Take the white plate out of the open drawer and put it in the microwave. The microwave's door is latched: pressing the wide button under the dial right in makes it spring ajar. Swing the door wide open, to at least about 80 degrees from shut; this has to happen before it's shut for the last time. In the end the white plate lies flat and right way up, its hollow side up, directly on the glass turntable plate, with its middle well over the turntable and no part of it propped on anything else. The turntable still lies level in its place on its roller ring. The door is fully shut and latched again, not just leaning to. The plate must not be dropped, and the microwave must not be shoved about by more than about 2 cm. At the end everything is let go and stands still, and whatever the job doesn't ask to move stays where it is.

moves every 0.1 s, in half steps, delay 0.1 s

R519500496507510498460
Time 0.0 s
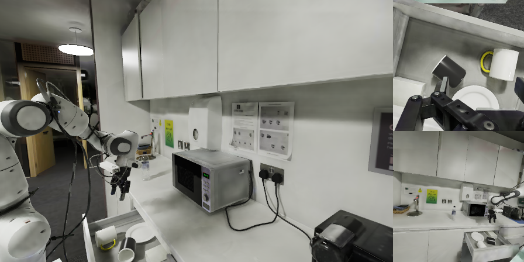C507 R396618478478596481425496566088e363509389

R540502492516520498460
R575502484532538495460
R600498474543552495460
R617494464550562492460
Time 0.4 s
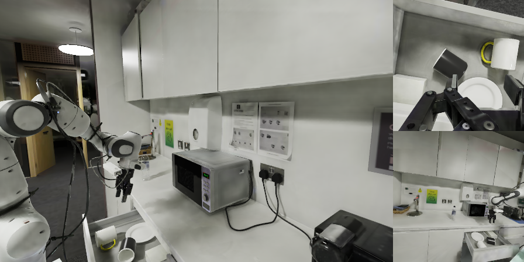C507 R403620478478597491432491573061e363509388

R624490458555564491460
R622490455558566488460
R622490455558566488465
R622492455558566488475
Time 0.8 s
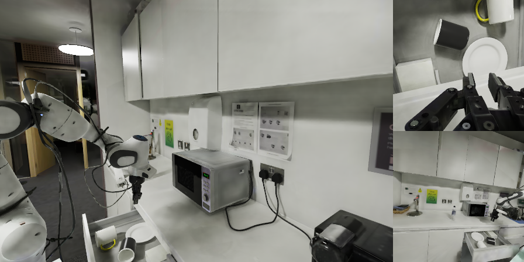C507 R423620475483596524459471587021e360508379

R622494457556566489485
R624494458556566489495
R625494460554564489500
R626494463554564489500
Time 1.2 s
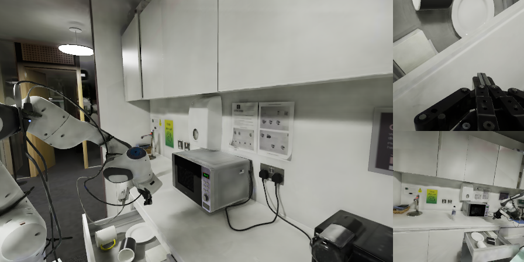C507 R444619469502584554489446584000e361509374

R628498464551564490500
R628502468549562491500
R607502477536548490500
R625500478537552488500
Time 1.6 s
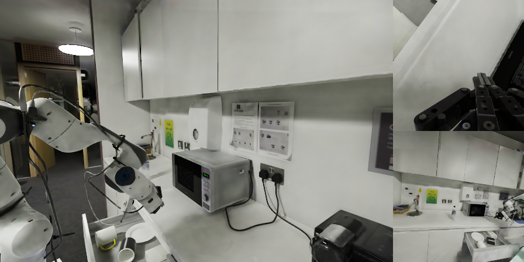C507 R459618464524566571511426566000e366509373

R631500478537554488500
R636498480540554490500
R619500482534544490500
R599500483525534490500
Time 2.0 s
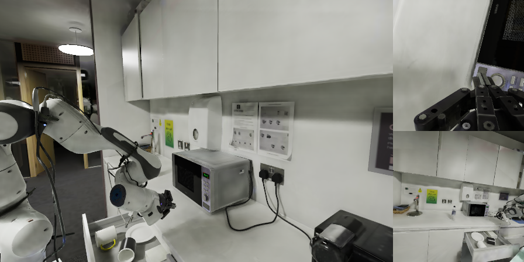C507 R474618461546550573525414544000e372509379

R566500491514520492500
R542498497507510494500
R525494501502504494500
R519492501
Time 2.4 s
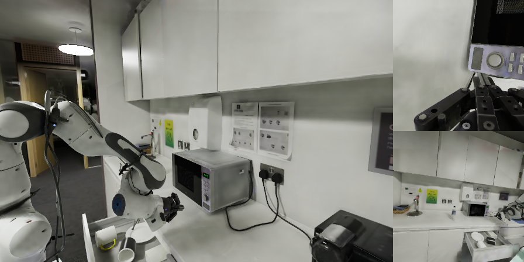C507 R483619459555544571528410534000e376509384

R515492499
R515494499
R511496498
R510498497
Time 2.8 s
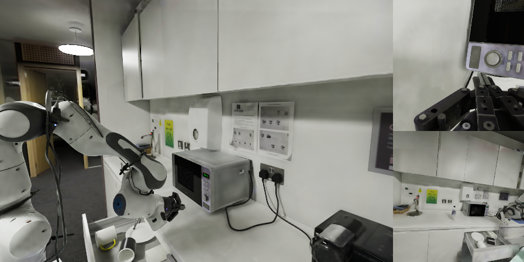C507 R484618459556543571527410533000e376509384

R505500498
hold
hold
hold
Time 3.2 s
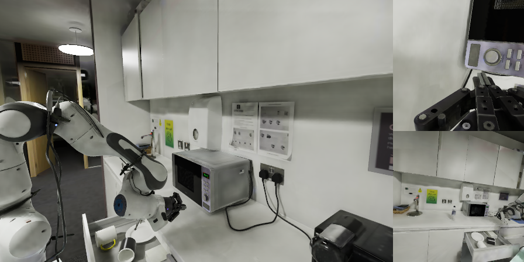C507 R485618459556542571526409533000e377510386

hold
R514520514
R530540529
R558576555
R584608578
R601606604
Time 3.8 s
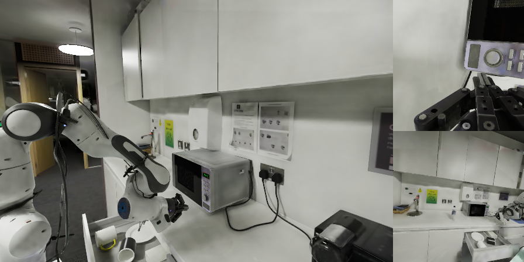C507 R489622463557540572525408531000e381512392

R610596624494500504500
R594568618495500507500
R574542602497500507500
R546524565499502508500
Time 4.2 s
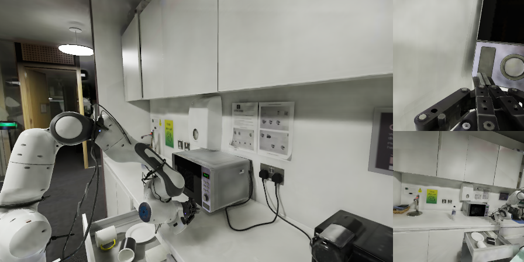C507 R504633479557540572523409533000e393521412

R526512534499504508500
R510506513499504508500
R500502506499504508500
R495502502499504508500
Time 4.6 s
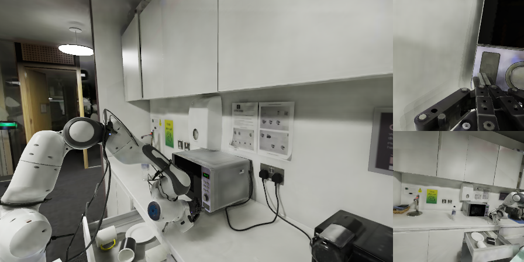C507 R508635483557540572523408533000e396525418

R495502502499504508500
R494502504500502506500
R493500506
R494500504
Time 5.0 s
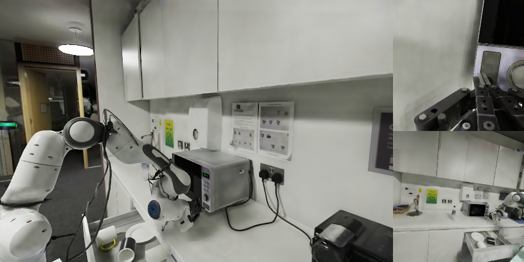C507 R508635483557542571526409533000e396525418

R496498500
R496498499
R496498499
R496498499
R502498507
R509496514
R515496521
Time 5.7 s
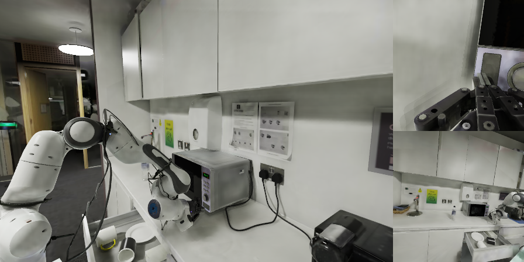C507 R508635484557542571526409533000e396525418

R520500525
R522504526
R524510527
R526514527
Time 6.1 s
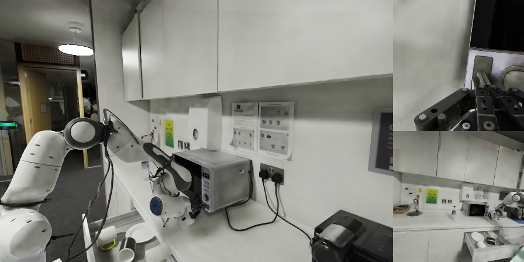C507 R509633486557541571526409532000e396525419

R528516528
R522516521
R521512519
R519510516
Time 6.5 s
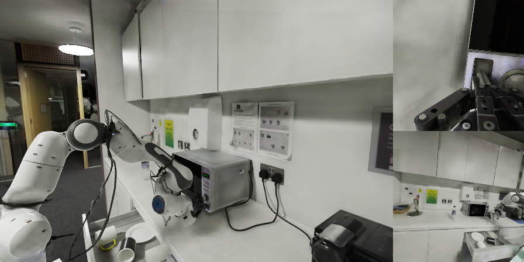C507 R511633488556542571527409533000e397527420

R518508515
R516508513
R515508512
R513504510
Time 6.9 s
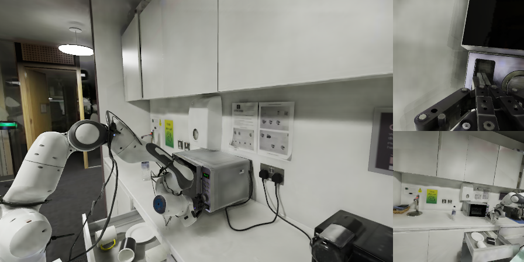C507 R512634489556543571527410533000e398528421

R509502505
R504498501
R504498501
R504498501
R504498501
R504498501
R504498501
R504498501
R504498501
R504498501
R504498501
R486496482500500500500
R468492460
R449474439497498503500
R430458419493496506500
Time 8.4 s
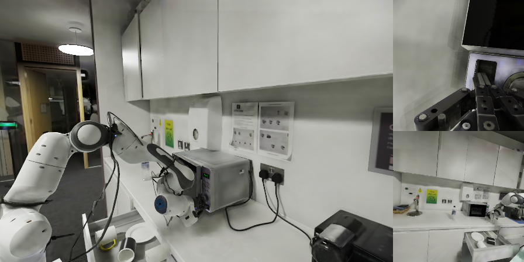C507 R512635489556543571527410534000e397527420

R430406421487492510500
R434358432484486513500
R434324449482484514500
R438356461489488513500
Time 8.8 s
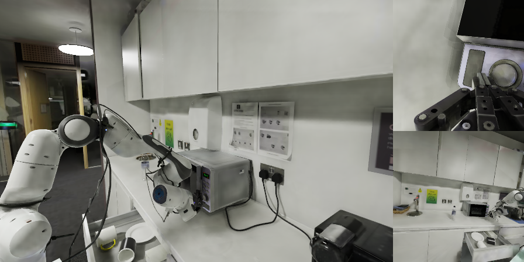C507 R509621482549553569529415545000e392520412

R432372469489490513500
R432420471490490513500
R431422478487492516540
R436436484488494515540
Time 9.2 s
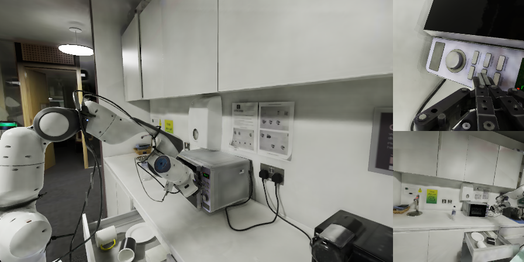C507 R507603480545559568529419551002e385514402

R436422488487496516540
R437432491488498515538
R438418495487500516529
R440434494488500515519
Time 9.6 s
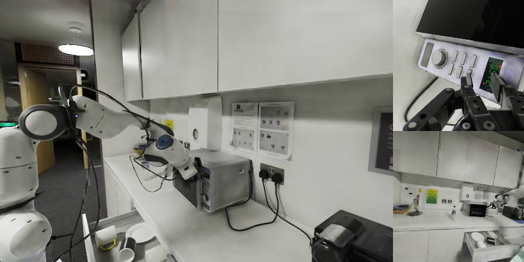C507 R504587482541567562533426558041e380511395

R441414503484502519510
R446440496488500519500
R459436516485504522500
R471438536482508523500
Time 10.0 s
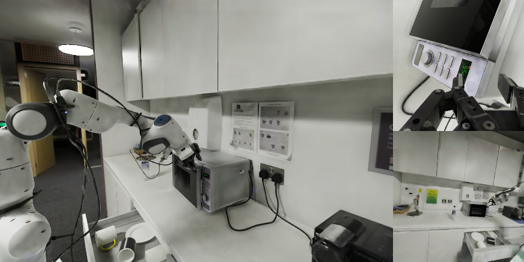C507 R502574485541571557537430561051e377510391

R491462567482512523500
R512488591484514519500
R534526601485516518500
R549552607485516516500
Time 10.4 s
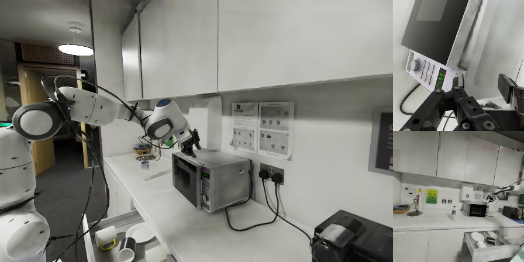C507 R501563496540576551545435561051e379512396

R545556588486514514500
R537550570489510513500
R519536535489506511500
R503522508492502510500
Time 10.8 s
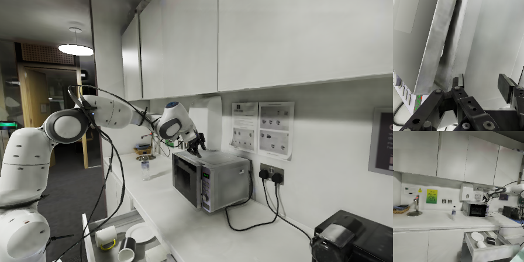C507 R509569513541579545552439559051e388518410

R491514490492500510500
R485512479492498510500
R482516476492498510500
R482520474492498510500
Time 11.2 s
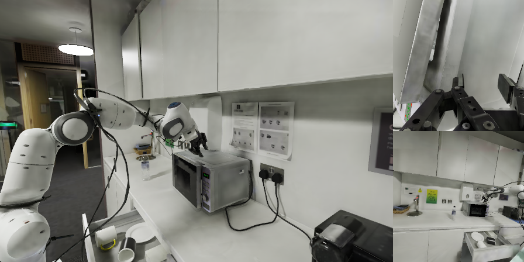C507 R510568515541580545553439560051e390520413

R486518475495498509500
R488512480496498505500
R488504487
R488502493
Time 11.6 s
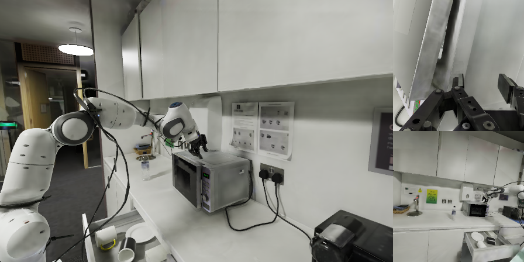C507 R510570513539582542555443561051e391520412

R490500494
R491500496
R492500499
R494500500
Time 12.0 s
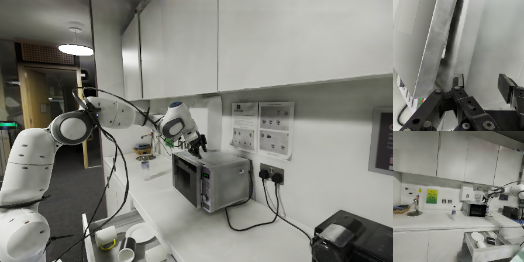C507 R509570512538582542555443561051e390519412

R497500503
hold
R500500504
R503500503
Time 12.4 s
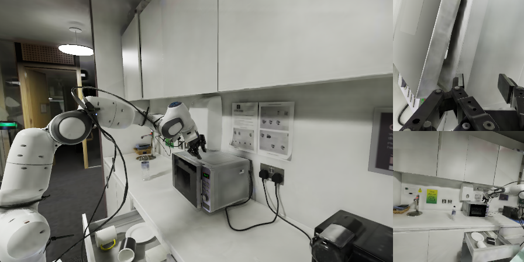C507 R508570511538582542554443562051e389519411

R503500503
R504500501
R504500501
R504500501
R504500501
R504518501
R504538501
R503552503
R502556505
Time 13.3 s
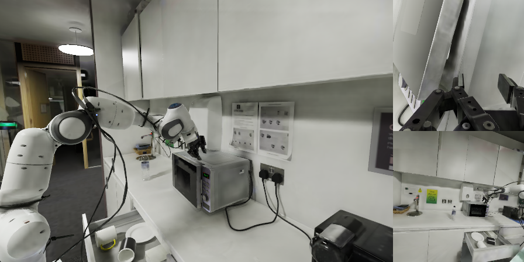C507 R508573511538582542554443562051e389519411

R498548506
R492538503
R477524499504494501500
R462514494504490501500
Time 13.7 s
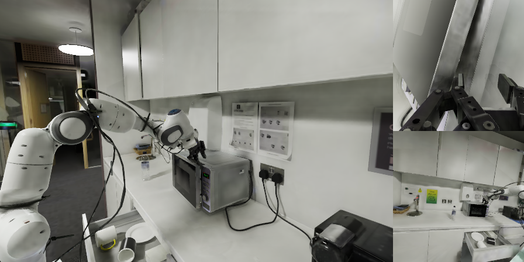C507 R507580511538582542554443562051e389519411

R427504484504482501500
R395498477503476503500
R358496473503470503500
R335496472503466503500
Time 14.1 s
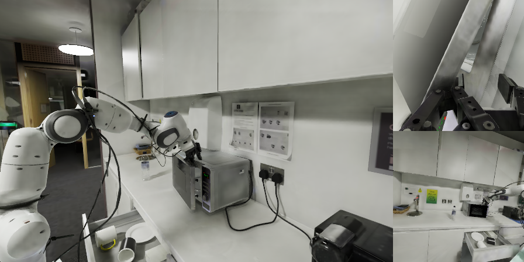C507 R497581510534582546547443568051e384515406

R319498479503464503500
R315500484503462503500
R316500497503460503500
R319502507503460503500
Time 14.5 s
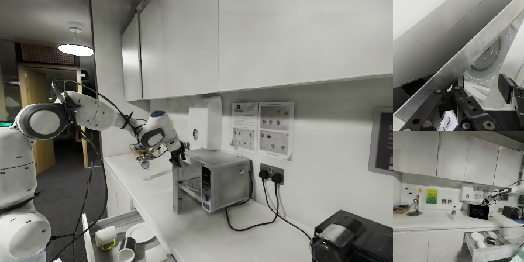C507 R476581509525582551535443575051e376511396

R327502521503460503500
R331502533501460503500
R337500548501460503500
R342498559500460504500
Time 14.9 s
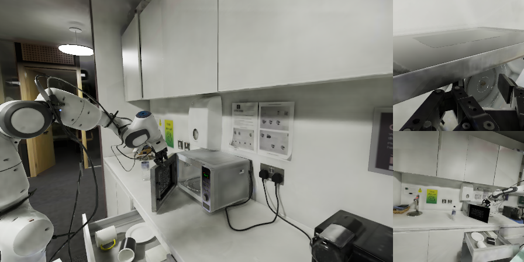C507 R448581514514582555516443581051e368509388

R351498573500458504500
R358498584500456506500
R371496596500456506500
R386494606500456506500
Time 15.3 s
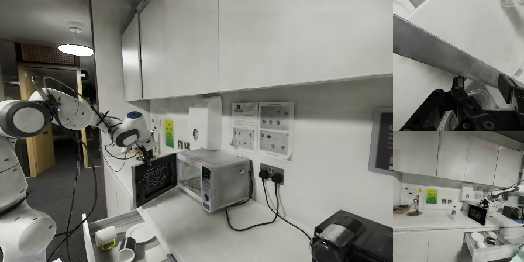C507 R429581523503582557500443582051e367509387

R417496599500464506500
R443496587500472506500
R471498564498484506500
R490496543498492506500
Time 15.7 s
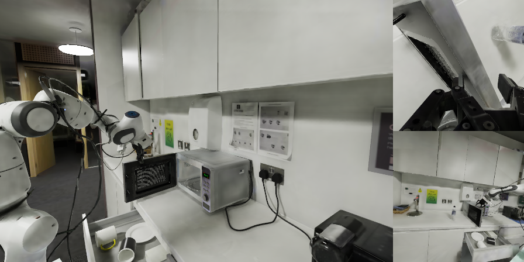C507 R415581533493582557486443581051e367509392

R499496530498496506500
R503494520498496506500
R502494518500498506500
R502494516
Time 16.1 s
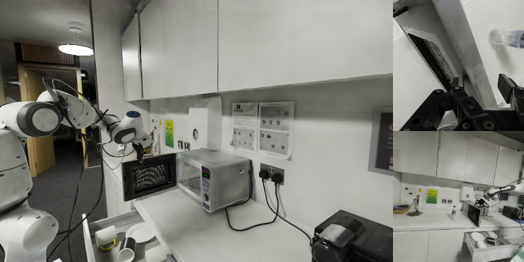C507 R414581536492582557485443581051e368510395

R505496515
R506498511
R507500505
R504502501
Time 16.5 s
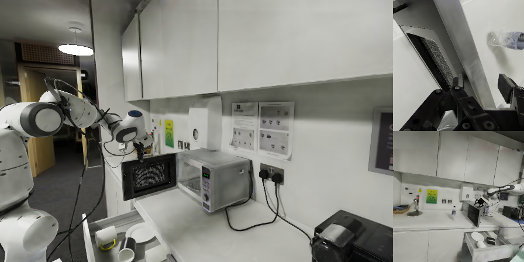C507 R414581538490582557486443581051e369510396

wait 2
R500500496
R500500496
R500500496
R500500496
R498500495
R497500497
R497500497
R503498469500498500480
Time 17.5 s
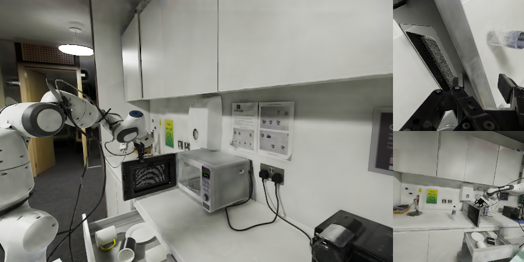C507 R415581538489582556486443581051e369510397

R510498442500496500480
R513510394500494500482
R512522354501494498493
R489558341504492500500
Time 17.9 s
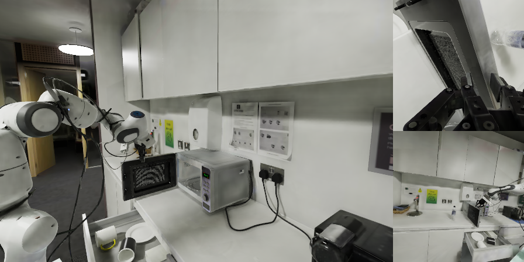C507 R418582529488582556484443580031e368509391

R465590341506492500500
R445624359508492501500
R439642375510496497500
R438652390510496497500
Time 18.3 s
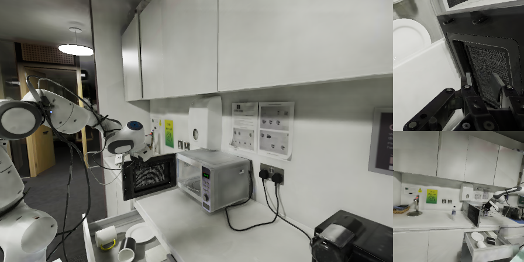C507 R415595511483580557482441578031e365508380

R439656397508498495500
R450660412500502494500
R461666425495506492500
R479674455481514488500
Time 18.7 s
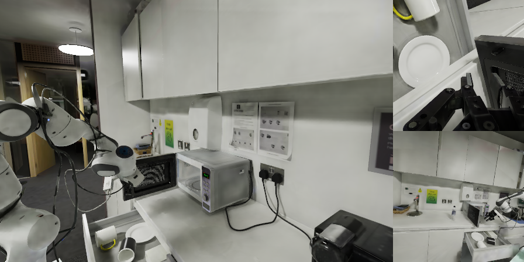C507 R404622496481578560482438576031e365509379

R496686481467520485500
R511682504458528486500
R519678522455534484500
R519644529462548487500
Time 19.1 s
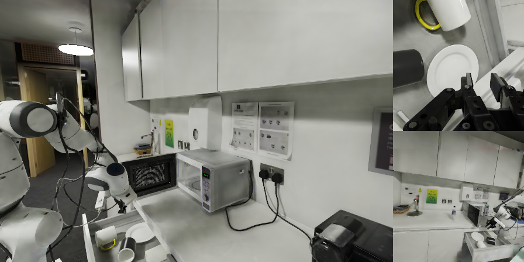C507 R401642492488585551488447584031e368509391

R514614531469562492500
R507582526479574494500
R505558521485578494500
R502544516495578492500
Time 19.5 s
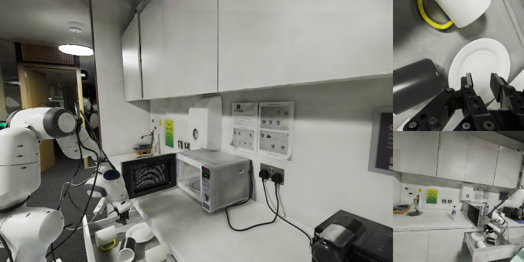C507 R401660495503592538516462591031e366515414

R501538513499576491500
R503534510504568491500
R508526512503550486500
R515526512503548482500
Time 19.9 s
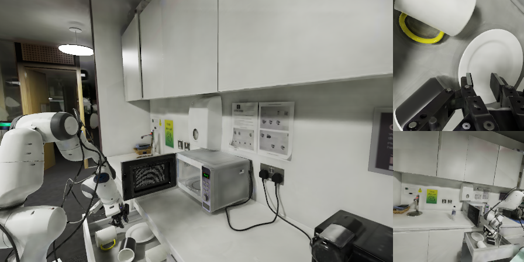C507 R397664495514592537546461580031e358520423

R519520512503542482500
R519518507500538483500
R521514502498526484500
R522506498496518488500
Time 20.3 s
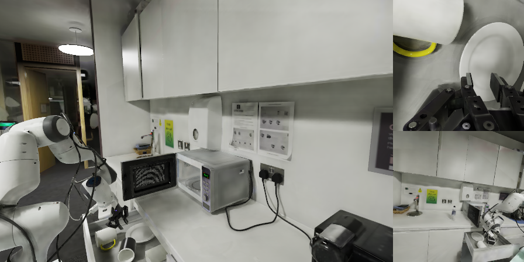C507 R397667497524590536557457570031e348525428

R523500496495512490500
R522496493497510492500
R518492492497510492500
R514492491497510492500
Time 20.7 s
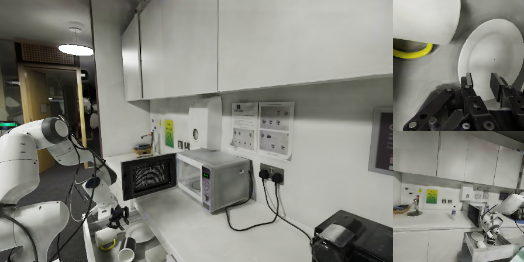C507 R399668498526590536558456569031e345527430

R507496492496506494500
R501500496
hold
hold
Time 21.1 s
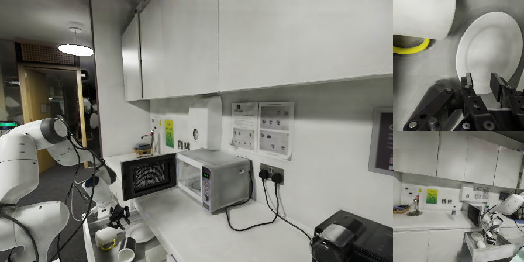C507 R400667497529589534559455567031e344528431

hold
hold
hold
hold
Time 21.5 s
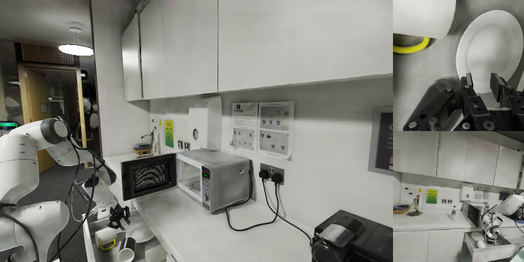C507 R400668497530590533559455567031e343528431

hold
hold
hold
hold
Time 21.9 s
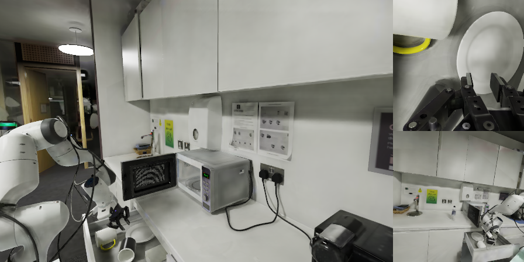C507 R399668497530590533558456568031e343528431

hold
hold
hold
hold
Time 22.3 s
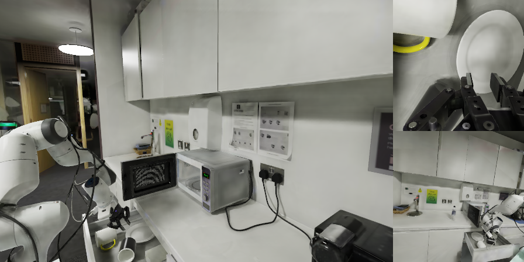C507 R400668497530590533559456568031e343529432

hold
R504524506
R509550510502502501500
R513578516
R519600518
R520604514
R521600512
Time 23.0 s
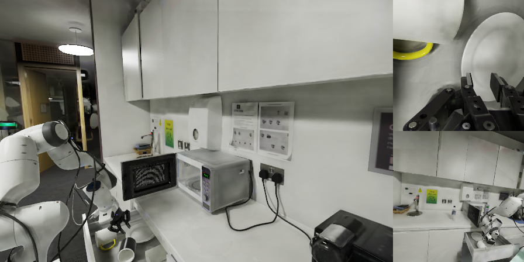C507 R400677498528590533560457568031e340535437

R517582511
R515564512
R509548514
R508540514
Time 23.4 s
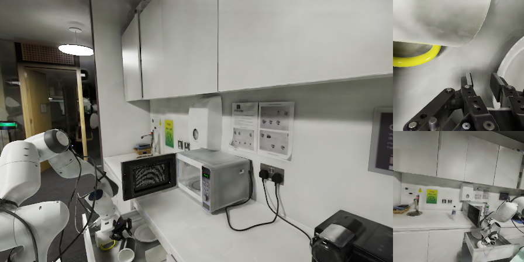C507 R401686498529590532560457568031e336543442

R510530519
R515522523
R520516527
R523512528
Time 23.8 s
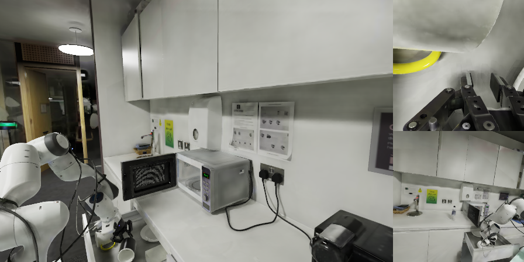C507 R402690499530590532560456568031e335547445

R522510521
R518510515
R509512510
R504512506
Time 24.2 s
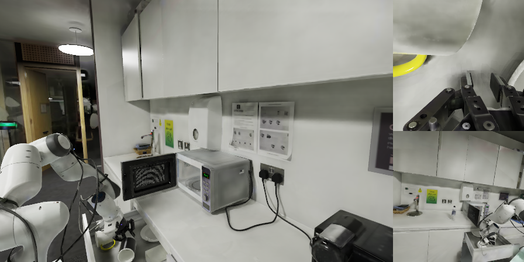C507 R404690501530590533560455567031e335548445

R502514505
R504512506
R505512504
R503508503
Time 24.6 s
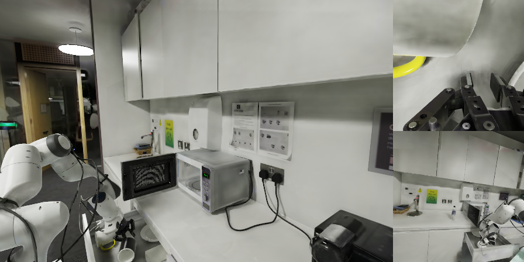C507 R404690502530590533560456567031e335548446

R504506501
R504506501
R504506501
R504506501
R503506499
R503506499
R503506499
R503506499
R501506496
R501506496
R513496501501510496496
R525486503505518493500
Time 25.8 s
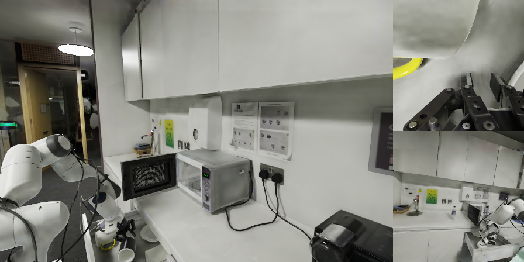C507 R405690503530589534560455566030e335549446

R536484506506526490500
R543482506508532486500
R545480507508536484500
R544478508509538482500
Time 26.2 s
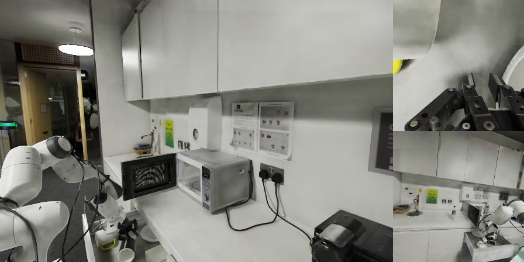C507 R409690504535588533566452558027e334552448

R541482510509534482500
R547482512507532481500
R545488511506524485500
R542494512504518489500
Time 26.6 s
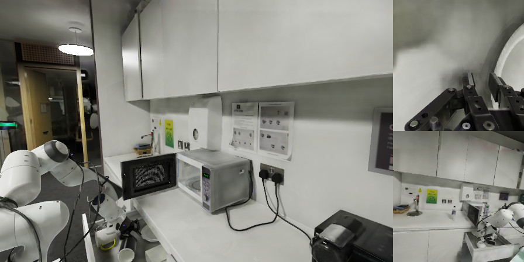C507 R414690505545584531570445546027e330558449

R542498512503512493500
R500500500500500500500
R500500500
R491496495
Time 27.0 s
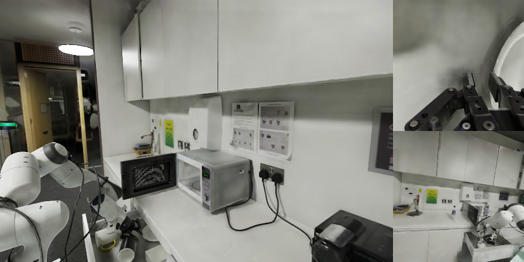C507 R414690506546583531570444545027e329560449

R491496495
R487488489501502498500
R483480483
R480474479501502496500
R477468476502504494500e452488469
R482470480503504497500e460488471
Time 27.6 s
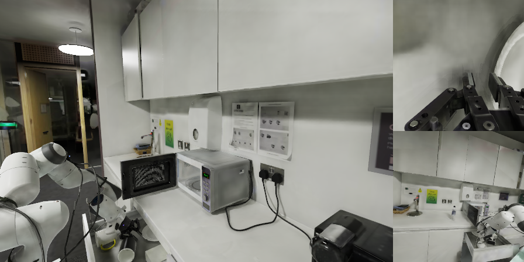C507 R413689505548582531569443545027e327560448

R485474483
R490478487
R495480490
R499480491
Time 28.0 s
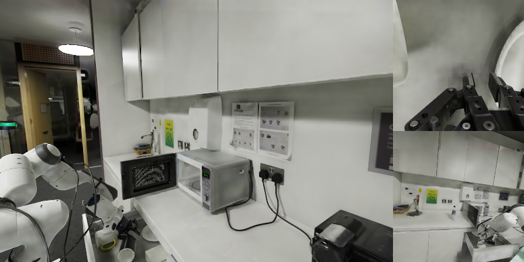C507 R412688504549582531569442544027e323561446

R498480493
R494482493
R489486496
R488490498
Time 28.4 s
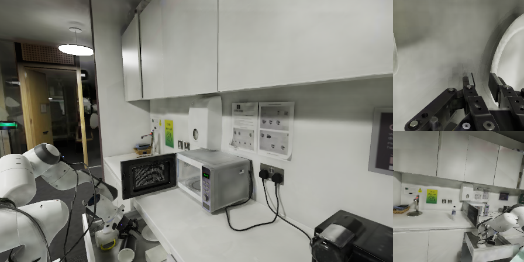C507 R413687503550581531568441543027e323560446

R490492498
R496494499
hold
hold
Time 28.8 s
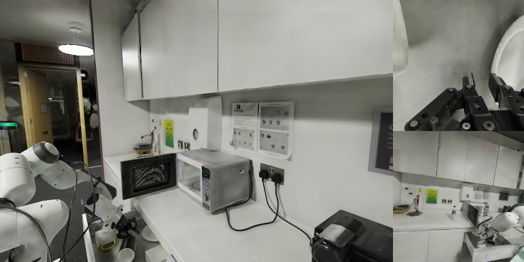C507 R411686503549582531569442543027e322559445

hold
R502502501
R504504501
R504504501
R502504501
R501504503
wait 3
Re473520492
Re450534480
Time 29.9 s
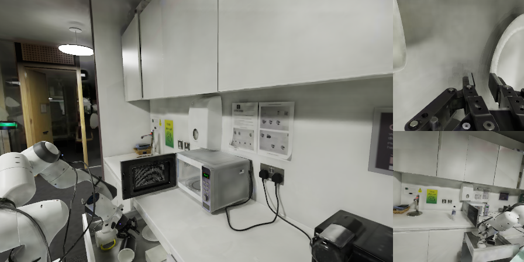C507 R412685503548582531569442544027e322559444

R499504497e428550470
R497506490e408566460
R500502489500504494500e413566460
R505498493500502494500
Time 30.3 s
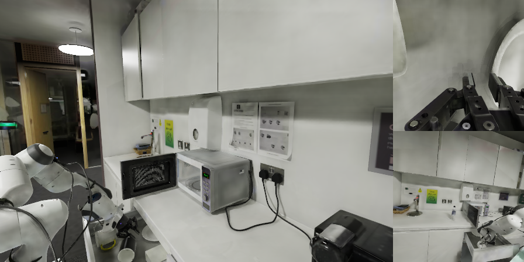C507 R411686503547583531570444544027e317562442

R509496499
R509496504
R509496505
R504496506
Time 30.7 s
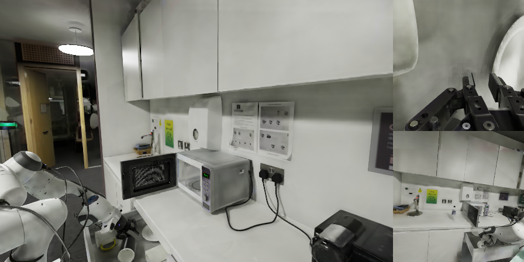C507 R411686502550581531568441544027e308569438

R499498504
R493500502
R491502501
R489500502
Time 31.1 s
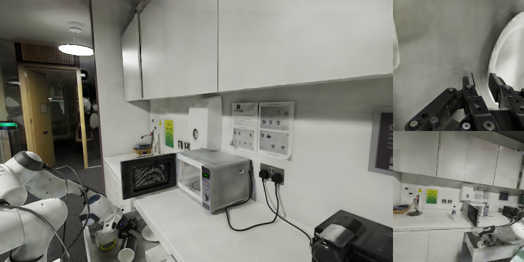C507 R413686503550581531568441543027e309569439

R489500502
R491502501
R494502498
R498502495
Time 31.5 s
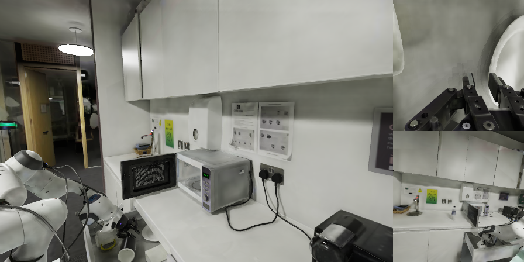C507 R411686503548582531569442543027e309568439

R501502496
R501500496
R503498497
R503498497
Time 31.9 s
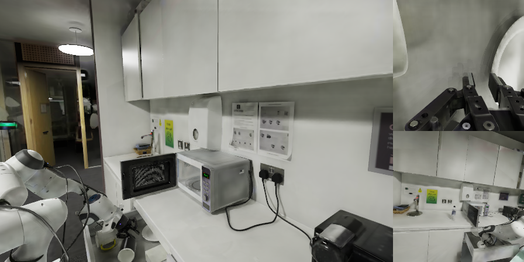C507 R411686503548582531570443543027e310568439

R503498497
R512498502500502496500
R521500508498506493500
R527504515498508493500
R528508522502510494500
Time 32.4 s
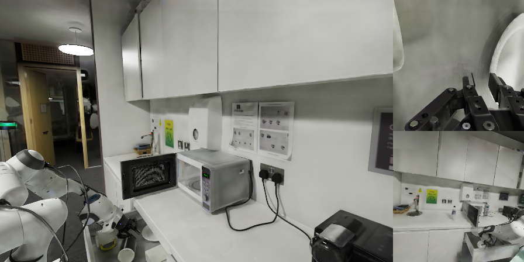C507 R413686502550581530568442544027e311568440

R527512523503510497500
R524514522504508500500
R522518521504506500500
R521520519504506500500
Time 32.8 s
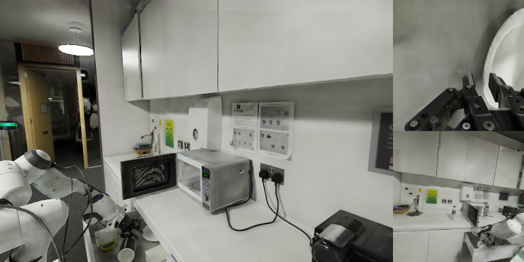C507 R417687505552581528569441542027e315568444

R521520519
R523522518
R524522516
R524522516
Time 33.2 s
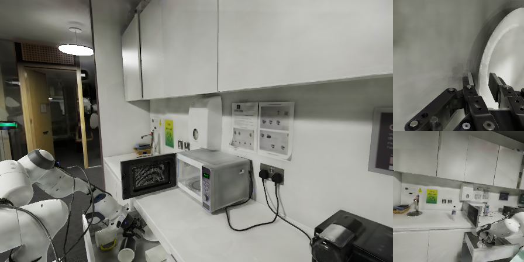C507 R419687507552581529570441541027e317569445

R518522514
R513522511
R510520508
R506520507
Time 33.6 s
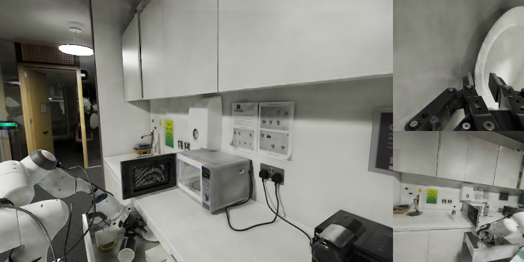C507 R421688507552581528570441541027e318570446

R506520507
R504518506
R505514504
R504508501
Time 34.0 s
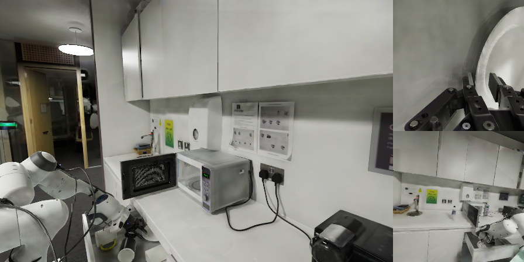C507 R421689508552580528570440540027e318572447

hold
hold
hold
hold
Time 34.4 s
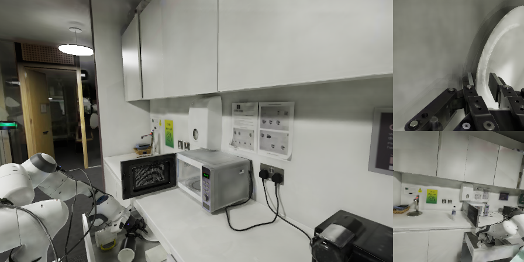C507 R422690508553580528569440540027e317574447

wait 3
R496500499
R497500497
R497500497
R497502497
R497504497
R497504497500500500474
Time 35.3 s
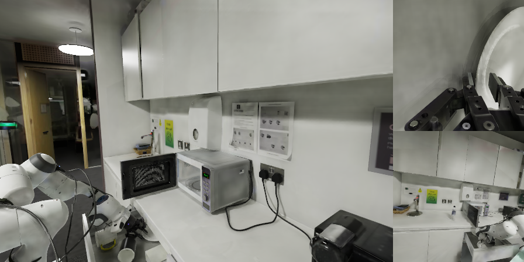C507 R422690509553580529569440540027e317574447

R497506497500500500474
R499504497500500500476
R500502496501500498485
R500502496500502500485
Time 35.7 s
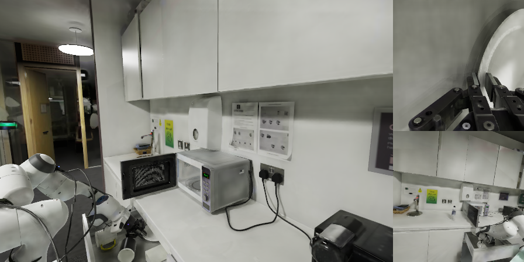C507 R421690509552580529569440540015e316574446

R500500496500502500485e504496501
R500498496
R498496495
R483492489
R468488483499502504490
R452482475498502506490e506440485
R440478472497502507490
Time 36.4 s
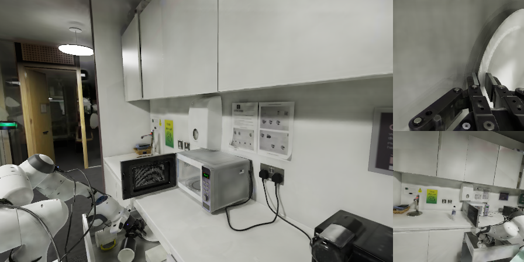C507 R420690508553580529569440540015e315573445

R435472475501502503490
R433466478504502495490
R442450484509502488490
R450438485512502481490
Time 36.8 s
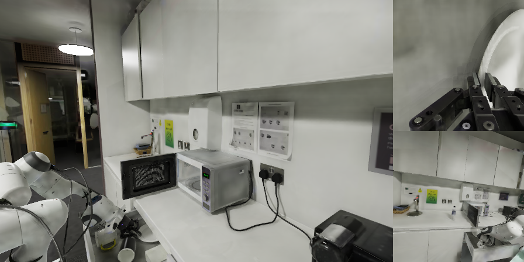C507 R412688505554579529569439539013e311571441

R462420487512502481488
R475406492510502480489
R484398492508502484490
R485394488506504490492
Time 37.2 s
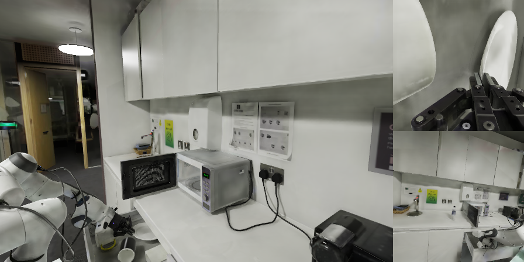C507 R406681504559573533563432537008e305569435

R477392472501504503493
R467392459495504513495
R464402454491502518495
R464410454490500520500
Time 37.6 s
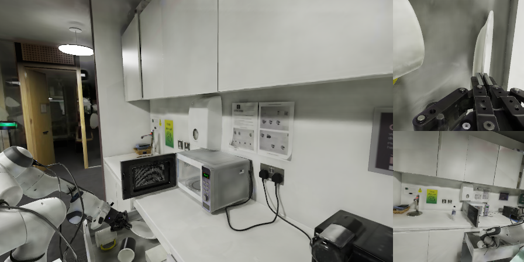C507 R403670500561573532563431535005e307558431

R477426470492498516496
R489438483494498510496e591390486
R499450491497498503496
R506458496
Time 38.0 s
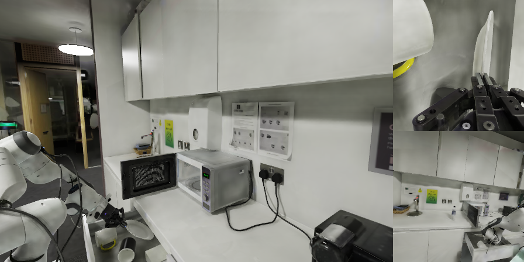C507 R399666497554578531569438537005e316544429

R508464495e536464495
R510466497496500494496e531470497
R507470498
R503474503
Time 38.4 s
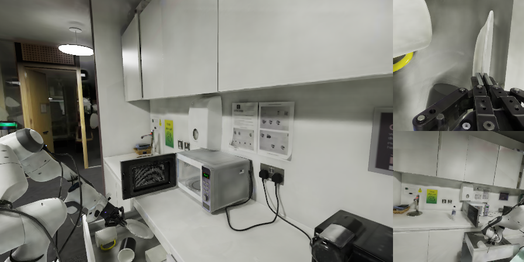C507 R400664495555578529568437539005e319541429

R503480510
R500490511
R498498506
R497504501
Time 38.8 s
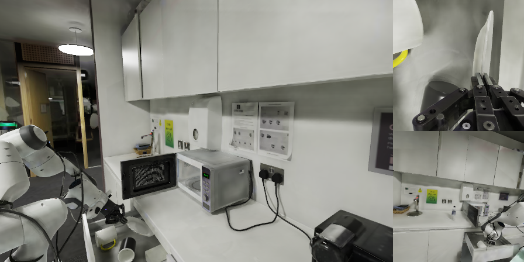C507 R400660496555578529569438538005e323537429

R498506499
R500506500
R502504501
R504504501
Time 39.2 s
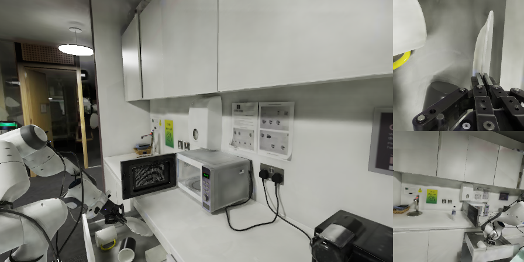C507 R399660496554579529569438538005e323537429

R506502502
R506502500
R506502500
R504502501
hold
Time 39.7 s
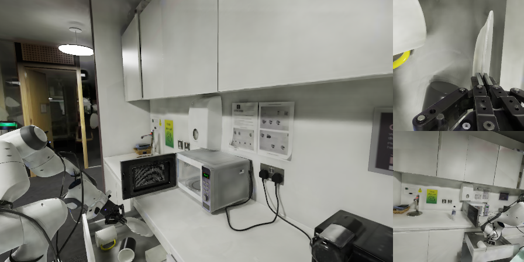C507 R400661496555578529568438538005e322538429

hold
hold
hold
hold
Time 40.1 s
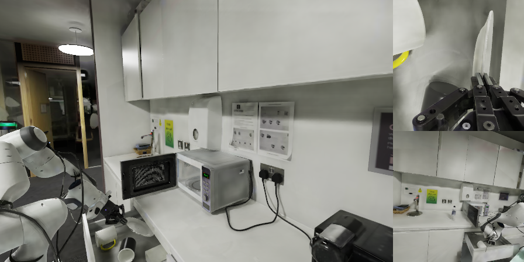C507 R400661496556578529568437539005e321538429

R502494488499488504496e474494468
R506488474495476507496e456490447
R505486453491458512496
R503486432483446515496
R502488417481440516496e467464403
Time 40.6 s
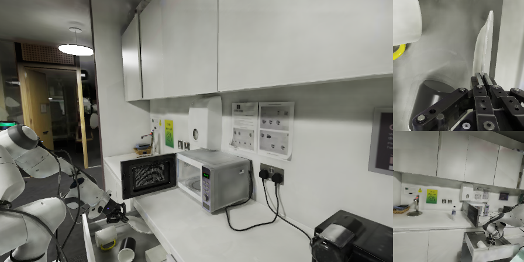C507 R402658495550579535564439546005e317537423

R506488412479436515496e504446418
R507490415480434518496
R505492416481434521496
R499498420484430519496
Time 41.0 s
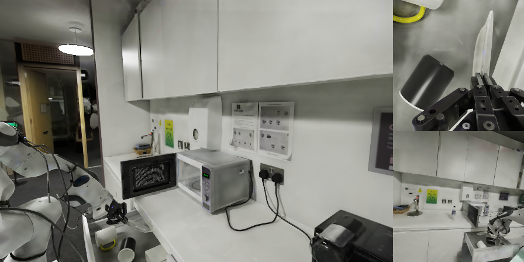C507 R405654486536584541549446569005e312533410

R497500426490426515496
R496504434497424514496
R495504440503424510496
R494504444505424508496
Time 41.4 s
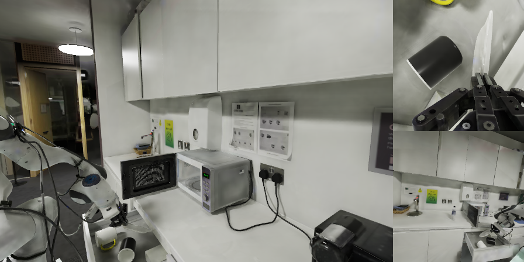C507 R408651476515587548520450584005e318526404

R493502446506422507496
R495496447510424508496
R499490448513424510496
R499468446527430515496
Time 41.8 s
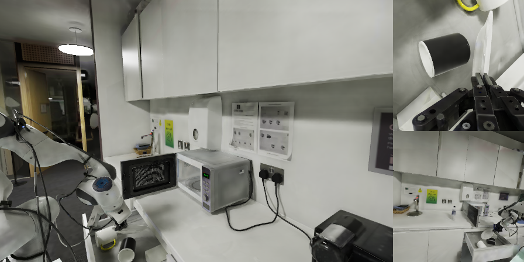C507 R410649468497585552487448584005e324523405

R496448445539434522496
R494428444550442530496
R492416448557446535496
R508406479558468533496
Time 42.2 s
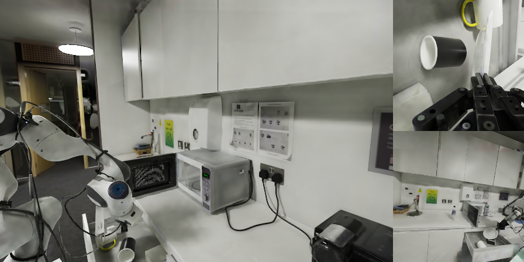C507 R411641460476576561469435569005e333518406

R525398512557488531496
R547402561547522523496
R558408593534546517496
R570416619525564514496
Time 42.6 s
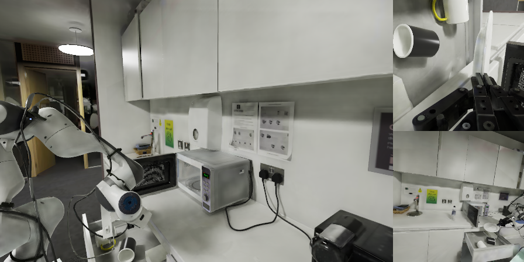C507 R421626463474554580477416549005e345513403

R572424629516574515496
R582444633508574512496
R588458633506574511496
R601478633507568509496
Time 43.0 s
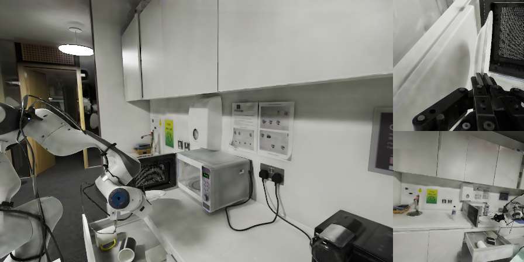C507 R435617480504546588495412547005e340515404

R611494633509562510496
R619504630511552511496e636484547
R626508628513544511496e657490559
R627502620514532508496
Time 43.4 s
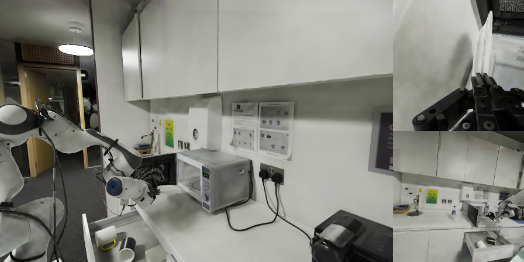C507 R449617497533546582511412546005e342517412

R623492614515526506496
R616484610514518503496
R605486605510514502496
R598498600503512503496
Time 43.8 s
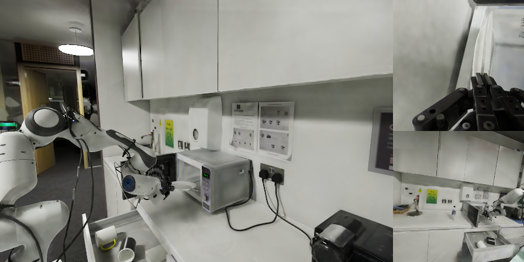C507 R469616513544542580518409538005e357522426

R595512599500510504496
R584522593498508506496e517596610
R579526584495506507496e523592597
R571528572493504508496
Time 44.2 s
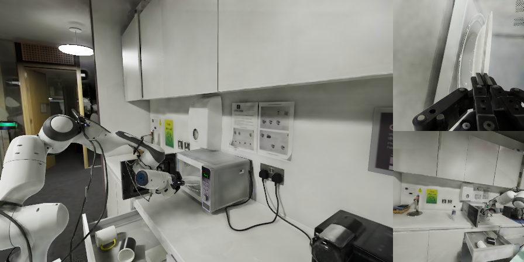C507 R480615523548541578519409536005e361530436

R565526564493502508496
R563520559493502508496
R563516554495500509496
R561514554495500509496
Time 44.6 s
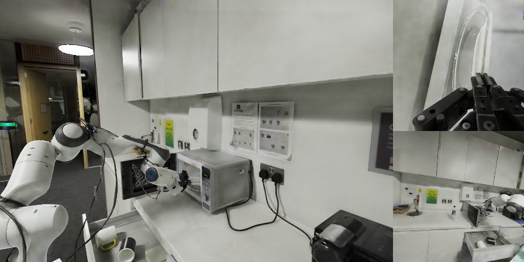C507 R491618532548545575521411540005e365540446

R561514554494500510496
R554522549494500510496
R547530544494500510496
R534538533494502510496
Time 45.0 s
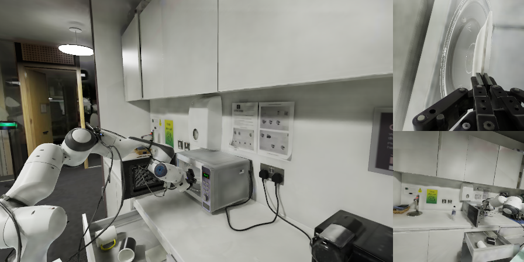C507 R498618537547548574523412542005e371546450

R521544523494502510496
R511546517495502509496
R503552510494500510496
R500550506494500510496
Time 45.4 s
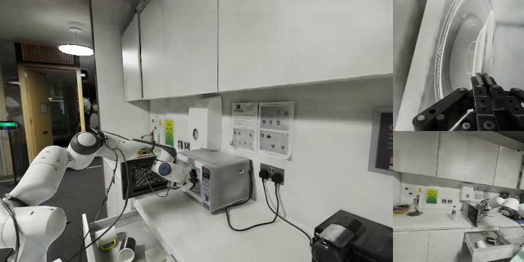C507 R501620540547549573524413543005e373550452

R499548504494500510496
R497546501495500509496
R496546500495500509496
R496546499495500509496
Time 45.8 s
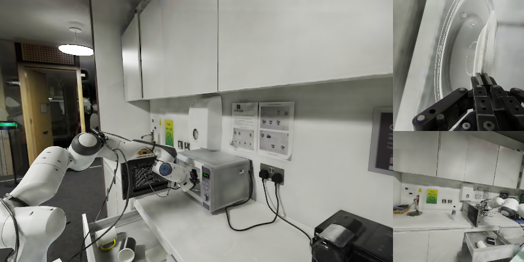C507 R502621540547550573524413544005e374551452

R496546499495500509496
R496540499495500509495
R496530500496500505495
R497516501
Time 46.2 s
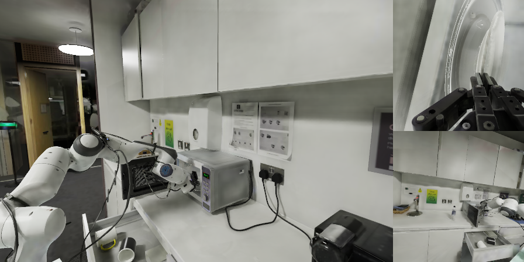C507 R501626540545553572527415545007e375552453

R497506501
hold
hold
hold
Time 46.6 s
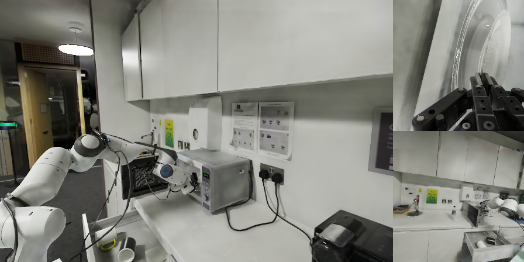C507 R501627540545553572527415546007e375553453

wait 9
R498498499500498500514
R498498499500498500514
R498498499502498501513
R499494497502500501505
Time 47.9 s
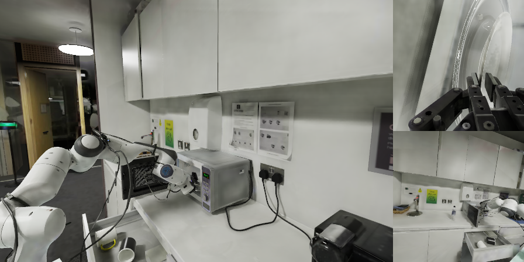C507 R501627540545554571527416546019e375553453

R494484487
R488474476
R480462462
R471454452
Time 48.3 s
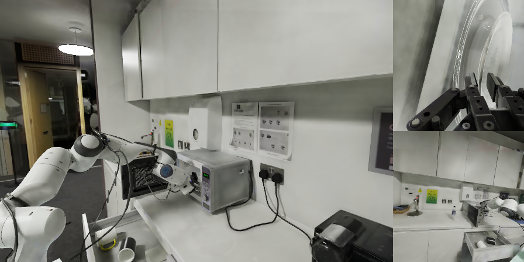C507 R501626539545554571527416546021e374551452

R458444437
R446438423
R436438406501496503500
R425440394500494504500
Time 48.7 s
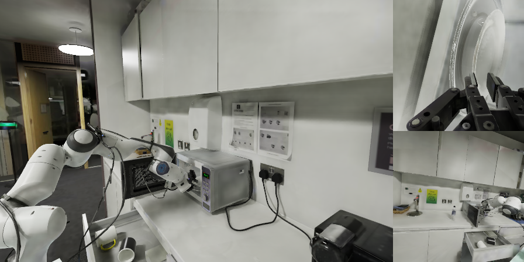C507 R498620533546553571527416547021e370545449

R416444379497488507500
R407450369494486510500
R413460387496486511500
R422468408500488511500
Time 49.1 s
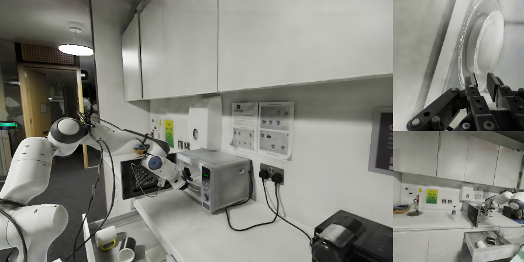C507 R490613518544557569525418552021e365531438

R441482443503490510500
R462488466504494506500
R478492481503496503500
R488492487
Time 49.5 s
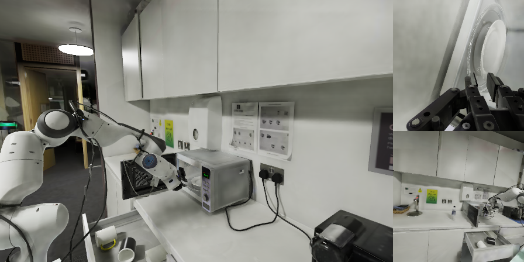C507 R483611510539559571527419553021e365521425

R494492489
R495492490
R497490490
R498492493
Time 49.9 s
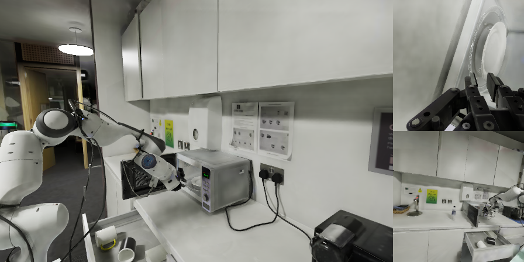C507 R481611509538559571526420553021e365520424

R500494496
R501496498
hold
hold
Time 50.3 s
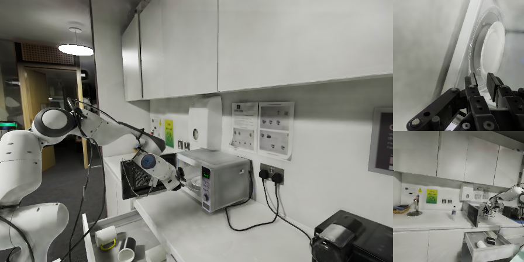C507 R481610508538559572526419552021e366519422

hold
hold
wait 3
R481486510496494500479
R462470520492488503479
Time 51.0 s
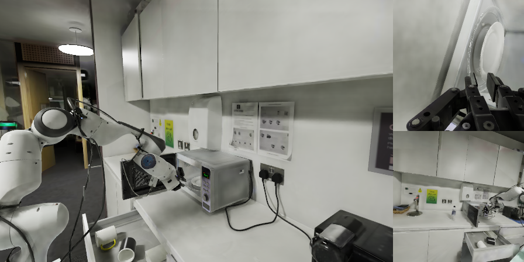C507 R481609508538559571525419553019e366518420

R425440538487478506482
R405418545487472510492
R415426538493478512500
R424450524495484518500
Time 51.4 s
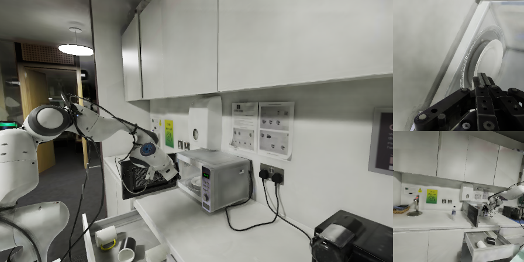C507 R471600514530567568517426565000e367515412

R433464517498486516500
R444470517501490515500
R422450534501486515500
R429446533503488514500
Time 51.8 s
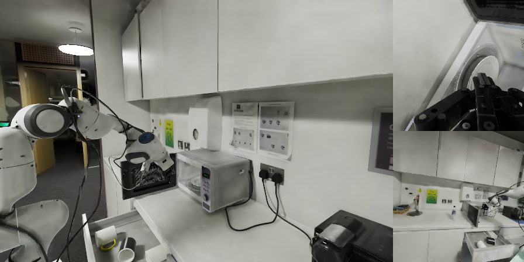C507 R464596516523571566514430570000e374511399

R411424541497492514500
R392418546490496513500
R370416553482502514500
R360420557479510515500
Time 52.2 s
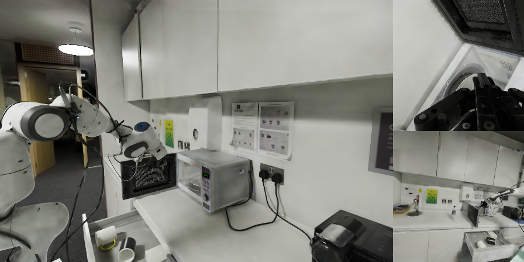C507 R447582526516573567511432572000e378510389

R365434566477520515500
R373450573475528514500
R387482593478536513500
R400508614481540510500
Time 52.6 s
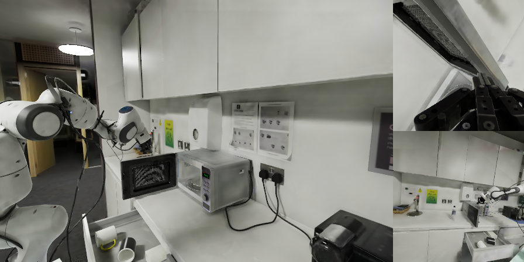C507 R426569536516577562516436575000e374509388

R424542618484542507500
R441566619485540505500
R466600588486534503500
R485622556486526503500
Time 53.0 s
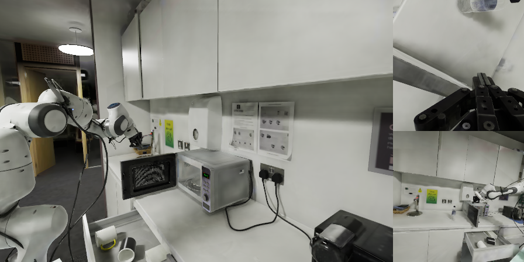C507 R410568551522579558528438573000e369511399

R506620513489520502500
R519606484492516503500
R534576434495512502500
R544556393494510504500
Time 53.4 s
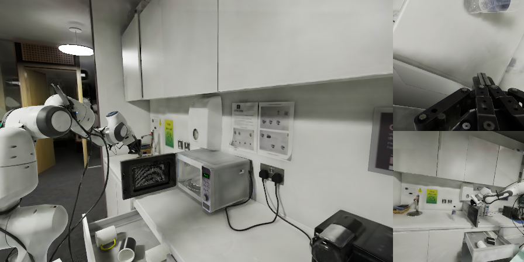C507 R409582555526580554531440574000e367512405

R550540354496510505500
R550530328496508509500
R558528317496508509500
R569534312494508510500
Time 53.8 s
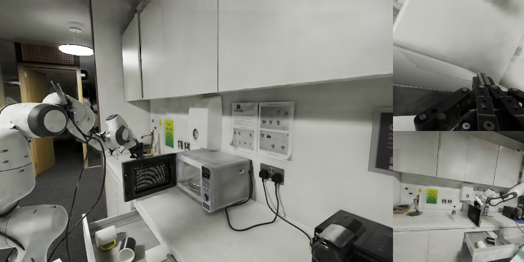C507 R417583538528579554531439573000e371510393

R583538320496508509500
R594540330497506507500
R609538347499504504500
R620536362501502503500
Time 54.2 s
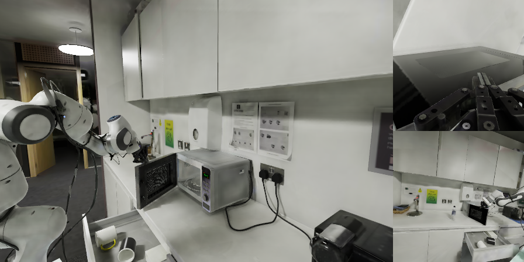C507 R431584516528579554534439572000e376510375

R633534380503506499500e524514432
R640534393504508500500
R648534412505514498500
R651532426505518498500
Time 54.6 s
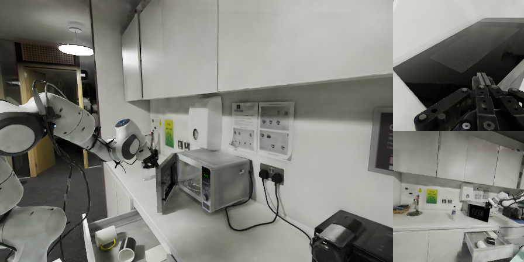C507 R449585502530576557534435568000e379512366

R653532448505522498500
R657530466503524497500
R653528493501522498500
R648524512500520496500
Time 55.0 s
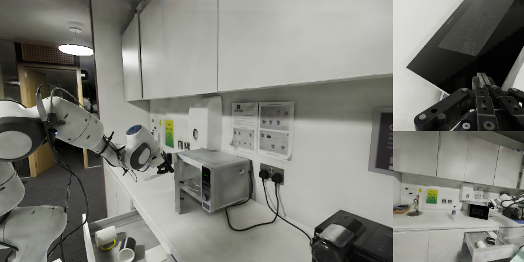C507 R469587493535572560539431561000e384513366

R638516526498518493500e520494632
R625508531497516492500e513496627
R596498522495514492500
R581486519494512489500
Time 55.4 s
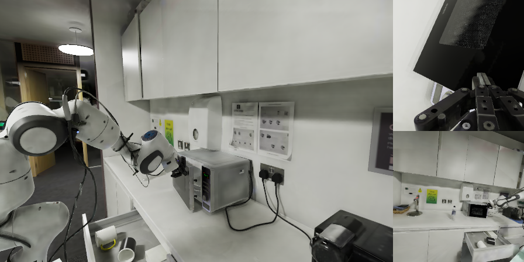C507 R486592496538571559543430557000e391513377

R575480512495512492500
R570480512496510494500
R563478514497510497500
R558474516499508497500
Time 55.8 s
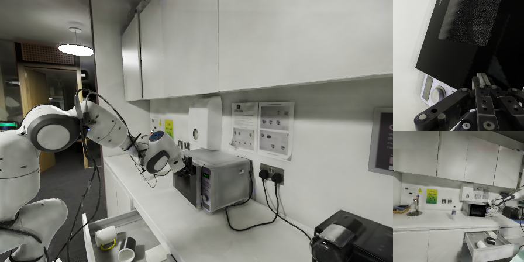C507 R494594499542571557542430557000e394514386

R559470519501508498500
R565464521503508499500
R568462524504508500500
R570462525506506502500
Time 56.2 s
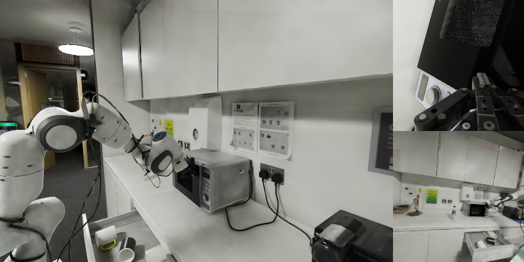C507 R498595502543571555541430559000e396516389

R569462527506506502500
R560462521506506502500
R500500500500500500500
R500500500
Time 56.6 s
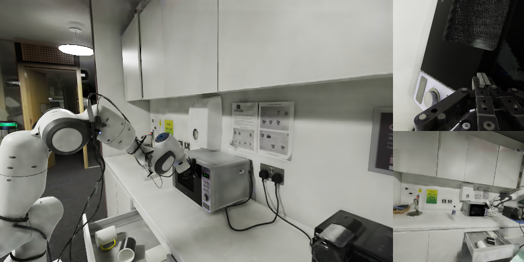C507 R499598503542573555541431560000e398517391

R501496498
R507486498
R511478498
R514474497
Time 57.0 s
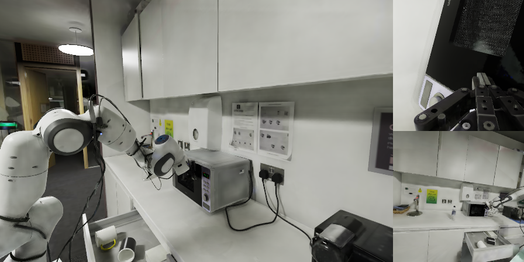C507 R497601503541573554542432560000e399517391

R514474497
R514476497
R512480496
R508484495
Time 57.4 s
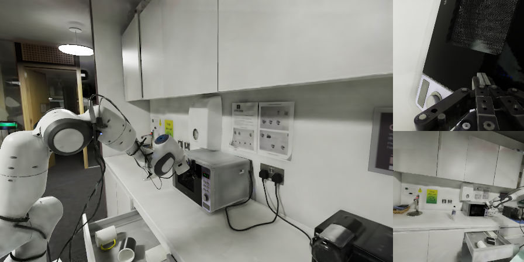C507 R498599504542572555541431559000e399517391

R504492495
R499496497
R497498497
R497498497
R497498497
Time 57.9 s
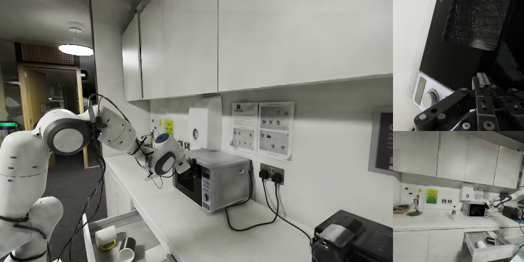C507 R499597503543572555541430559000e399517391

hold
R497504497
R496506499
R496506499
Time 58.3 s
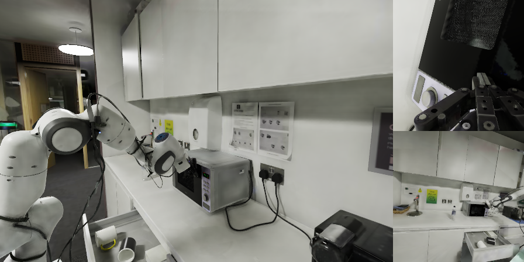C507 R499597503543572555540430559000e398517391

R496506499
R498504499
hold
hold
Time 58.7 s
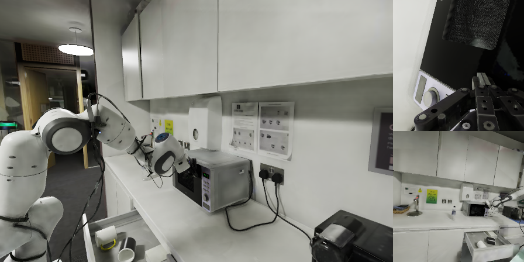C507 R499597503543572555541431559000e398517390

hold
R482496485
R467488468
R455480450498498499540
R457484445495498496540
R459488441493498495540
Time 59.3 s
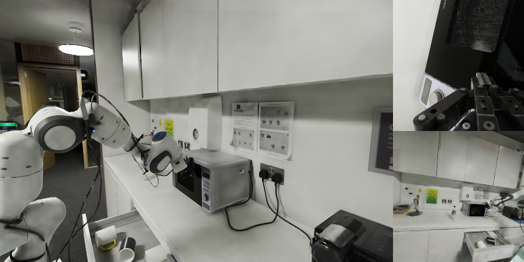C507 R493594499541572556543430557013e393514387

R462494444493498495540
R465494448496498494540
R469490454498498495540
R480486469500498496540
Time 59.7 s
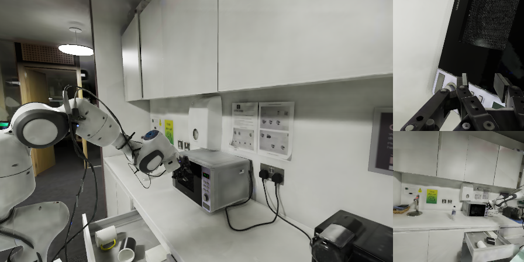C507 R487594492542574553543432560050e385512383

R489482483501498496538
R495480496505498498529
R497480501505496498519
R499480502505496498510
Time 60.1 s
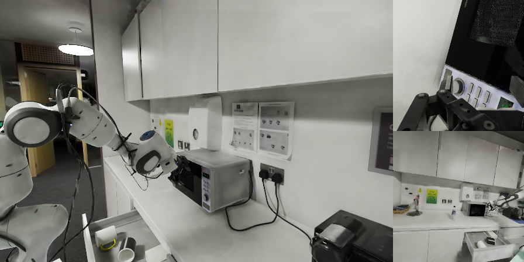C507 R486595489542574552543433561083e383511382

R499480502505496498500
R499480502507498498500
R499484502506498500500
R499488502
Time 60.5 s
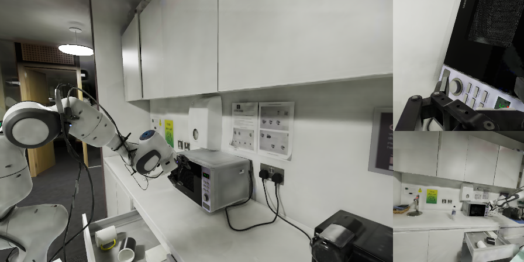C507 R486593489542573553542432560088e383511380

R500494500
hold
R500504500
R500506500
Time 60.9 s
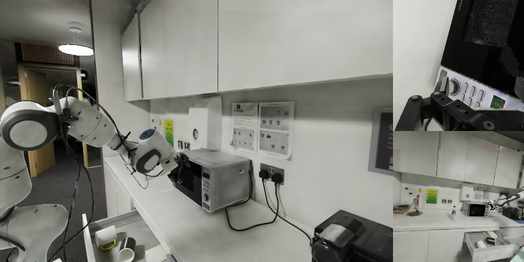C507 R486591489542572555542431559088e384511378

R502506501
R502504501
R504502501
hold
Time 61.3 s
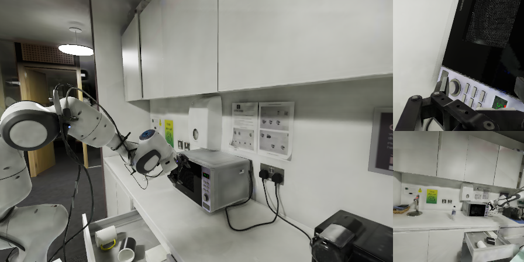C507 R485592489541573555542431559088e384511378

hold
R504500501
R504498501
R504498501
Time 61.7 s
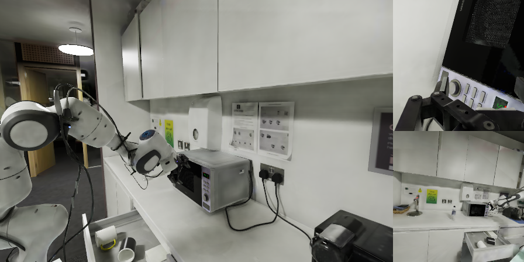C507 R485592489541572555542431559088e384511378

hold
hold
hold
hold
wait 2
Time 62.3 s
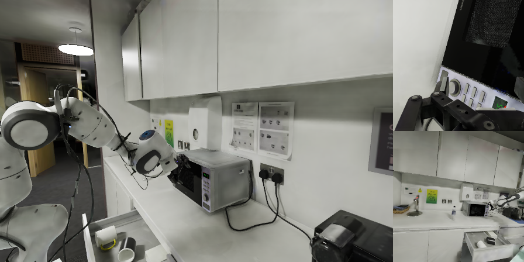C507 R486592490542572555541431560088e384511378

hold
hold
hold
hold
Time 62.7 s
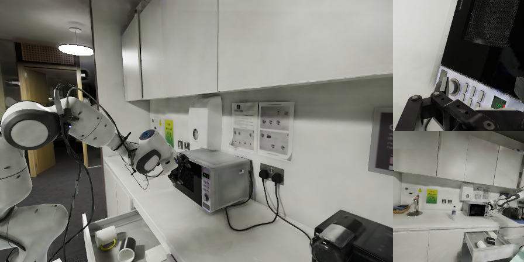C507 R486592490542572555541431560088e384511379

done
